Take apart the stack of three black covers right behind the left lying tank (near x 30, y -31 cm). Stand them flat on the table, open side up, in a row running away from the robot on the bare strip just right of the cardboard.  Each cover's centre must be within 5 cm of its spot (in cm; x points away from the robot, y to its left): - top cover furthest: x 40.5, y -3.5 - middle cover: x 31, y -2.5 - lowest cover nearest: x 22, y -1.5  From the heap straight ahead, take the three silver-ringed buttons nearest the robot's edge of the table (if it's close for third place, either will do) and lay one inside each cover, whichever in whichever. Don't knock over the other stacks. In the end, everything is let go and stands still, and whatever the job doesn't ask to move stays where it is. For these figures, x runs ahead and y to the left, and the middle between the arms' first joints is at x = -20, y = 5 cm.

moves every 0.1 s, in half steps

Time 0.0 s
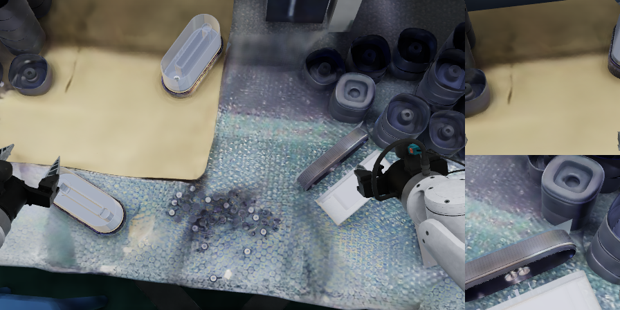C574 R562754316484582556596500527082e609671218 L412754318519557580597503475083e377693195

R515508515498504500460
R528516530496508498460
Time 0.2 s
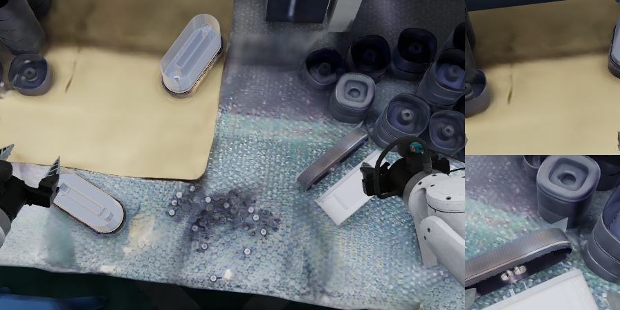C574 R564756317486583555597500525059e609672219 L412754318519557580597503475083e377693195

R548528555492516499464
R557534574492520501483
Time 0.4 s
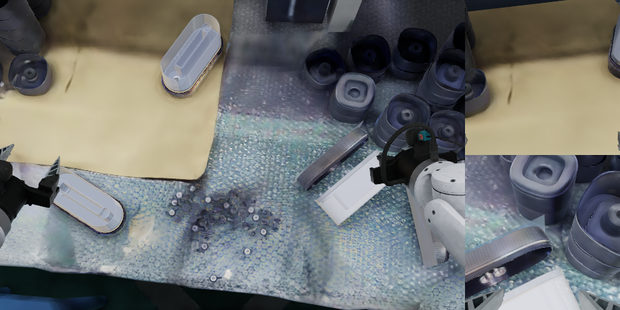C574 R570759322490585552598500519037e610676223 L412754318519557580597503475083e377693195

R562534584492520499494
R559536580492518499500
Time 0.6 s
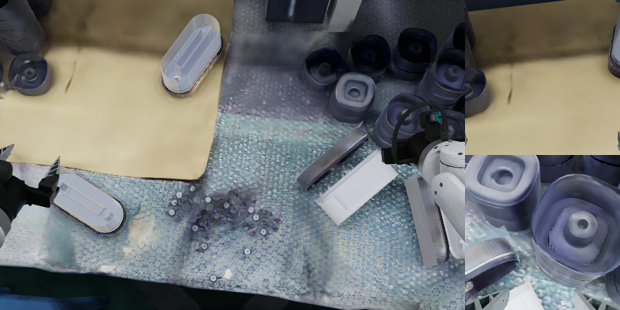C574 R577763330494587549599499512034e610681229 L412754318519557580597503475083e377693195

R543526567494514500500
R531518550496512500500
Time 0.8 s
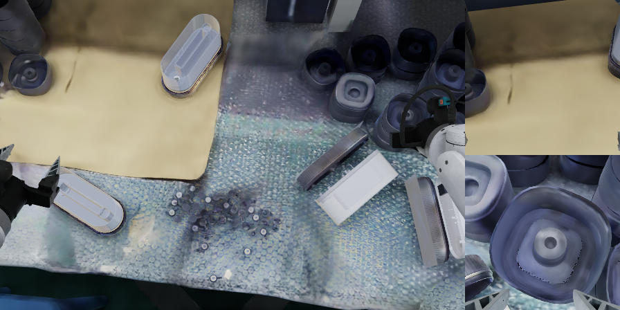C574 R582767335497588547600499507034e609686234 L412754318519557580597503475083e377693195

R512504529500506502500
R501498512
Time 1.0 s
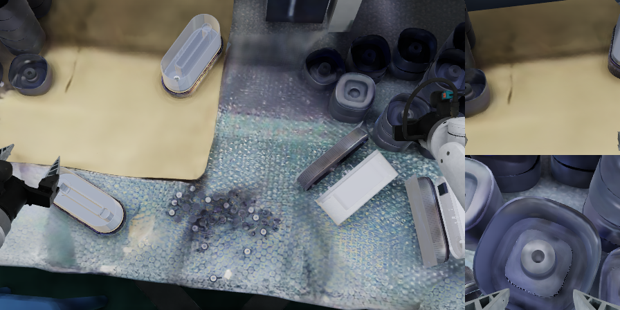C574 R583767337498588547600500506034e609687236 L412754318519557580597503475083e377693195

R498496506
R498494506
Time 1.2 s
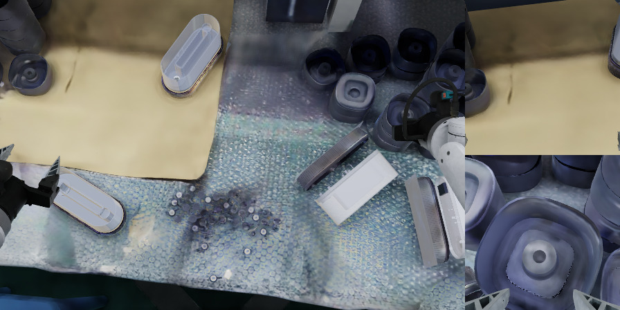C574 R583767337497588547600500506034e609687236 L412754318519557580597503475083e377693195

R498494504
R498494504
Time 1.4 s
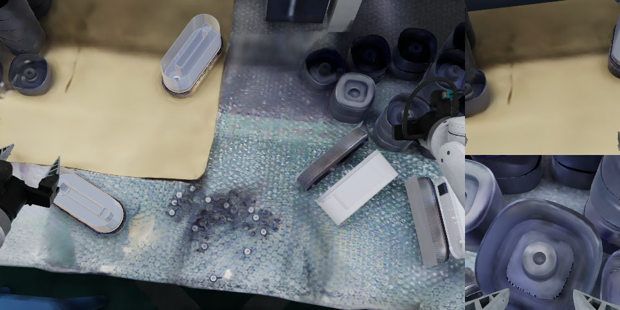C574 R583767338497588547600500506034e609687236 L412754318519557580597503475083e377693195

R498496504
R500498502
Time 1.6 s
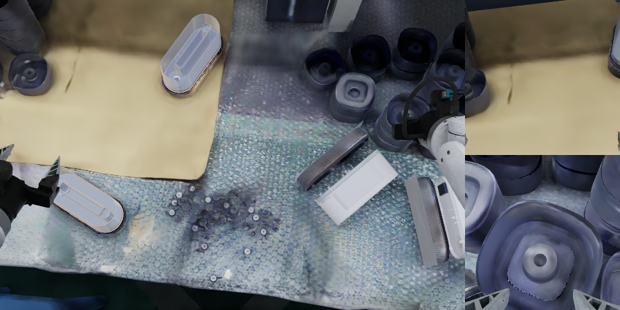C574 R583767338497588548600500506034e609687236 L412754318519557580597503475083e377693195

hold
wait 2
R497516518
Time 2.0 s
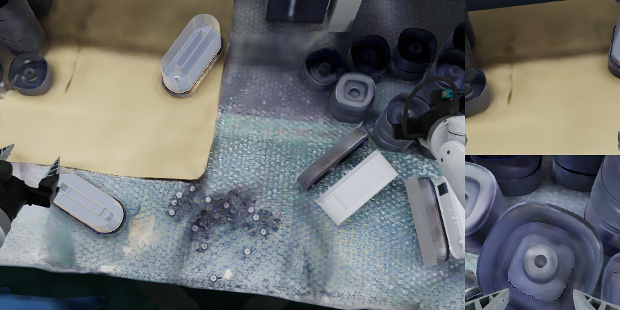C574 R583767339497588548600500505034e608688237 L412754318519557580597503475083e377693195

R496532536
R490540533
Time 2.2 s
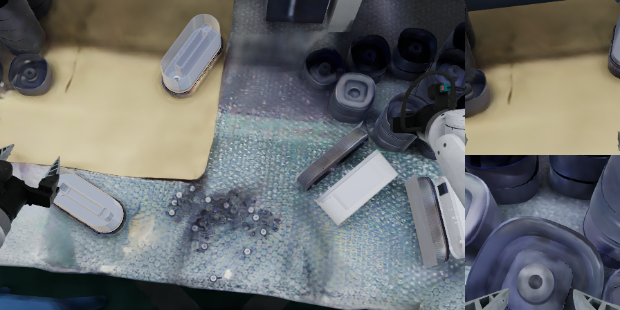C574 R583770343498587549600500505034e607690239 L412754318519557580597503475083e377693195

R491542517 Le509520491
R494546504 Le511524489
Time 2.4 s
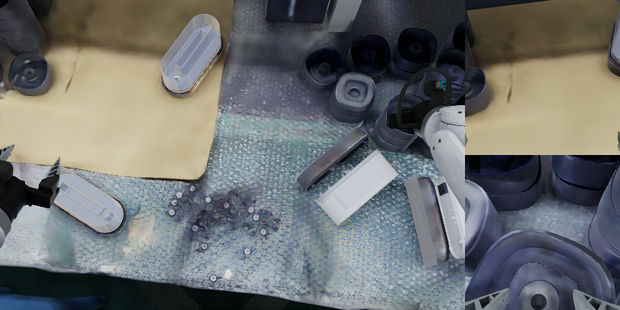C574 R582773345497587549600500505034e607693242 L412754317519557580597504475083e378695194

R498548496
R498534494496500498494
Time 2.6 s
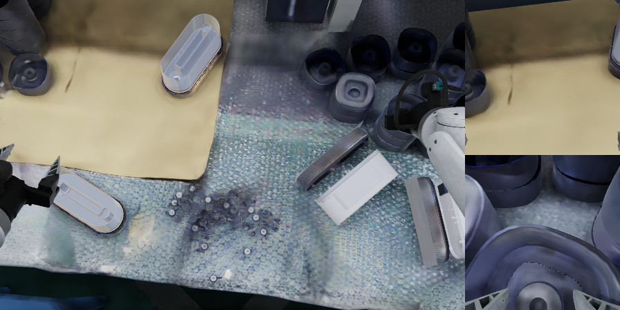C574 R582776345497587549600500505032e606694243 L412754318519557580597503475083e378696194

R497520492496500498494
R497512492498500500469 L516510495500500500460
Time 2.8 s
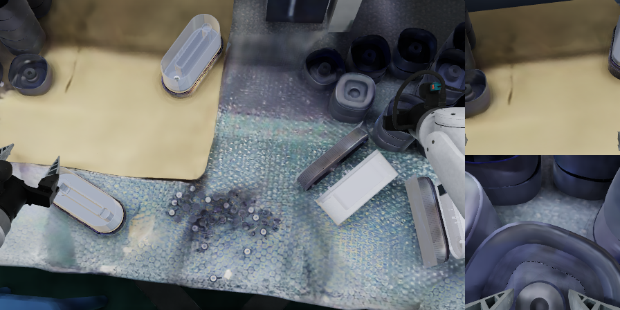C574 R582777345498587549600500505025e606694243 L412754318518557580597504476076e378696194

R499510492498500500471 L531522488500500500460
R499488492496498500479 L557536478500502500470e502514504
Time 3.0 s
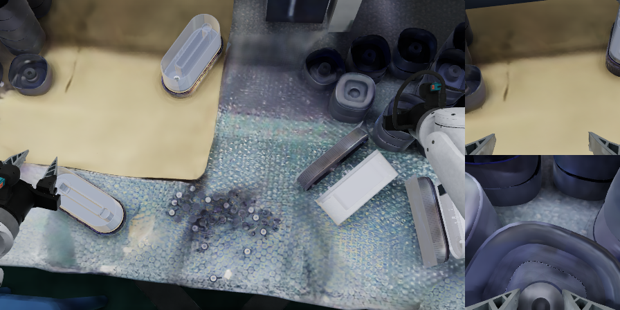C574 R582777345497588548600500505022e606694243 L416757316517557580597504476047e378696194

R499466492496498500479 L572546471500502500489e499516512
R473450512500500500479 L586552466
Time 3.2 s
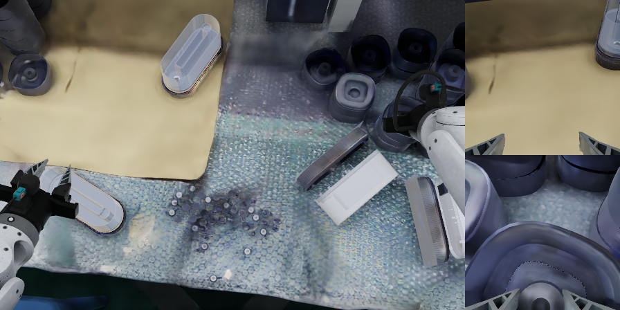C574 R581775343497589546600501506022e606693242 L421760314517557581597505476041e378697195

R444444534 L592556464
R397466553 L596556464496504498500
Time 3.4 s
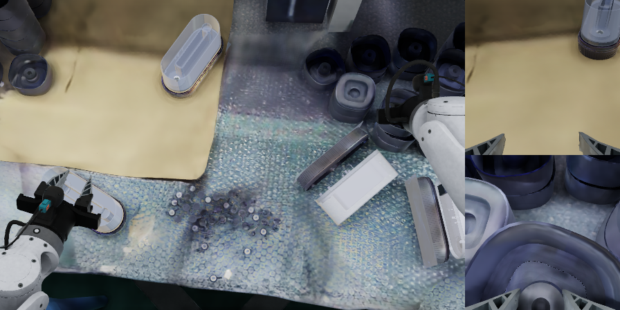C574 R576770347499589546600499504022e605695246 L431768309517557580597504477040e377700200

R374490561 L598554465494506500500
R358504562 L600544467488510505500
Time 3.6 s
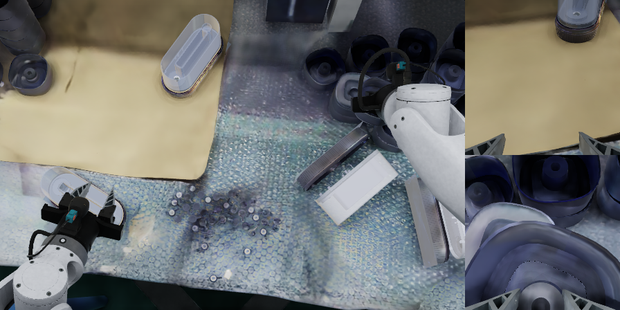C574 R564770352499589546600499504022e600699254 L440774305517561578597505474040e377705204

R360504563e438534592 L602538465482512507500
R360504563e428528593 L608522469477518510500
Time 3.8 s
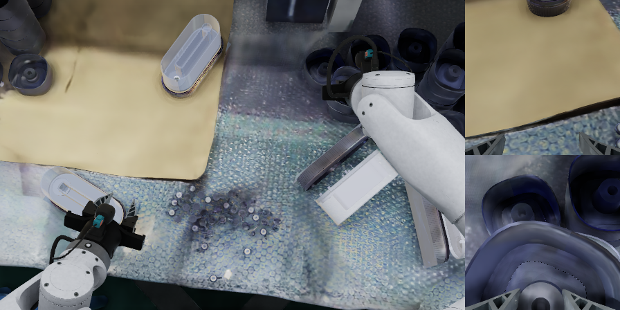C574 R551771358498588547600500504022e594703262 L449779301518568571595508469040e381714205

R364504561 L610516467469520512500
R362512559 L610506473467522514500
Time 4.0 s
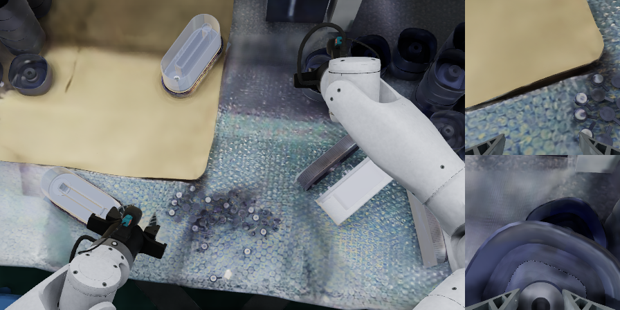C574 R539772364498588547600500504022e586706271 L458782296517579559592510461040e388724208

R361522555 L614504472465524514500
R379552550 L617504476465524514500e555568661
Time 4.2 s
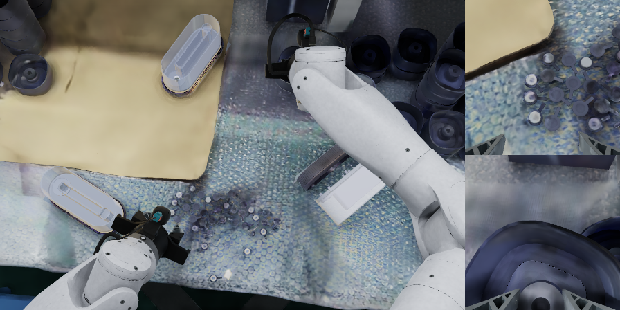C574 R526775370498588547600500505022e576709277 L469783292517587546589507454040e395733217

R393578545 L611508477465528520500e555542695
R424592529 L612512470462530525500e551474777
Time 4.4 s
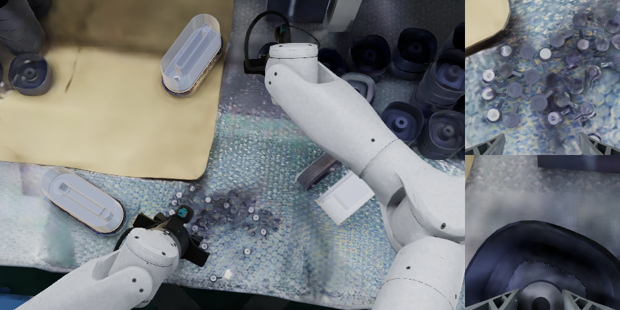C574 R517783374497588548600500505022e566712282 L478785288517592535586504448040e398736233

R441590518 L622514466458534529500e574408828
R473574512 L602516469460536537500e604386802
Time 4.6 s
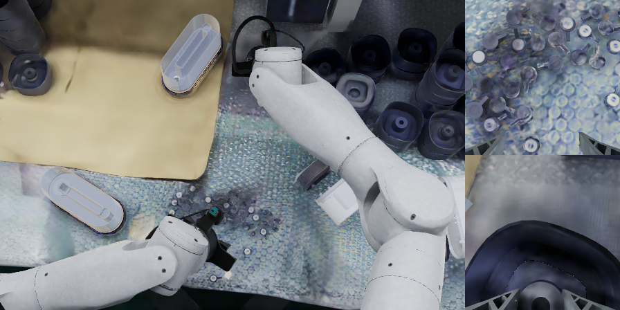C574 R513792376497588548600501505022e559714283 L490786283518596521581498441040e404733253

R484560505 L586520470459536543500e637386751
R496538502 L563516488470530538500e632402680
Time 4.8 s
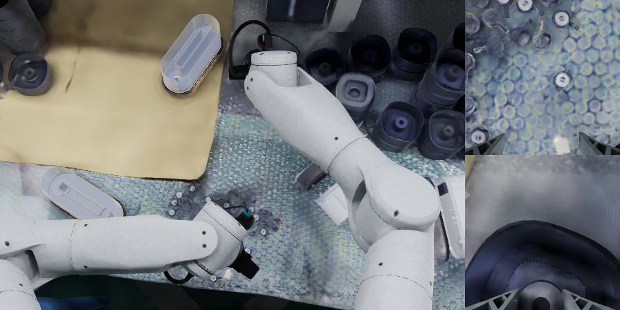C574 R512796377497588547600501505022e556715284 L496788278511599506576496435040e412727270

R498524500 L549506509486520525500e605430605
R498508500 L527500510497510510500
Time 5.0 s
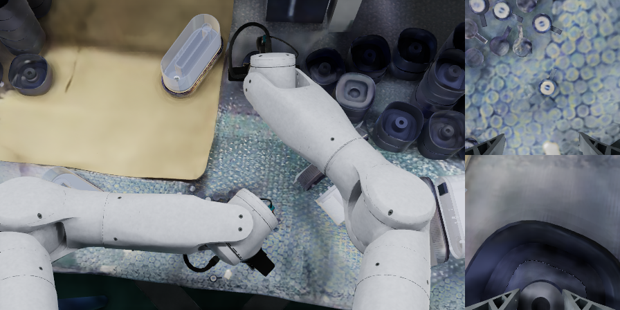C574 R512798377497588547600501505022e555716284 L502789279501600499571499430040e423719282

R500504498 L511498509502506502500
R500504498 L502500506
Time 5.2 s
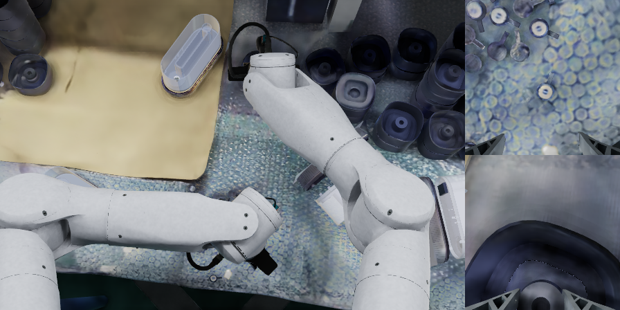C574 R512798377497588548600500505022e554716284 L502789279500600499571499429040e424718283

R500504498 L502500504
R500504498 L500500504
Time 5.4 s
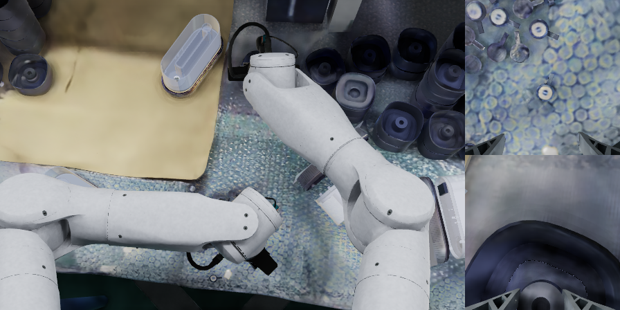C574 R512798377497588548600500505022e554716284 L502789279500600499570499429040e424718283

R500504498 L500498504
R500504498
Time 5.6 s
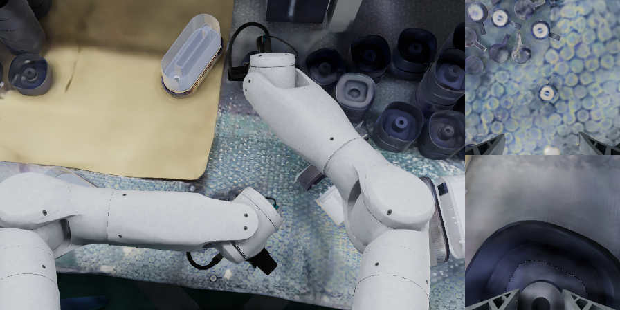C574 R512798377497588548600500505022e554716284 L502789280500600500570500429040e424718283

R500504498
R500504498
R500504496
R500504496
R502504498
R502504498
R500504498500500498514 L504516502500486500491
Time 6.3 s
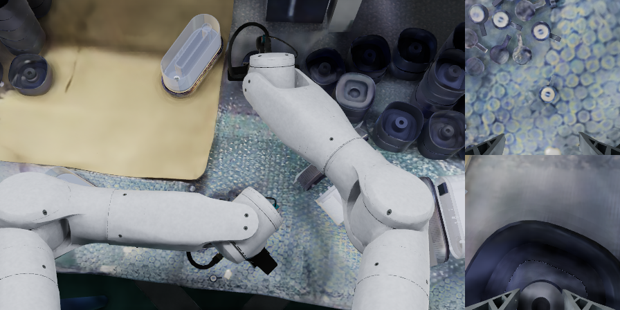C574 R512798377497588548600500505022e554716284 L502789280500600500571500430039e425718283

R500502498500500498512 L510532501500474502491
R500502498500500500510 L512550499498464502495e518508499
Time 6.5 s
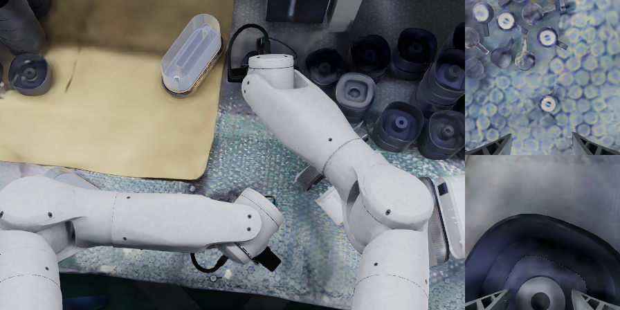C574 R512799377498588547600500505032e554716284 L504793280500600500578500438032e426720282

L514558501500456500500e520506501
R502476500 L504556506502472502500
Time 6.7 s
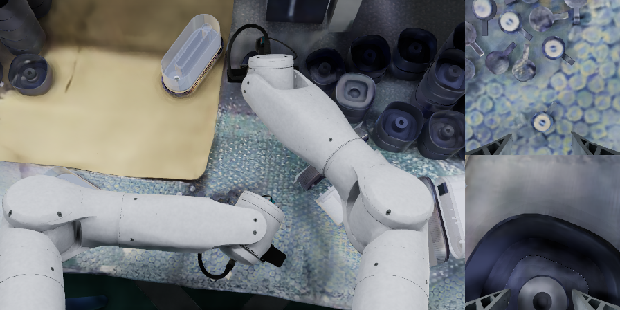C574 R512799376498588547600500506033e555716284 L505798281500600501586500449032e428721282

R502454498 L502552500498488502500
R513428491 L500536496
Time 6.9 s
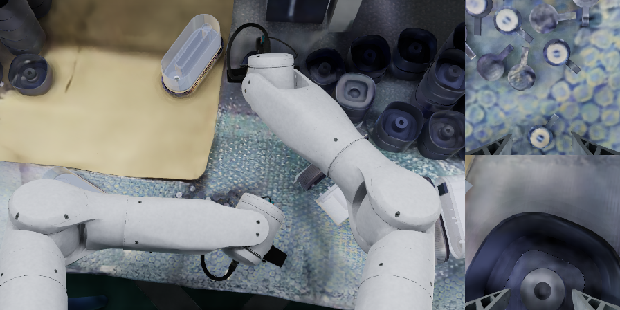C574 R512796375498588547600499506033e556716284 L505802281500600500588500452032e429722281

R525414486 L498520498e509482515
R554410472 L498512498e509472521
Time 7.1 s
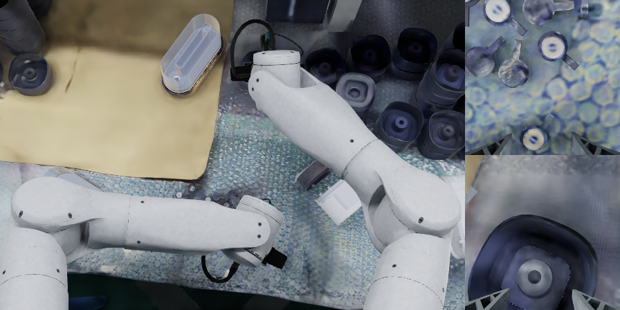C574 R514787372497588547600500506033e565713282 L506805280500600499588500453032e430721282

R574408463 L495508508
R601432455 L496504504502500502468
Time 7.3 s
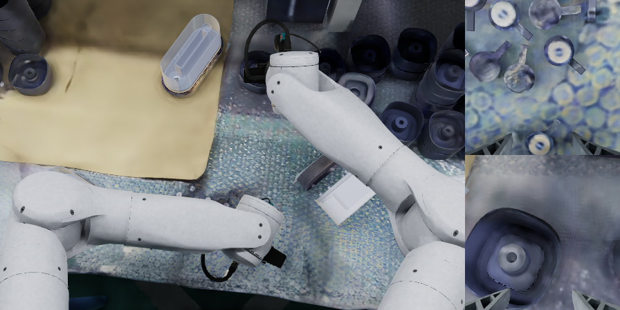C574 R521779368497588547600500506033e574711278 L505805280500600500588500452025e430719284

R615458452500502500500 L498502502500500500468
R625482446 L500502500500498500482e505480514
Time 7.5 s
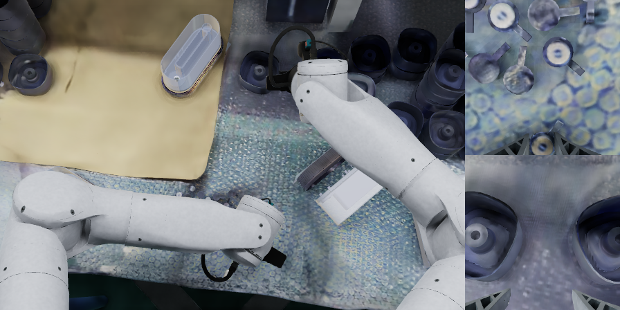C574 R532776362497589546600500506033e584708272 L505805280500600500588500453013e430718284

R625488448 L498502500500498500488e507476518
R627492445500502498500 L496480502500500502488
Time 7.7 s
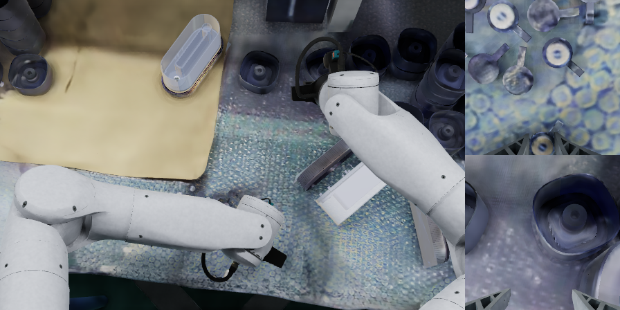C574 R543775356496589546600501507033e592705264 L505805280499600500588501453013e431716285

R627492445 L496458500500500502488
R627492447498502496500 L505426514504500496490
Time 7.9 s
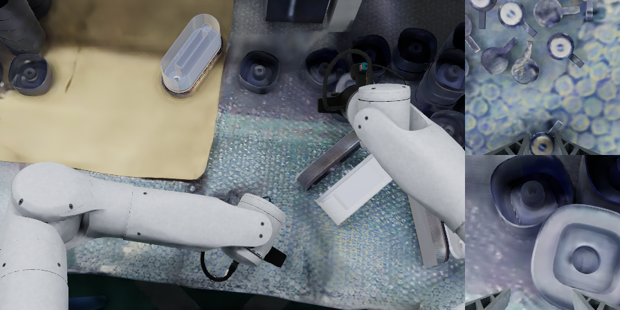C574 R555775351496589545600500507033e598701257 L505800280499600500588501452013e430714287

R627492447 L504408526506498494490
R621496450 L505422568517496491490e480430529
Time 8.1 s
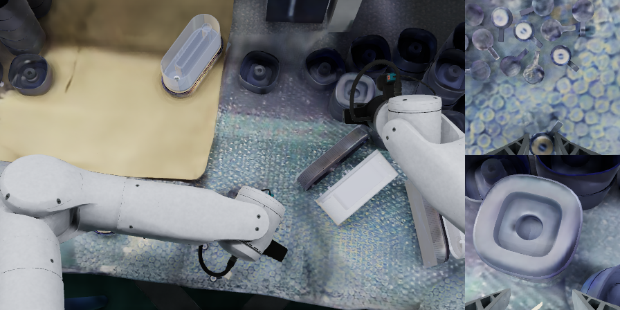C574 R563775347497589545600500507033e602698251 L505793282500600502588501452013e429711288

R619504448 L507444602527496486490e478434524
R590514460498504498500 L500472624531498486490
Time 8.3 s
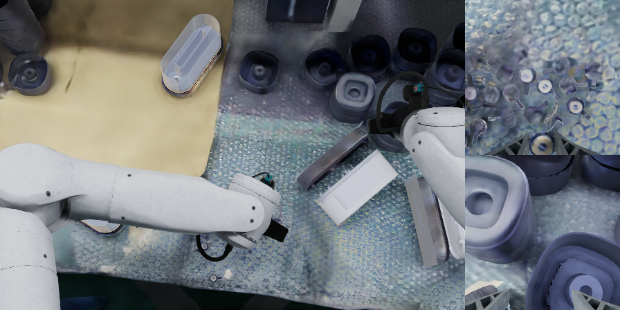C574 R576775341497589545600500506033e606693243 L506786296507599514588501453013e426704290

R566524468 L499488628531496484490
R531516484 L497496633533494484490
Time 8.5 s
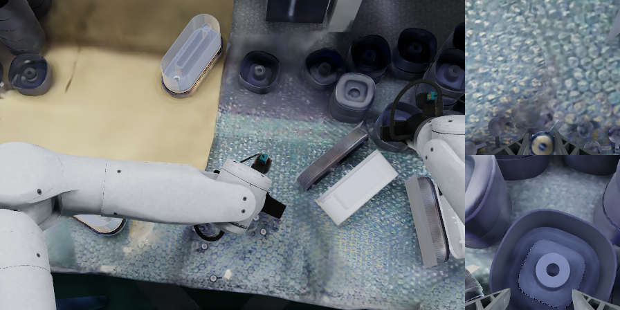C574 R581778339498590544600500506033e607692241 L507785309513596526589501454014e423703290

R516508493 L499498630533494484490
L499498628531496484490e481516489
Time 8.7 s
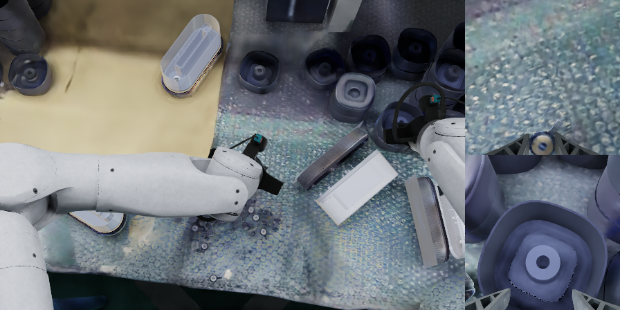C574 R582778338498590544600499505033e607691240 L507785323518591539589502455014e421703289

L499498632531496484490e485522487
L501502628529494482490
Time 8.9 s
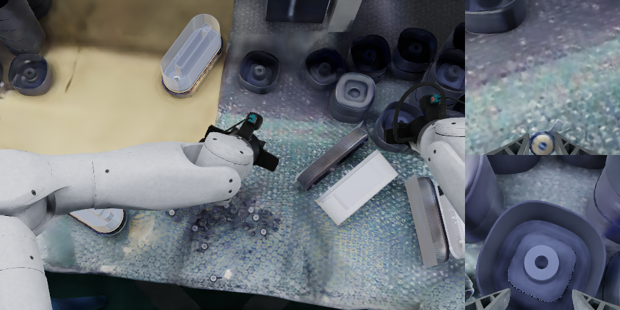C574 R582778338498590544600499505033e607691240 L507784337522584549590502456014e420706288

L503498628529496482490
L502504624523496486490
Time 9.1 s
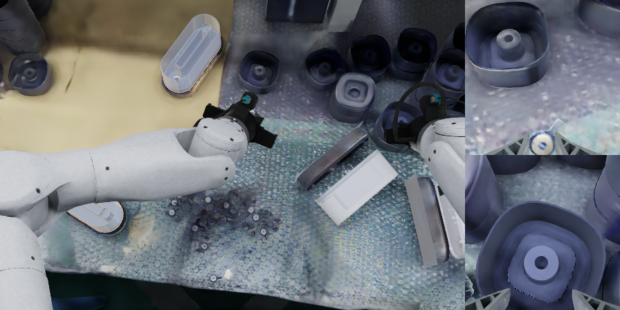C574 R582778338498590544600499505033e607691240 L507784350526578557590501457014e421707288

L504512622517498491490e536520502
L506512594508500495490e540518501
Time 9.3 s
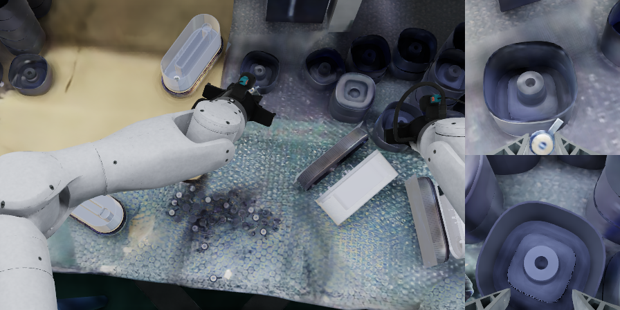C574 R582778338498590544600499505033e607691240 L507786361528574561590502457014e425709288

L504512566
L508502536
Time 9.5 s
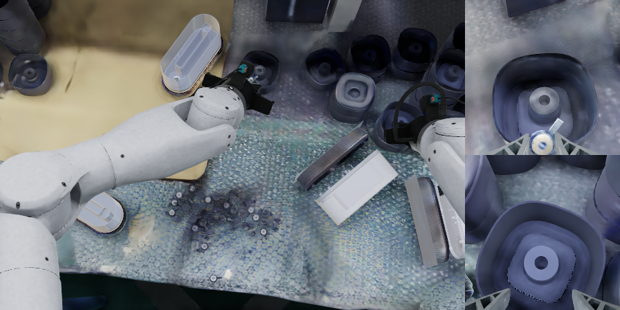C574 R582778338498590544600499505033e607691240 L507788366527574561591501458014e428710288

L507494516
L510490505
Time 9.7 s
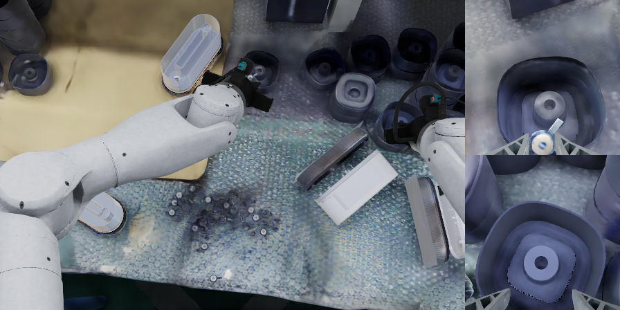C574 R582778338498590544600499505033e607691240 L507788367527574561591501458014e428710288

L510490503
L510490503
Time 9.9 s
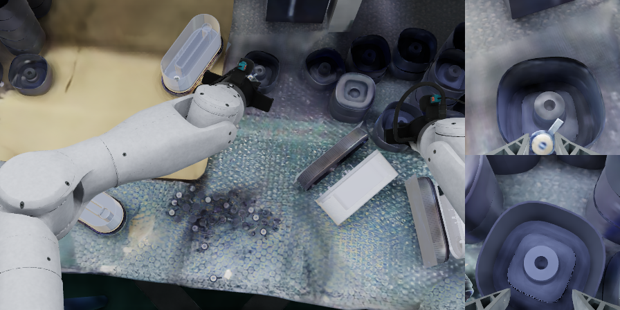C574 R582778338498590544600499505033e607691240 L507788367527574561591501458014e428710289

L510492503
L508494501
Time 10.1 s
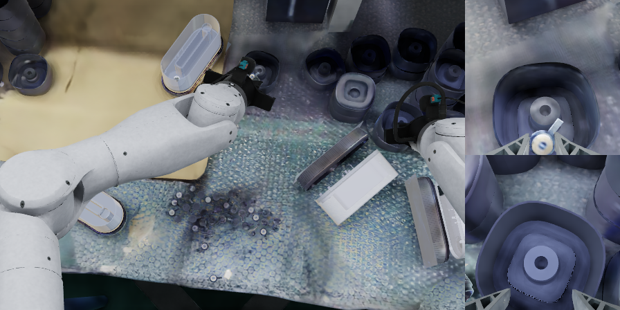C574 R582778338498590544600499505033e607691240 L508787368528574561591501458014e429709289

hold
hold
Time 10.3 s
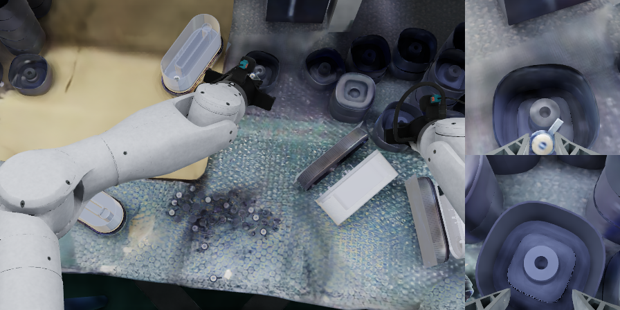C574 R582778338498590544600499505033e607691240 L508787368528574561591501458014e429709289

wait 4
L509508517
L516516533
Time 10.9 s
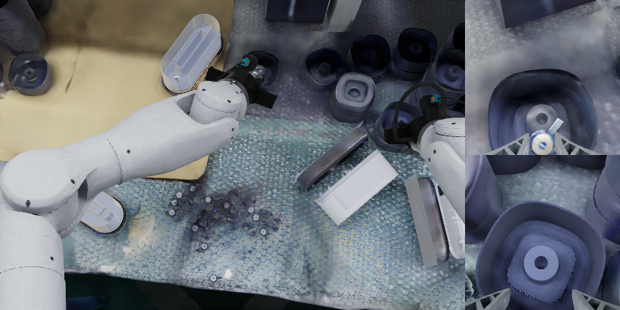C574 R582778338498590544600499505033e607691240 L509788370529574561590500457014e432709289

L521522545496500502490
L523528551494500502490
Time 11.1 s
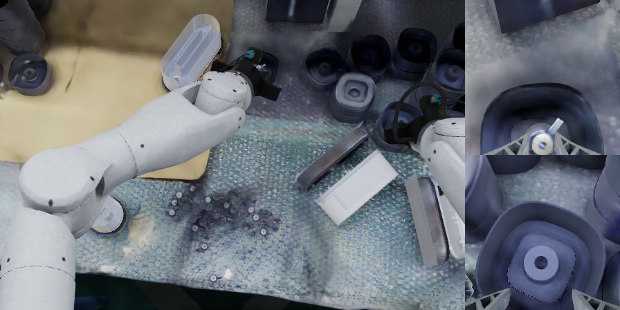C574 R582778338498590544600499505033e607691240 L512790375529575560590499457014e439710290

L519528545
L512530531
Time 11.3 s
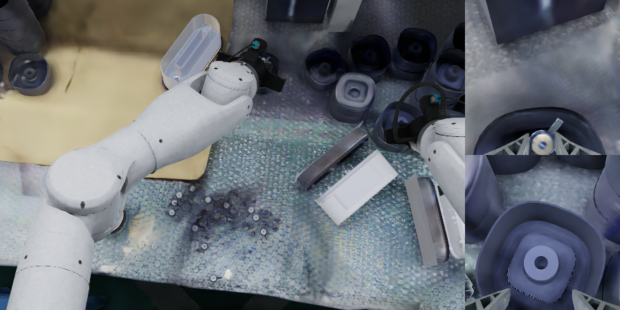C574 R582778338498590544600499505033e607691240 L514792378529575559590499457014e445710289

R497514516 L505534516
R496528532 L502534506498498502490
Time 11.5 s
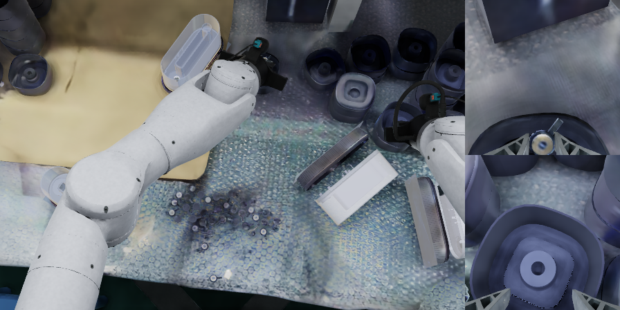C574 R583780340499590544600499505033e606693242 L515796380529575559590499457014e452711288

R494536526 L498524500498498502514
R493536516 L498510498500500502507
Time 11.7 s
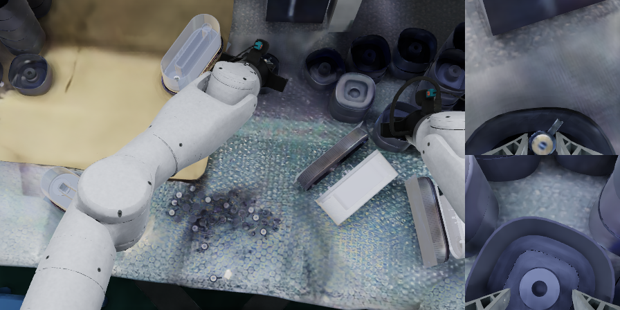C574 R582783343498590544600499505033e605695245 L515798380528576559590499457018e455712287

R497536508 L498504500500500502505
R496536502 L496502500
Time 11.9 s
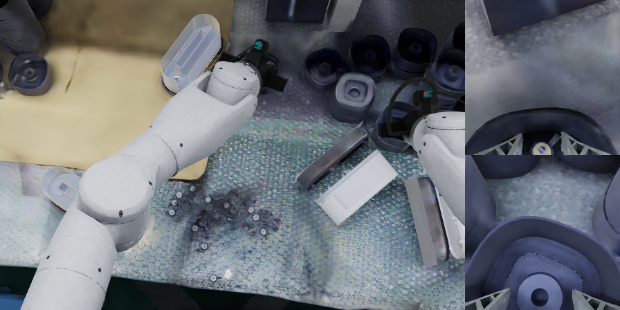C574 R582787344498590545600499505033e604697246 L515798381528576559591500458021e455712287

R498522500500500502495 L498482500
R498510498500500502495 L498462500
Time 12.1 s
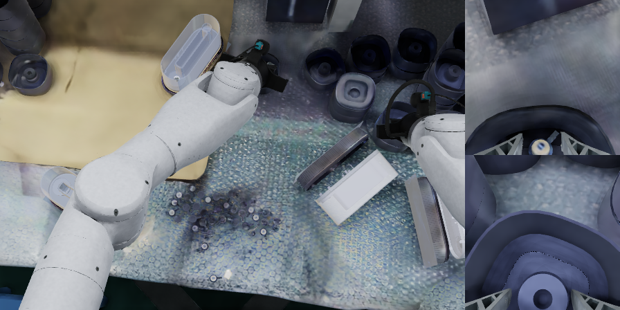C574 R582788344498589545600500505030e604698247 L515796380527576559591500458021e453711288

R502502498500500500469 L493434484498502500518
R502502498500500500471 L484420465496504500518
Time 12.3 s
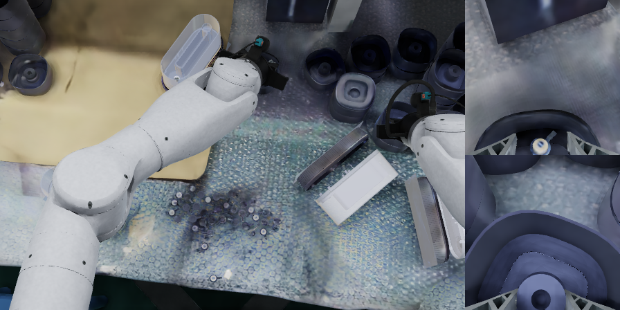C574 R582789344497589545600500505022e604698247 L514789377527577558590500457032e445709290

R500484498500500500479 L473444426488508507511e392492503
R502466498498500500479 L463474392481512513500e403508490
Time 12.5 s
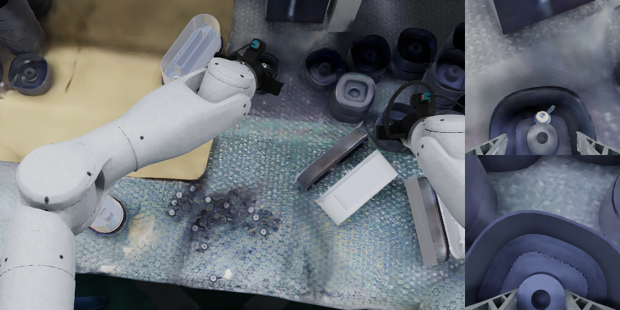C574 R581788343497590543600500506022e604697246 L510784369525581553589502454038e435707290

R502436504500500500479 L465496370475514514500
R505412510 L462500374477514514500
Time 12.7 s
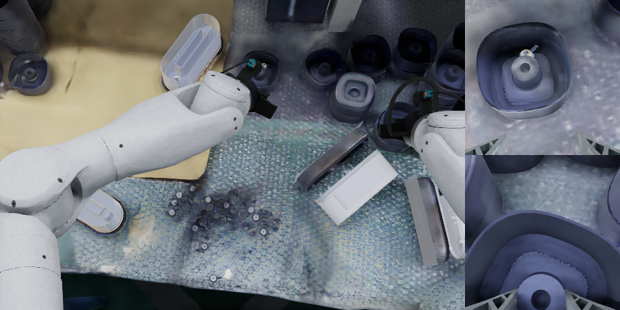C574 R581782342497591542600500506022e605695245 L506784356523587544586503450038e427708289

R473416516 L464502374477516514500
R445432518 L460504374477516516500
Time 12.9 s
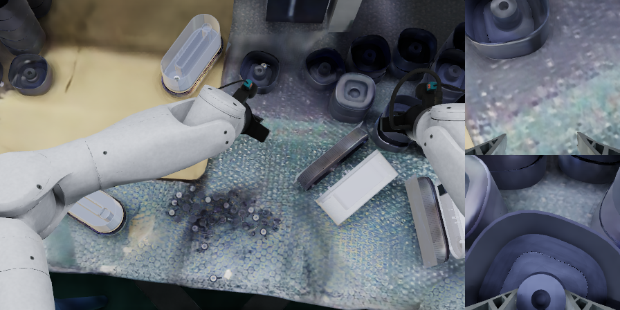C574 R579775343499590543600499505022e605694245 L502785343520591535583503445038e421708287

R397462519 L460502374477514518500
R373482523 L459502372477514518500
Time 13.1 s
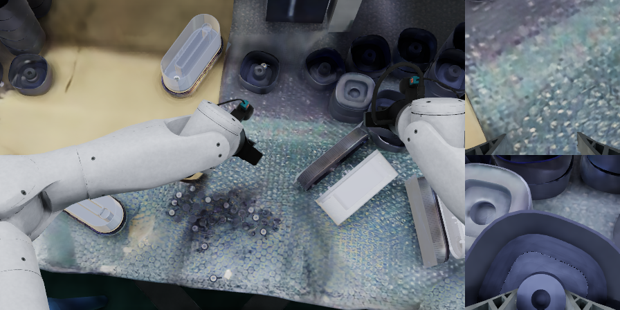C574 R573773344500590543600499504022e605694247 L499785333517594529581503442038e417707287

R355494522 L462502374477516516500
R355494524 L460502374477516516500
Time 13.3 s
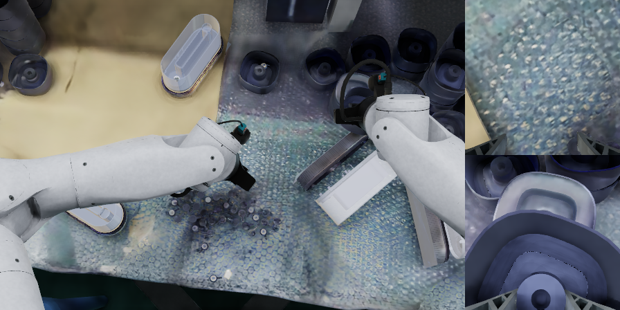C574 R556773346499590543600499504022e600700254 L494785316511598517577502436038e413707285

R353494522 L460502376477514516500
R353496520e441530576 L460504376477514516500
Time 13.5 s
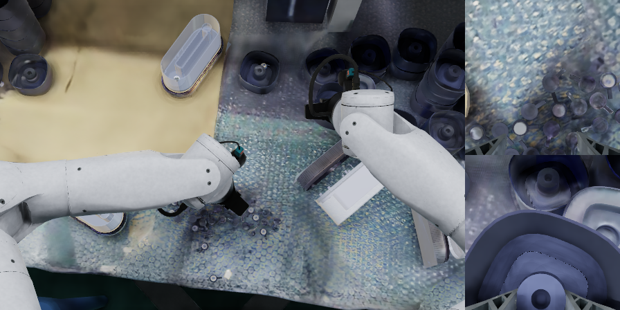C574 R543773348499590544600499504022e595703261 L490786303506600508574501433038e411706285

R355510518e431532575 L456512383485512513500
R361518519 L454520389489508509500e476486494
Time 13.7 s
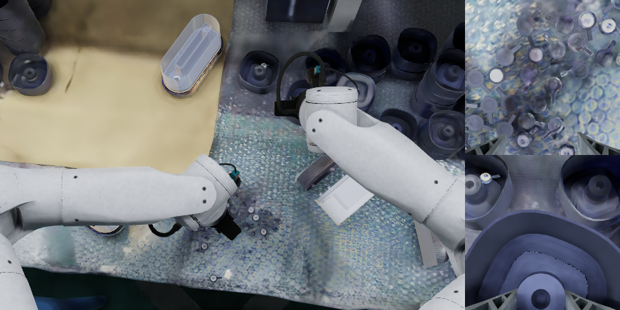C574 R530775350499590544600499504022e588707268 L486787292503600503571500430038e409705284

R377550516 L462524408492504505500e478488493
R391578513 L468520440
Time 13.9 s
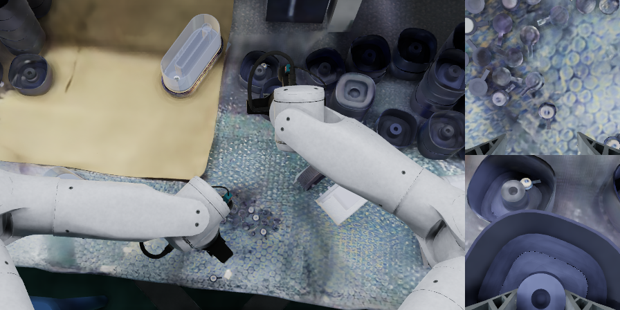C574 R519780352498589545600500505022e580711273 L483789284501600501571500429038e407704283

R424592505 L482512469
R444586502 L493506486
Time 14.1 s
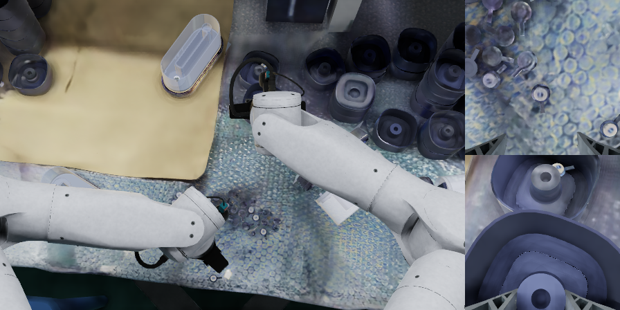C574 R513787353497589545600500505022e575715275 L481790281501600501570500429038e405704282

R474570504 Le507482512
R488556503 Le509478513
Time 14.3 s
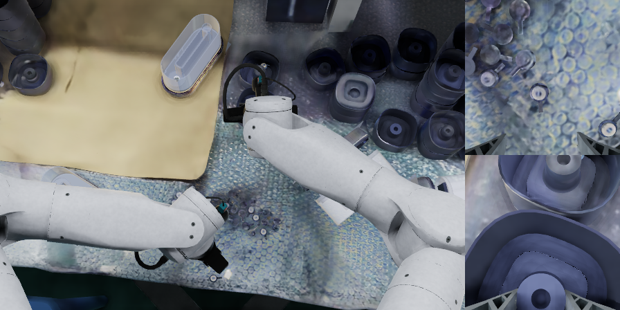C574 R510795354497589545600500506022e570718276 L481790281501600501571500429038e406703283

R498534502 L498498504
R498520498
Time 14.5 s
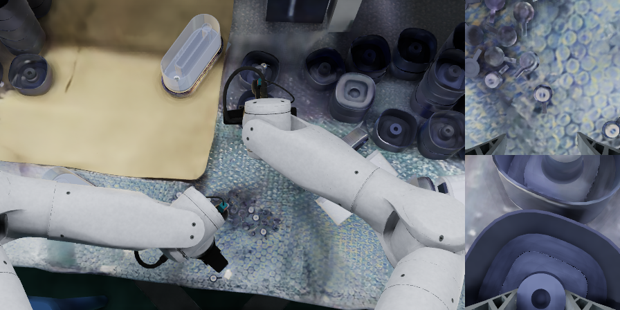C574 R510798354497590544600500506022e569719276 L481790281501600501571500429038e406702283

R498508500
R498504500
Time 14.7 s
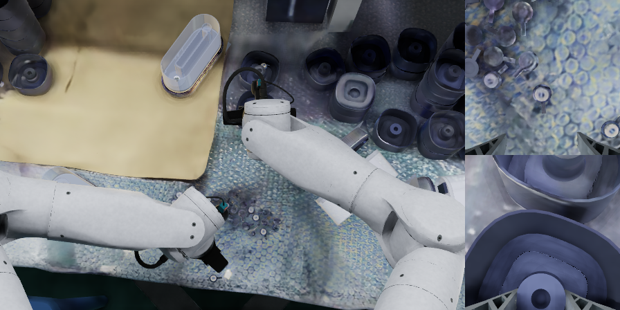C574 R510799354497590544600500506022e569719276 L481790281501600501571500429038e406702283

hold
hold
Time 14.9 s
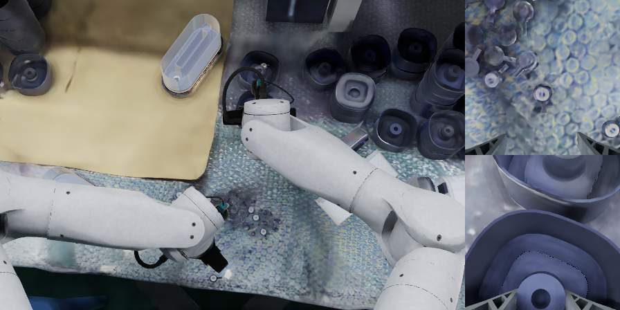C574 R510799354497590544600500506022e569719276 L481790281501600501571500429038e406702284

hold
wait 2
R500500500500500500514 L502504502498490500493
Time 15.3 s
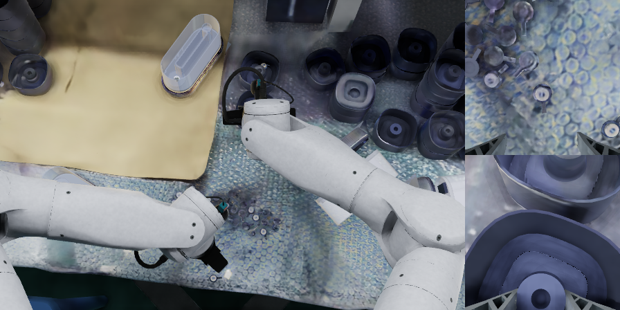C574 R510799354497590544600500506023e569719276 L481790281501600501571500430037e406702284

R500500500500500500512 L502510502498480500493
R500500500500500500509 L503516508500468502495
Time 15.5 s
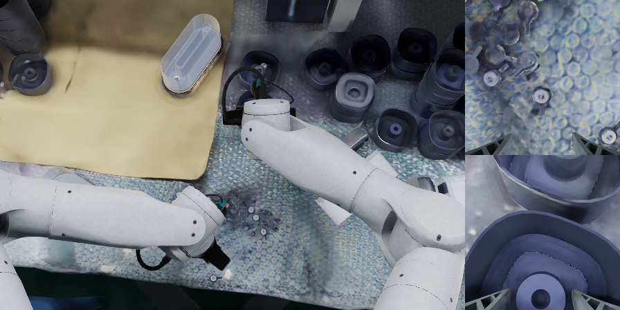C574 R510799354497590544600500506032e569719276 L481791281501600500578500437032e407702283

L504518506500458502500
R500478498 L506520506500456500500
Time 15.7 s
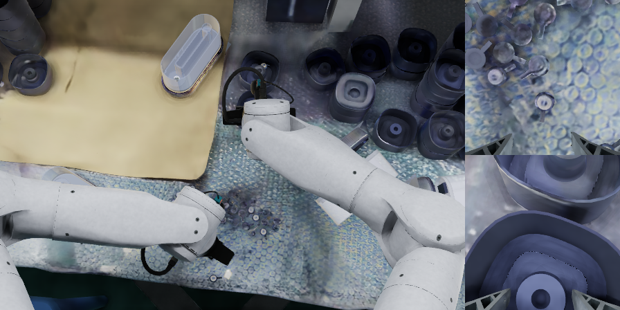C574 R509799353498590544600500506032e569719276 L482793282501600501587500450032e407705283

R500456496 L506522504498458500500
R516428495 L504522504498456502500
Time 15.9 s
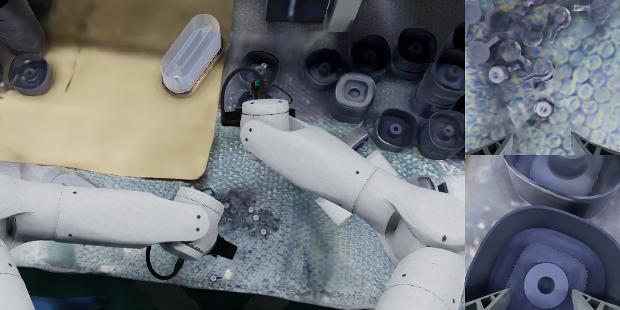C574 R509795352498590543600500506032e571717276 L483795282500600500593500464032e408707282

R530414494 L504520506500456502500
R559408490502506500500 L506520504498458500500e508510499
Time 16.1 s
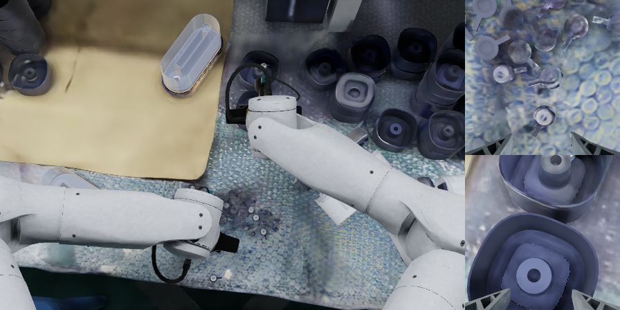C574 R511789351497590543600500506032e574715275 L483797282500600501597500476032e408709282

R579406485502510500500 L504522504498460500500e508508501
R607428485502518500500 L501530508500476502500
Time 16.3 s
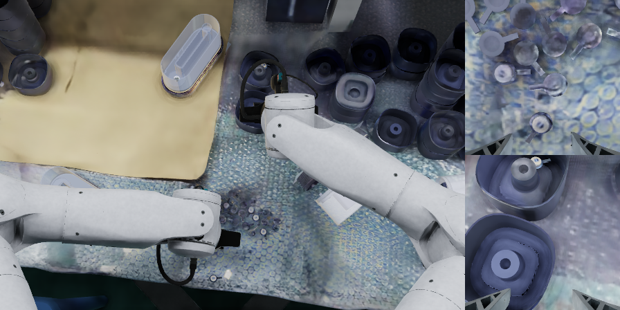C574 R520779348499590543600500502032e582711271 L484799283500600500600500492032e409710282

R623454486502526500500 L500540502500490500500
R635476485500532500500 L498532500
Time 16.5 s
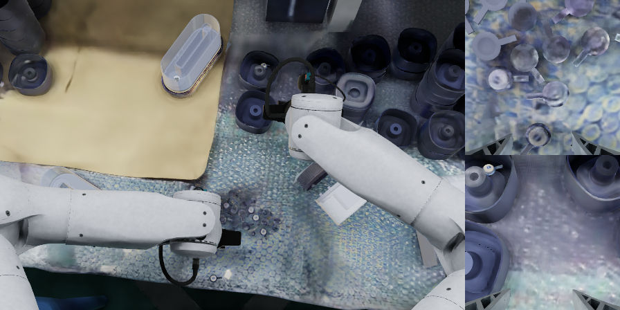C574 R532775346503590543600500492032e589708266 L484803283500600500600500495032e410711281

R635488483498532500500 L496520498
R635492483498532500500 L498512502
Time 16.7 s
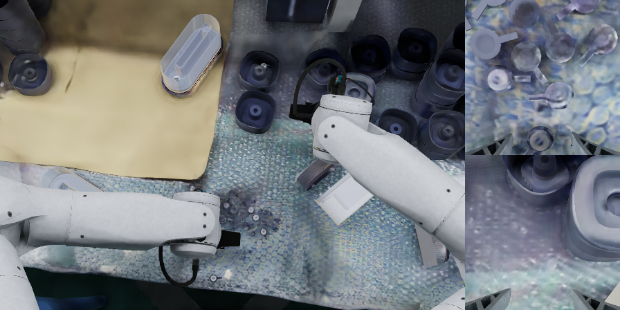C574 R545775344507591541598500482032e594705261 L484804283500600500600500495032e410712281

R633492483498532500500 L498510502e509494507
R635496483498532498500 L498506502500500502468e509490509
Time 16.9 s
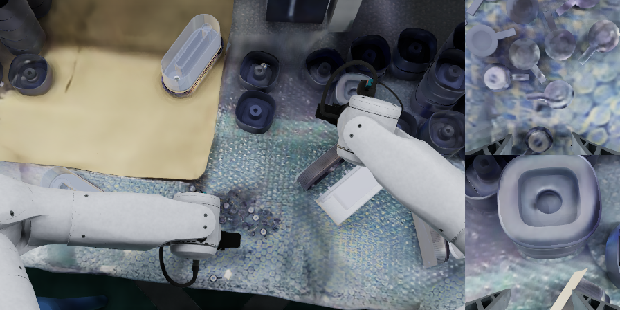C574 R557775342511591539596500471032e598702256 L484805282500600499600500495025e411711282

R635498483500532498500 L496502504500500502468
R613532484500524500500 L498502502500500500482
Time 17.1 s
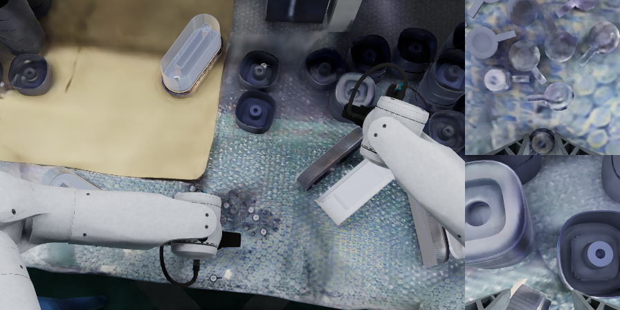C574 R569776341515591538593501462032e601700252 L484805282500600499600500495013e411711282

R591562488500516500500 L498502502500500500488
R557570488498508498500 L496480504500500502488
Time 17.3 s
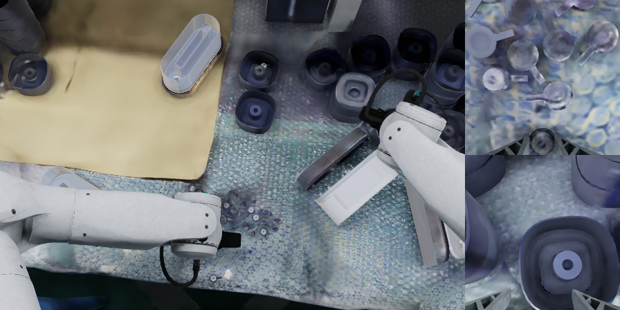C574 R577782340517591538591501458032e602700250 L484805282500600499600500495013e411710282

R535562488 L496460504500500502488
R512534493 L507430512504502498490
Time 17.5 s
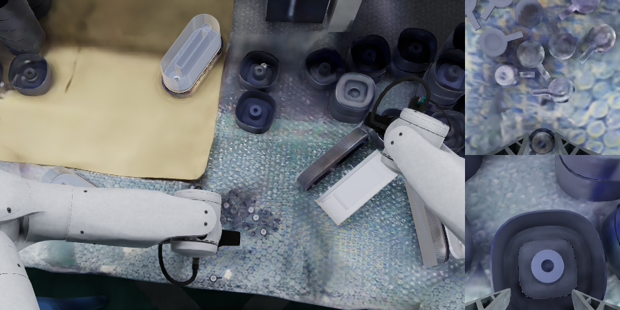C574 R580787339518591537590500457032e602701249 L484800283499600499600501495013e410708283

R504514494 L509412519506504498490
L522420557512512495490
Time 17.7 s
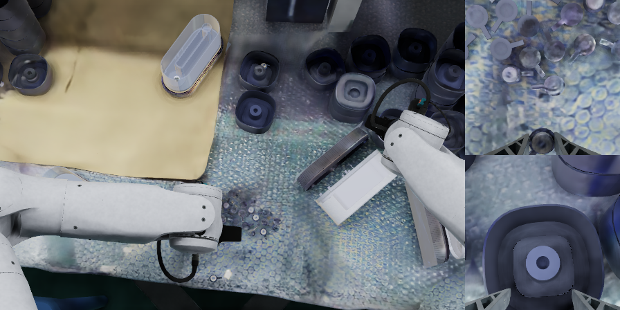C574 R580788339518591537590500457032e602701249 L485791286500600502600500492013e409704284

L532438588518520493490e514448525
L539464610524524492490e524460526
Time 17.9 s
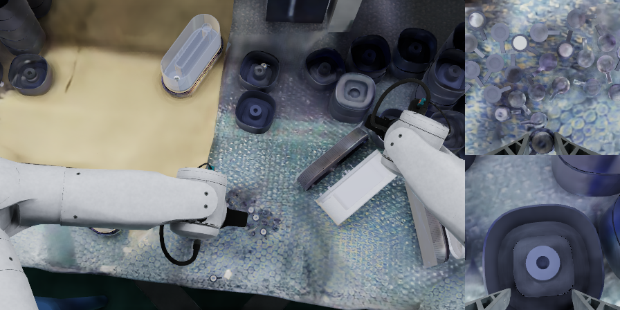C574 R580788339518591537590500457032e602701249 L488786295503600508599498484013e411700287

L540482622526526494490
L542492621524526494490
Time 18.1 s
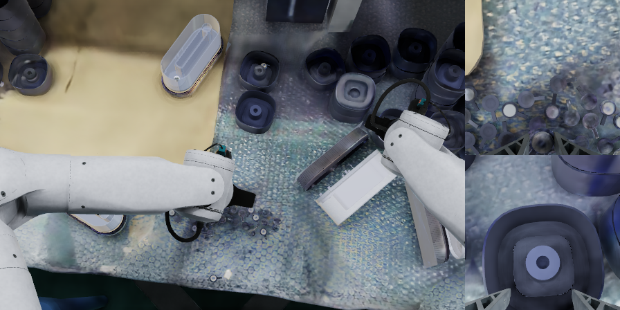C574 R580788339518591537590500457032e602701249 L493785308507598517596498474013e414698289

L542492623526526494490
L540492622526526494490e527508508
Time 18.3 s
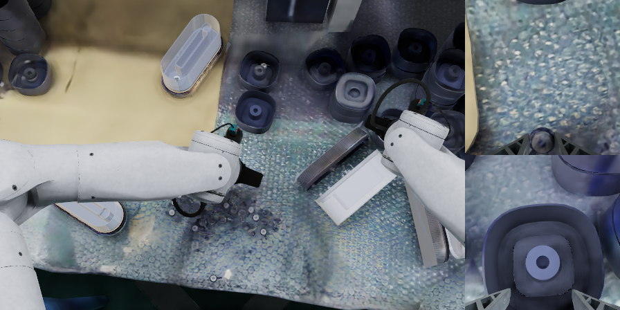C574 R580788339518591537590500457032e602701249 L497784320511596525593499464013e417697290

L540494618524524494490e528516506
L542500611516516493490
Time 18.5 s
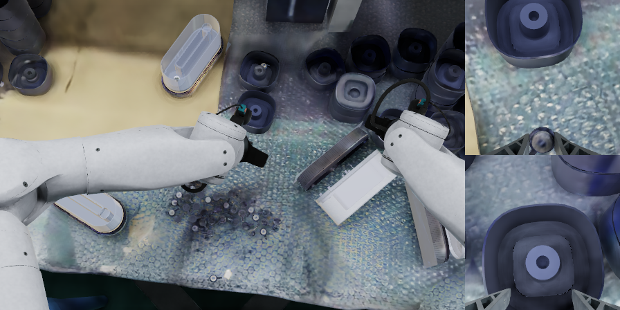C574 R580788339518591537590500457032e602701249 L501783332516594531590500456012e420698291

L539504608510512495490
L528504586506506500490
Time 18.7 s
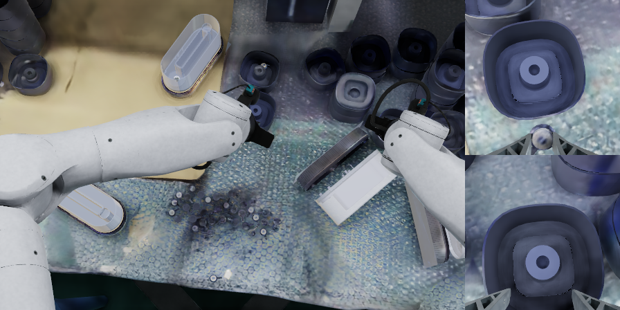C574 R580788339518591537590500457032e602701249 L505784342518592533588500452011e425698292

L520504565502500502490
L514502531500500500490e526514500
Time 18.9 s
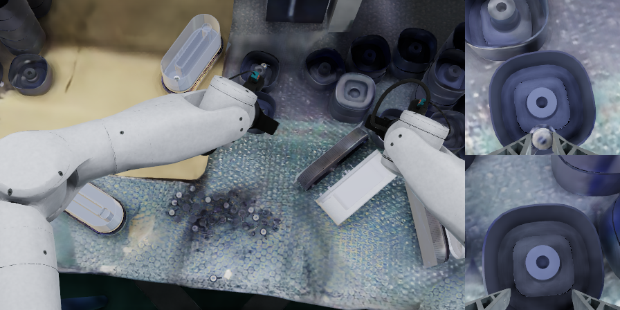C574 R580788339518591537590500457032e602701249 L507784348518592534588501452011e429699293

L505500512e506514498
hold
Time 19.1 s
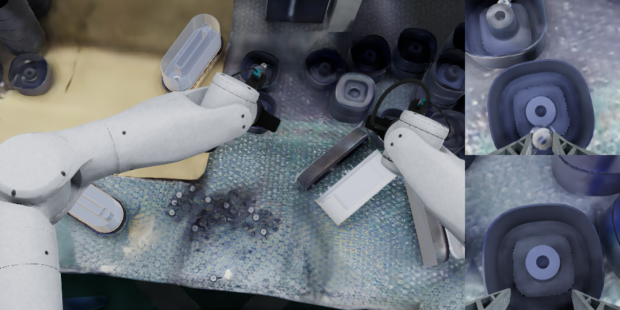C574 R580788339518591537590500457032e602701249 L507784348518592534588500452011e430700293

hold
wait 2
L507514516
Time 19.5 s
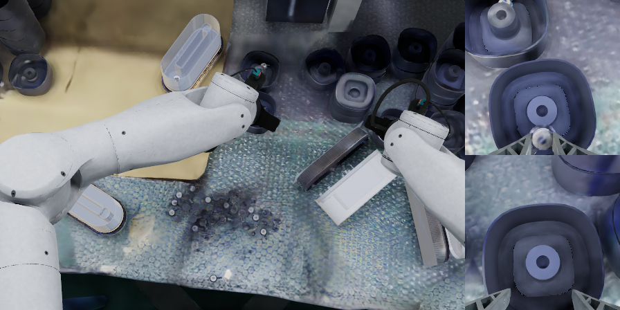C574 R580788339518591537590500457032e602701249 L507785349518592534588500452011e430700292

L516528529
L522542535502498500490
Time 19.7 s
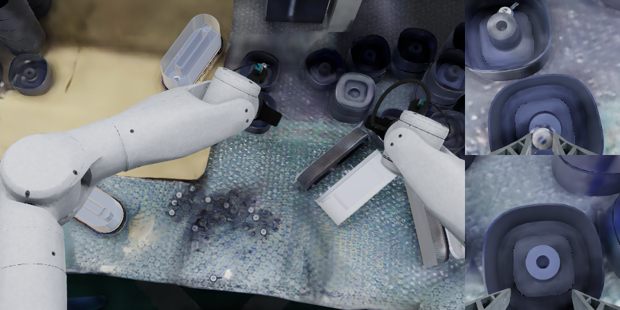C574 R580788339518591537590500457032e602701249 L509788353519592534588500452011e434702293

L524546536
R507516516 L518546525
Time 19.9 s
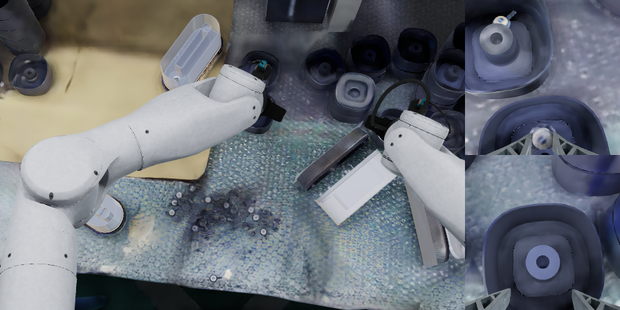C574 R580789340518591537590500457032e601702250 L511792356519592535588500453011e440704292

R514532529498502502500 L511542513
R512540523 L504538504
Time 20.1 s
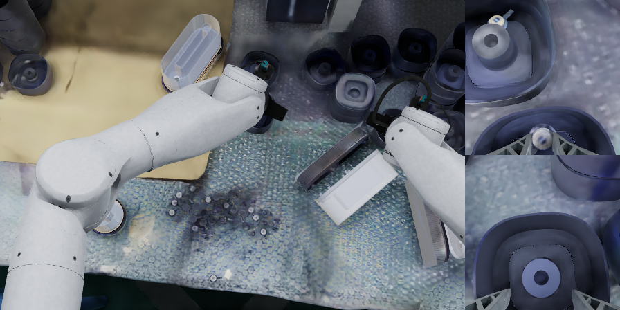C574 R582792342517592536590500457032e600703252 L512796358519592535588500453011e443705291

R505536518 L502536500
R503534508 L502522500500500500514
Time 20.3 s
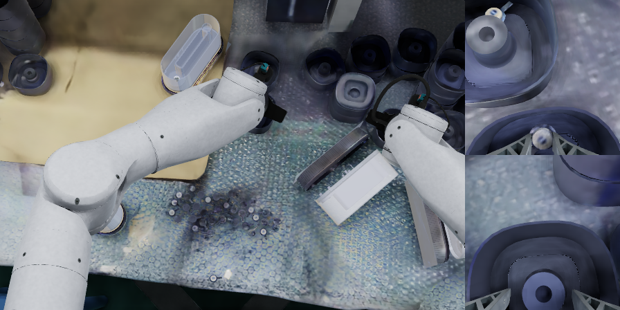C574 R582796344517592537590501457032e599705253 L512799358518592535588500453012e445707291

R502536502 L502510498500500500510
R502522500500500498496 L504500500500500500507
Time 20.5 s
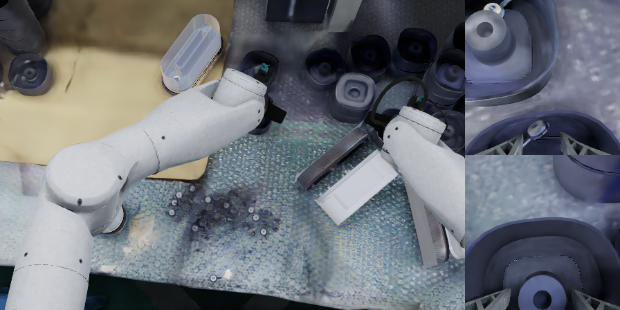C574 R582799344517592536590500457032e598706254 L512800358518592535588500453020e445707291

R500510498
R500502500500500500469 L504480500
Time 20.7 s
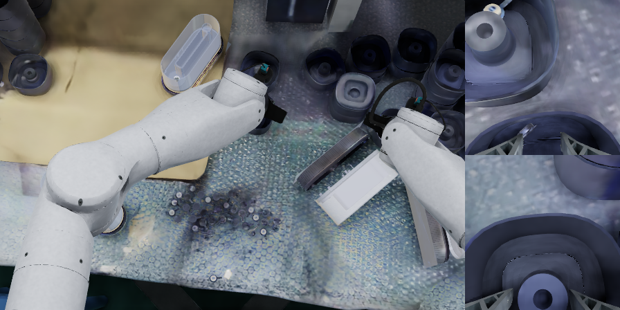C574 R582799344518591537590500457027e597707254 L512800358518592535588500453020e445707291

R502500500500500500471 L504460500
R502482500500500500477 L497430490
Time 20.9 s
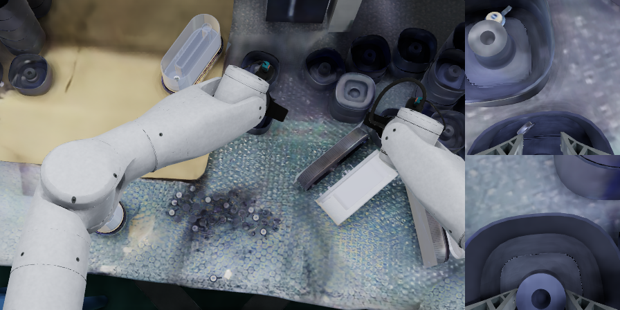C574 R582799344517592536590500457024e598707254 L512795357518592534588501453020e443705292

R502464500500500500477 L490414477500502500500
R504430504500502500477 L484436437494508504511
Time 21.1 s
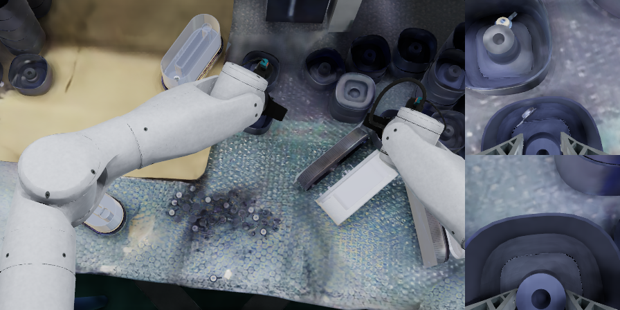C574 R581796342517592535590499457024e599705253 L510787353517593534588501453022e436702293

R507404510 L477466401490512507511e429500493
R507390514 L474490377487514509507e433512486
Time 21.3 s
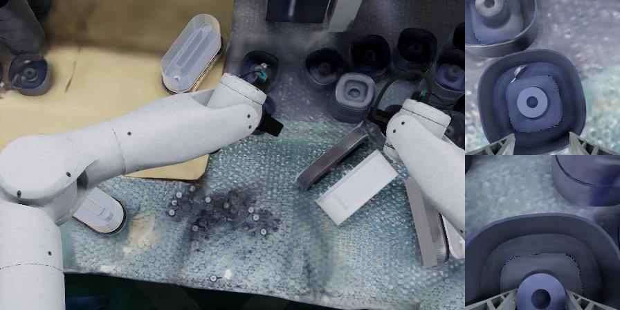C574 R581787342517592534590499457024e600702252 L507785343515594529586502449030e430701292

R507392512 L473498373484512507500
R474412506504490500490 L474502375485514509500
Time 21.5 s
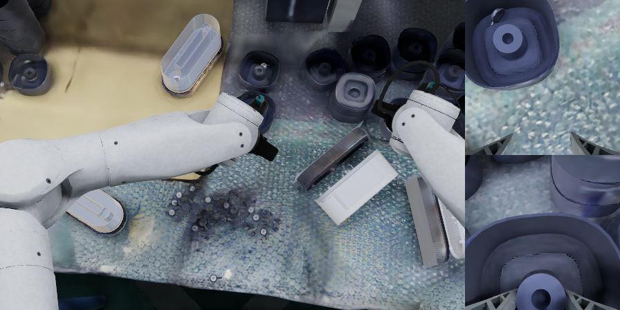C574 R581778342517592535591499458024e602699251 L504785330513596523584502445031e425702291

R444430500504480500490 L472502376485514509500
R403462486504470502490 L471504374487514509500
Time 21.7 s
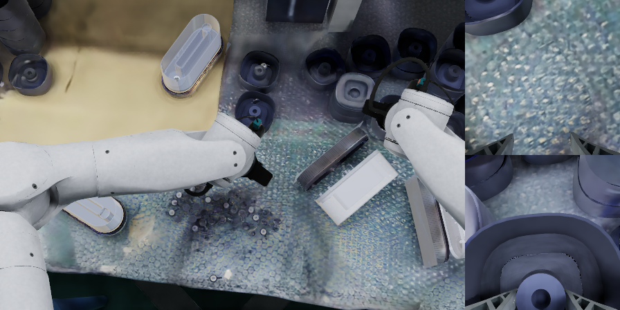C574 R573773341514592537594499466024e602698251 L501785318511598518581502441031e421702290

R381482484504464502490 L470504376487514509500
R366498477500460500490 L470504374485514511500
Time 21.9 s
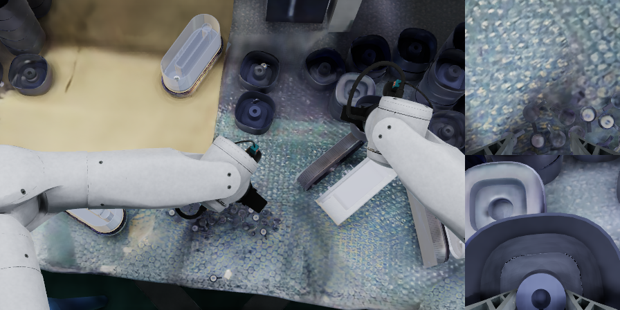C574 R565771341510591540597500475024e602698251 L499785308509599514579502438031e418702289

R364506473498460500490 L470502376485514511500
R362504475500458502490 L470504376487514509500e485508491
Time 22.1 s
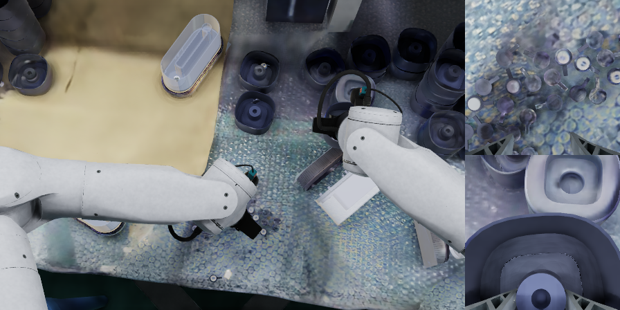C574 R548773337503592540600500492024e599701255 L495785293504600507575502434031e417702288

R362502475500458502490 L468506376487514509500
R362510475500460500490 L464514378488510507500
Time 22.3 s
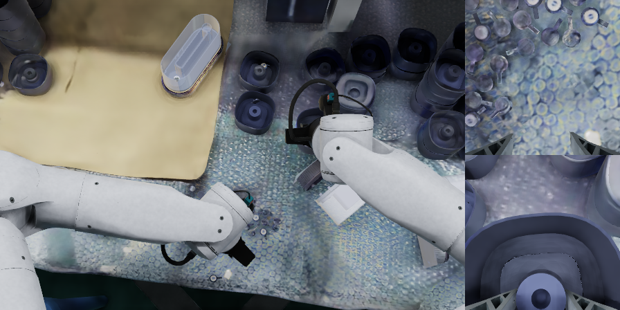C574 R534773334498592540600500507024e596704259 L492786281502600503572501431031e415704287

R364516477502462500490 L460520386492508505500
R376548478500472502490 L462522412494504502500e487504493
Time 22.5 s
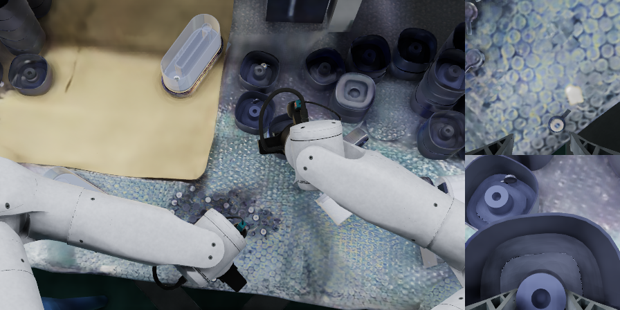C574 R522776333493591540598499519024e592708263 L488788270500600501571500430031e413705286

R391576481498480502490 L470520436e494494498
R423592485496490500490 L482510473
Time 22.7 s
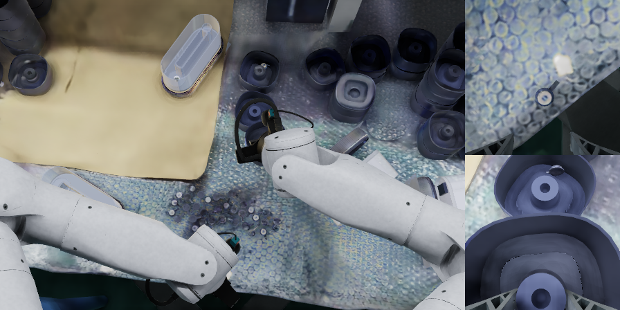C574 R512784331490591540597500524024e586713266 L485790265500600500571500429031e413705286

R445588490 L493502490
R474574498
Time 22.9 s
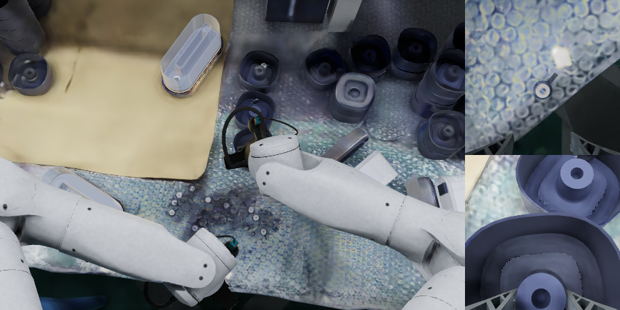C574 R508792331490591539597500525024e582717268 L485790265500600500571500429031e413704286

R488560499 Le513476515
R498536502 Le517472517
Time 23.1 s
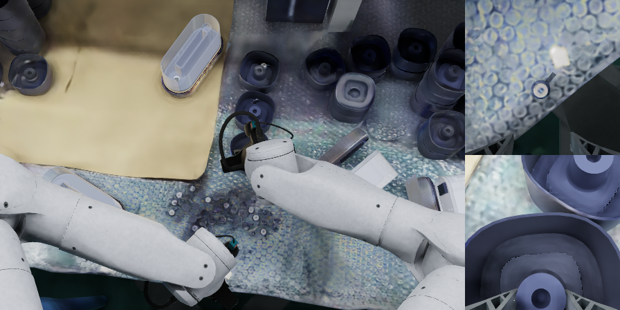C574 R507797331490592539597500525024e580718268 L485790265500600500571500430031e413703287

R500522500
R500508500
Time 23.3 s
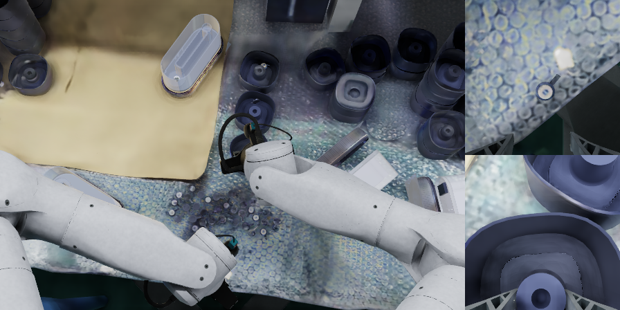C574 R507799331490592539597500525024e579719268 L485790265500600500571500429031e414702287

hold
hold
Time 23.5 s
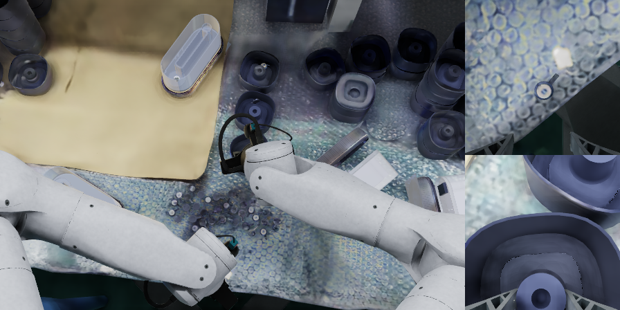C574 R507799331490592539597500525024e579719268 L485790265500600500571500429031e414702287

hold
hold
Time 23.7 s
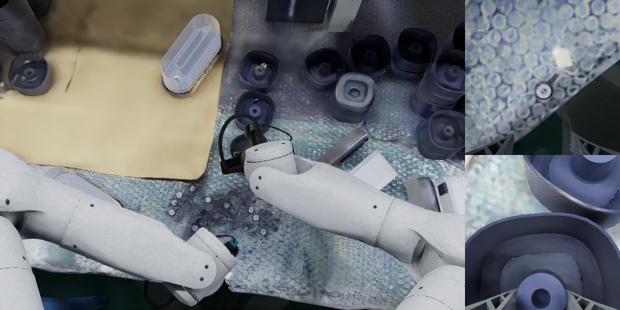C574 R507799331490592539597500525024e579719268 L485790265500600500571500429031e414701288

hold
hold
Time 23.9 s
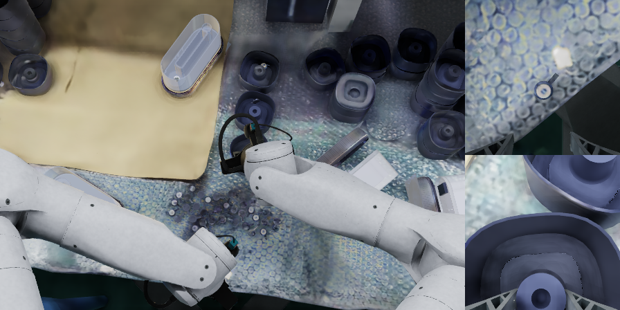C574 R507799331490592539597500525024e579719268 L485790265500600500571500429031e414701288

hold
R500500502502500500514 L506516504500502500500
R500500502502500500510 L511532507
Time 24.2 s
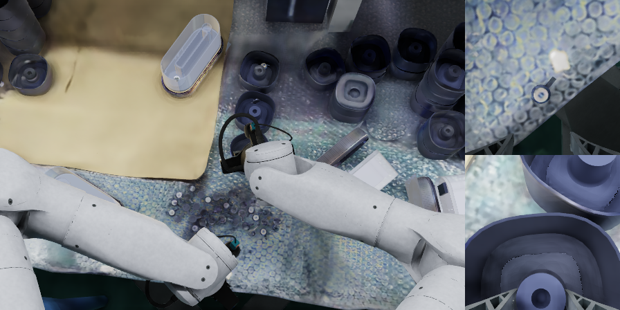C574 R507799331490591539597500525029e579719268 L486792265501600500570500429031e415702288

R500500498500500500508 L511548511
L513556511
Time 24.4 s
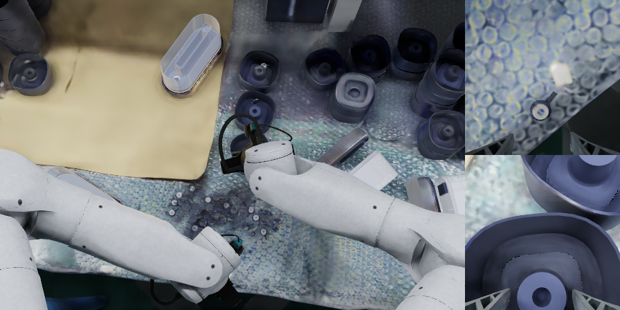C574 R507799331490591539597500525033e579719268 L487797267501600500570500429031e417704288

R502478498 L507550508
R502456498 L500542502
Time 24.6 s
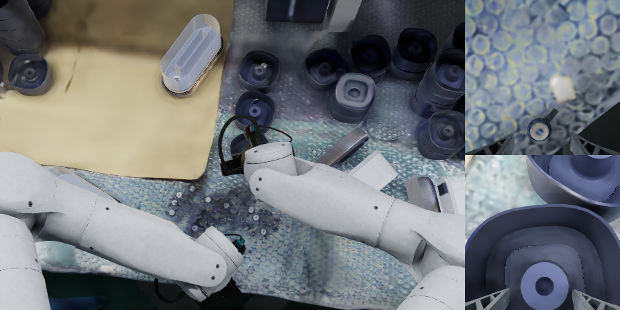C574 R507797329490592538597500525033e580718268 L488802267501600500570500429031e418707287

R512424501 L498528500
R522406503 L498518500
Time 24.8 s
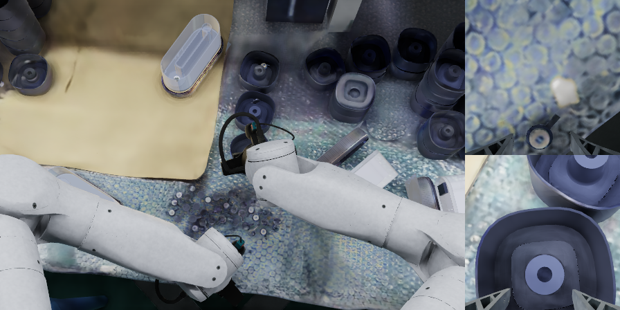C574 R508790328490592537597500525033e583716267 L488804267500600500570500429031e419708287

R552398501504502502540 L500512502
R576398499504502502540 L498510502
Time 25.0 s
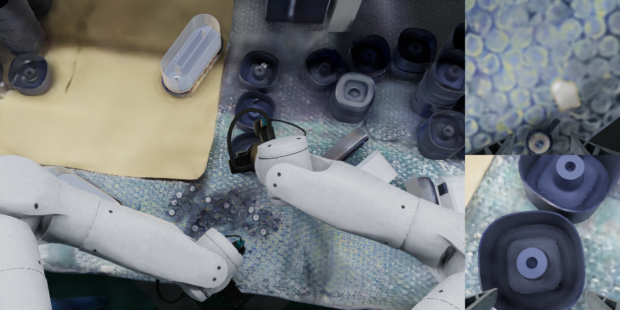C574 R513781326489592537597501526056e588711265 L488805267500600500570500429031e419708287

R609420505504502500536 L498506502502502502469
R627442506504502498517 L498504502502502502469
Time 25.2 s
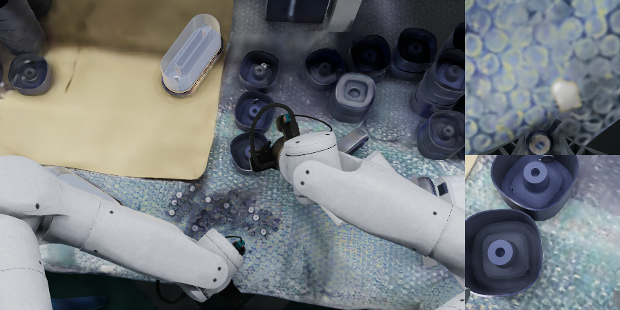C574 R523775326488592537596502527078e596705259 L488805267500600501570500428016e419708287

R638460503504504498507 L500502502500500500482
R641466505504504498500 L498502502500500500488
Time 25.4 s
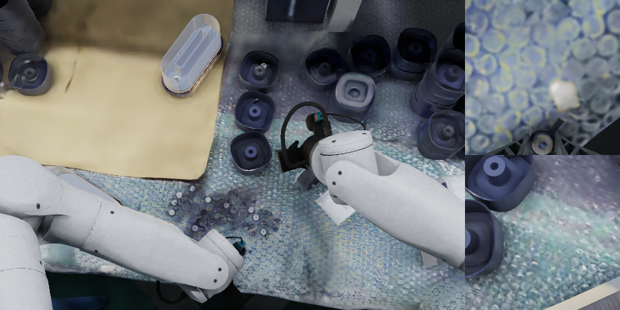C574 R535771326488592538596502527082e602698251 L488805267500600500569500428013e420708287

R638470503 L498480502500500502488
R634472501502504496500 L498456502500498502488
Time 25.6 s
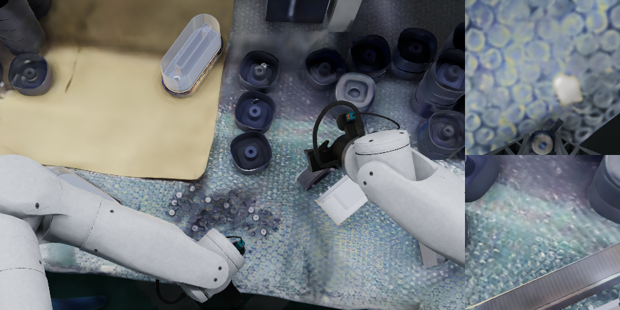C574 R547769325488592538596501527082e606693244 L488803267499600500570501428013e419707287

R608476503 L507424516502498496490
R582480505 L510406527504498496490
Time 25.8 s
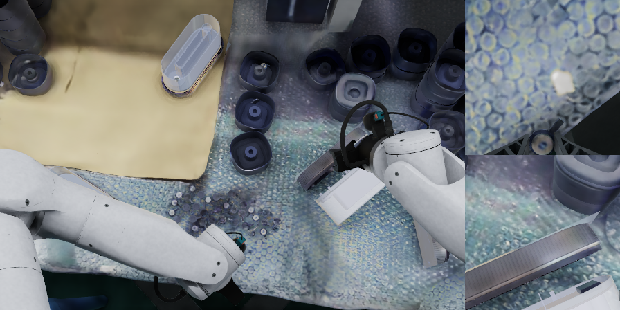C574 R557768325489592538597501526082e608689239 L488795268499600500570501429013e418703288

R542484505 L521420571511492491490
R518488507 L533440604517488487490
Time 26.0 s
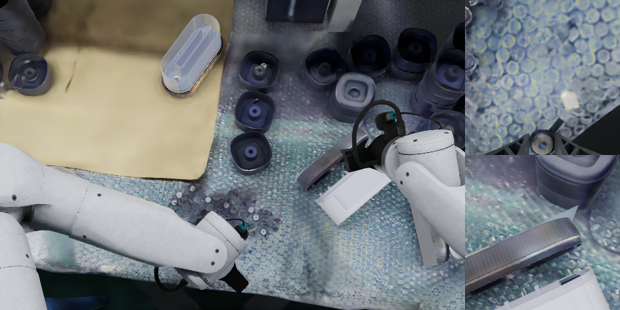C574 R560767324490592538597500525082e608687237 L491788275503600504572501431013e416699289

R503490508 L532466626519482487490
R501490508 L535482632519482485490
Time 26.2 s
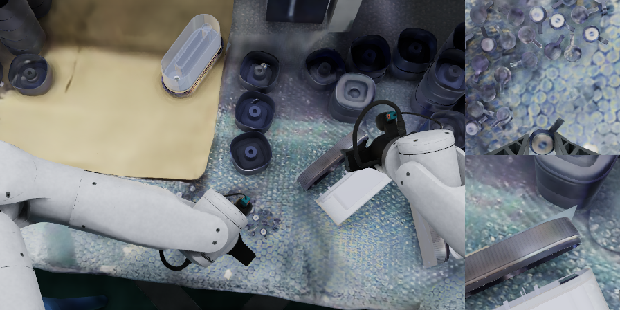C574 R560767325490592538597500525082e608687237 L495785288508599511576501436013e415697290

R503492508 L533488634519482485490e496514494
R501492508 L533488634517480487490e504524494
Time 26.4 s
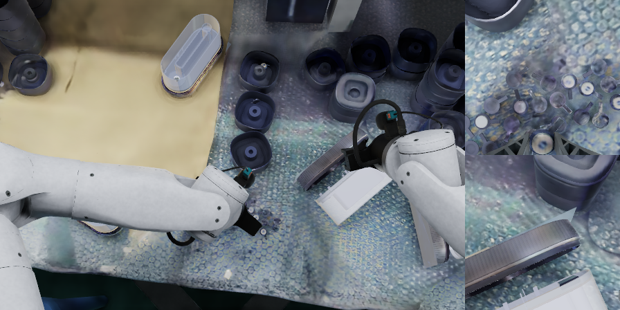C574 R560767325490592538597500525082e608687237 L498783302512597519580502441013e415698289

R500494504 L534496626511484489490
R500496504 L536500624509488491490
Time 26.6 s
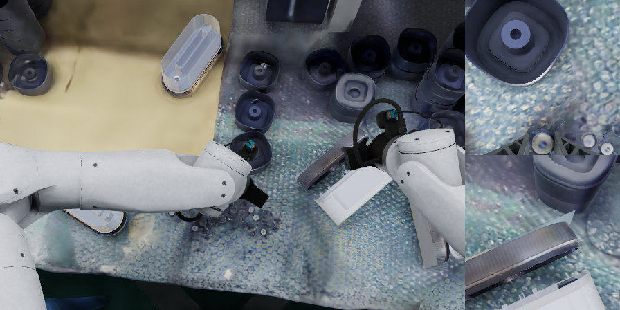C574 R560766325490592539597500525082e608687237 L501783315514596523583501445013e418699290

L527504598506494496490
L519504571e530514504
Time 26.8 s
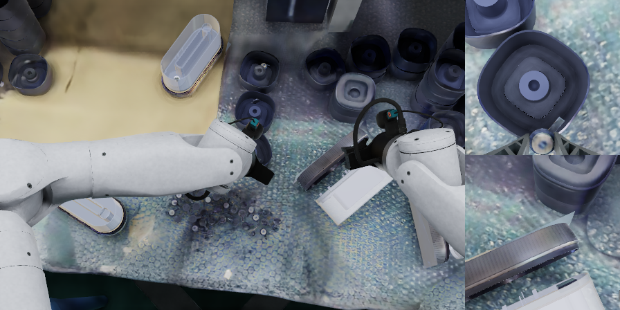C574 R560766325490592539597500525082e608687237 L504784324515596525584501446013e421700290

L510502535e516514501
L507500510
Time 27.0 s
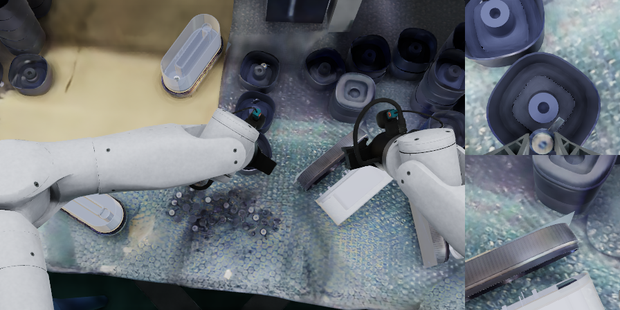C574 R561766325490592539597500525082e608687237 L504784327515596525584501446013e422701291

hold
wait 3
L509516513
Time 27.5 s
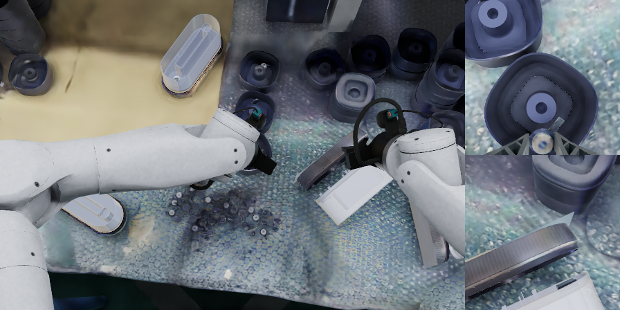C574 R561766326490592539597500525082e608687237 L505784327515596525584501446013e423701291

L518532529
L520544535500498500490
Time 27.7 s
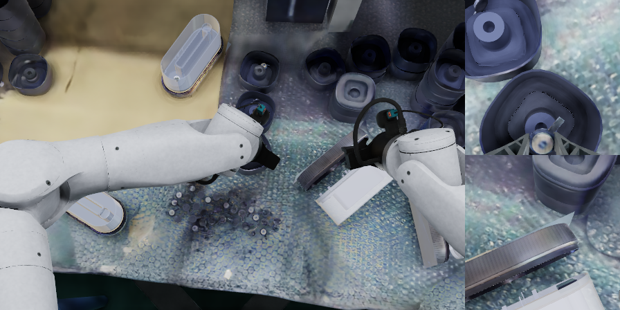C574 R561766326490592539597500525082e608687237 L507788331516595525584500446013e426703291

L520548535
L513548521
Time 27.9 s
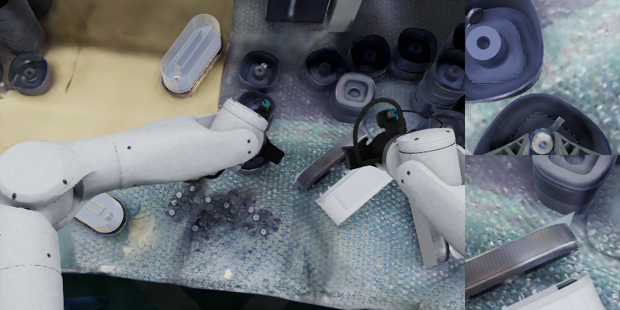C574 R560766326490592539597500525082e608687237 L509792334516595525584500446013e430705291

L505544510
L500540502
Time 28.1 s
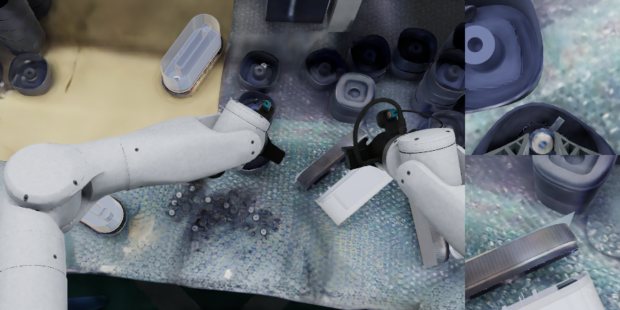C574 R560766326490592539597500525082e608687237 L510796335516595525584500446013e432707291

L500538502
L500522500500498500514
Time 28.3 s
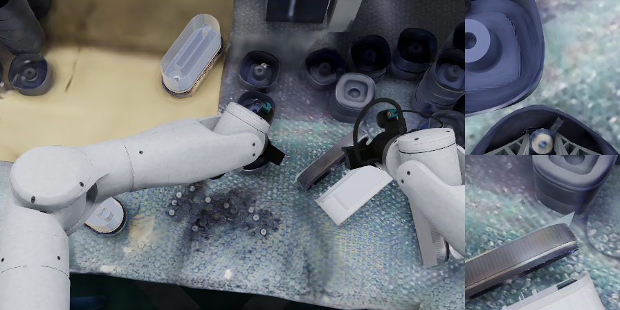C574 R560766326490592539597500525082e608687237 L510800335516595525585500447014e433708290

L498510498500498500508
L498502500500500500505
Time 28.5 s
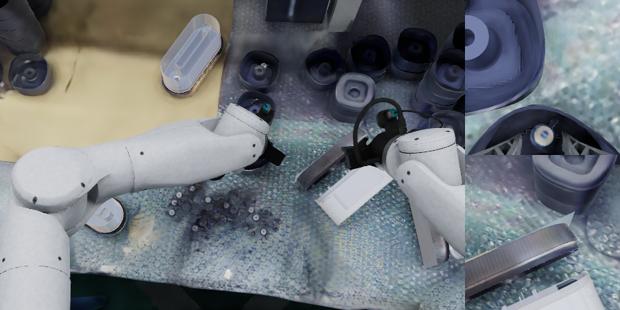C574 R560766326490592539597500525082e608687237 L510800335516595525585500447022e434708290

hold
L498480500
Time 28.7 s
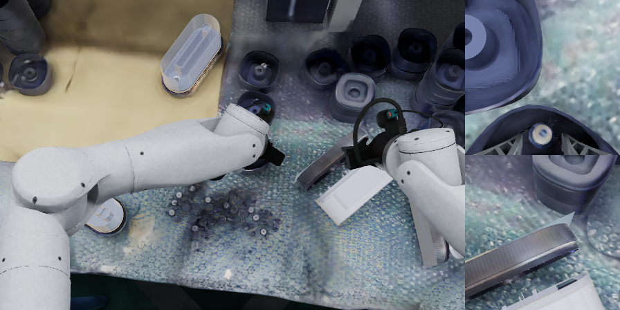C574 R560766326490592539597500525082e608687237 L510800335516596525585500447021e433708290

L498460502
L500426498502500498540
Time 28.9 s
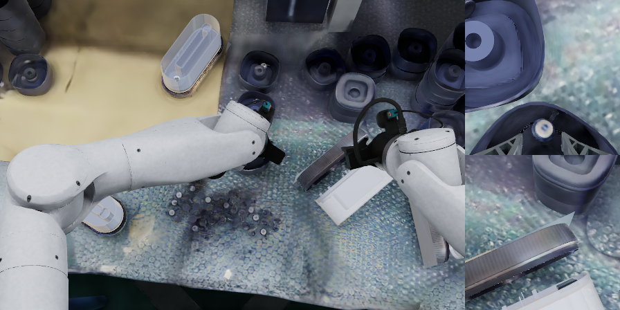C574 R560766326490592539597500525082e608687237 L510795334515596525585500447027e432706291

L495402492504500498540
L493378488510502493540
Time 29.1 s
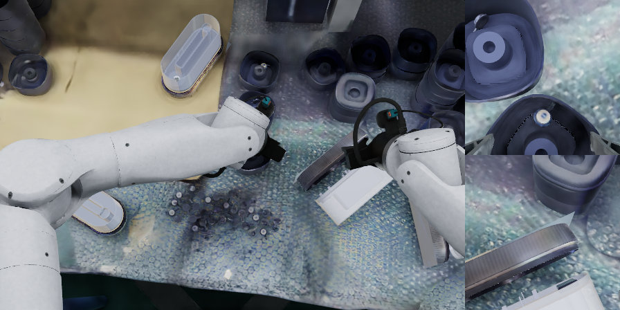C574 R560766326490592539597500525082e608687237 L509785333516595527585500447059e427702291

L491364487513502491530e436468496
L489364485515500489518e437474490
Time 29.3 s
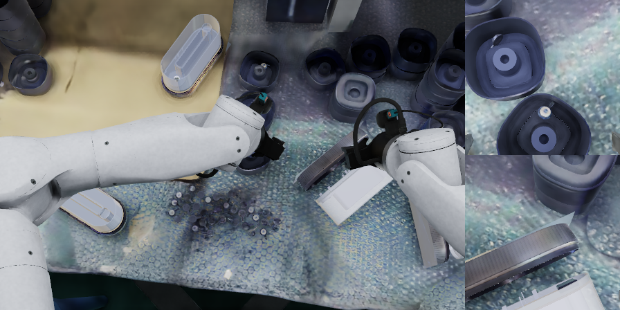C574 R560766326490592539597500525082e608687237 L508771332519593531585501447079e421699291

L493368482515500487507
L491396487513502491500
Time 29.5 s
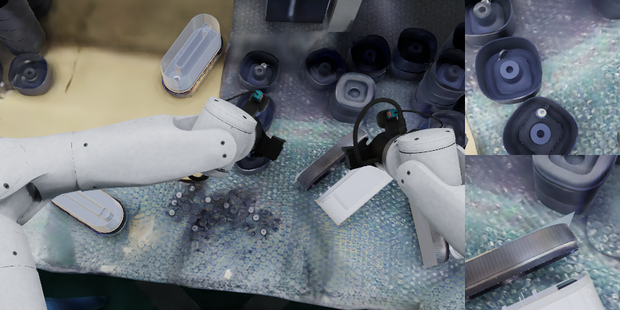C574 R560766326490592539597500525082e608687237 L507759330522591536585500447082e417696290

L493420492512502493500
L496460494
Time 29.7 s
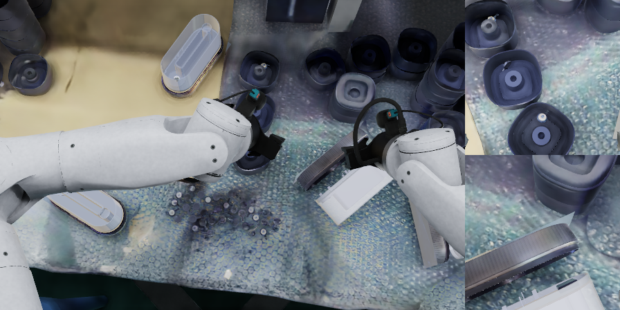C574 R560766326490592539597500525082e608687237 L506753329524589539585500447082e414693290

L500484498
L500498500
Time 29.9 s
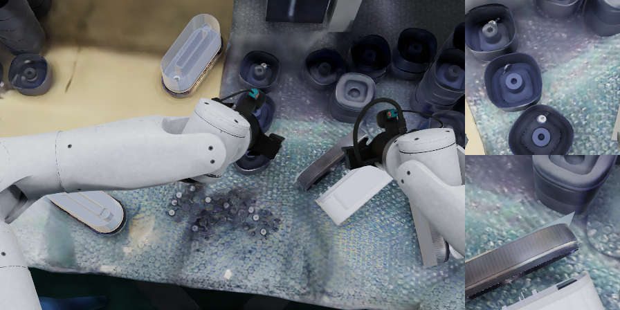C574 R560766326490592539597500525082e608687237 L506752329524589539585500447082e414693290

hold
hold
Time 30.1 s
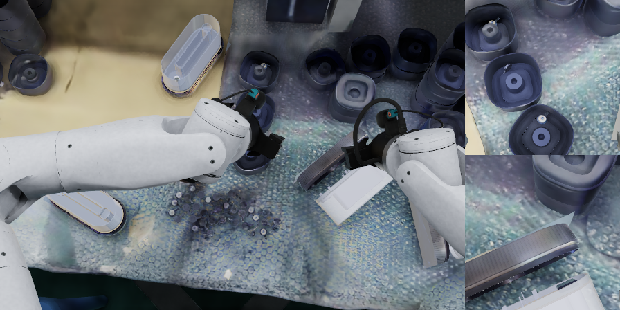C574 R560766326490592539597500525082e608687237 L506752329524589539585500447082e414693290

hold
hold
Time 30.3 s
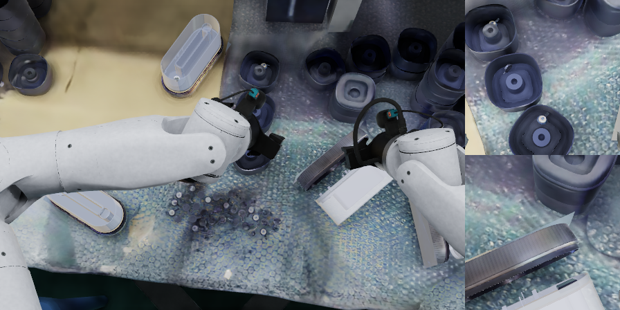C574 R560766326490592539597500525082e608687237 L506752329524589539585500447082e414693290

hold
hold
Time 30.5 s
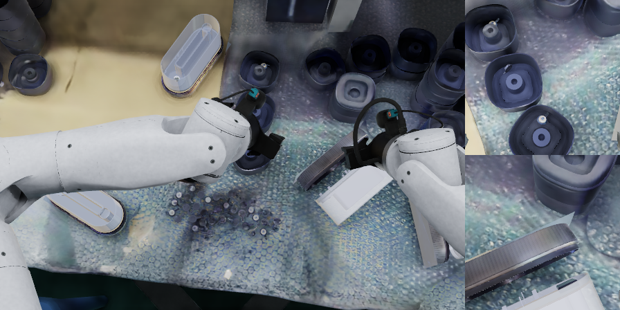C574 R560766326490592539597500525082e608687237 L506752329524589539585500447082e414693290

hold
hold
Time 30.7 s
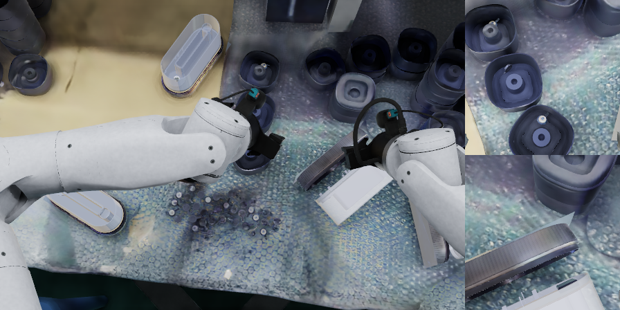C574 R560766326490592539597500525082e608687237 L506752329524589539585500447082e414693290

hold
hold
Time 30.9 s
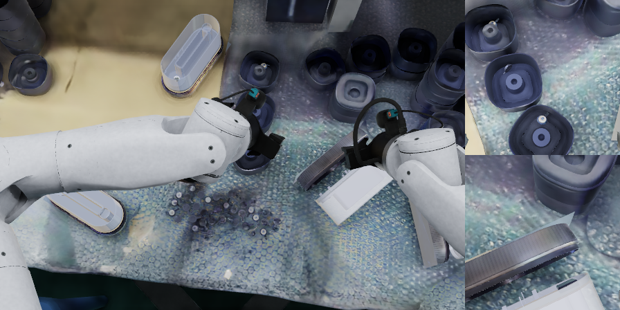C574 R560766326490592539597500525082e608687237 L506752329524589539585500447082e414693290

done
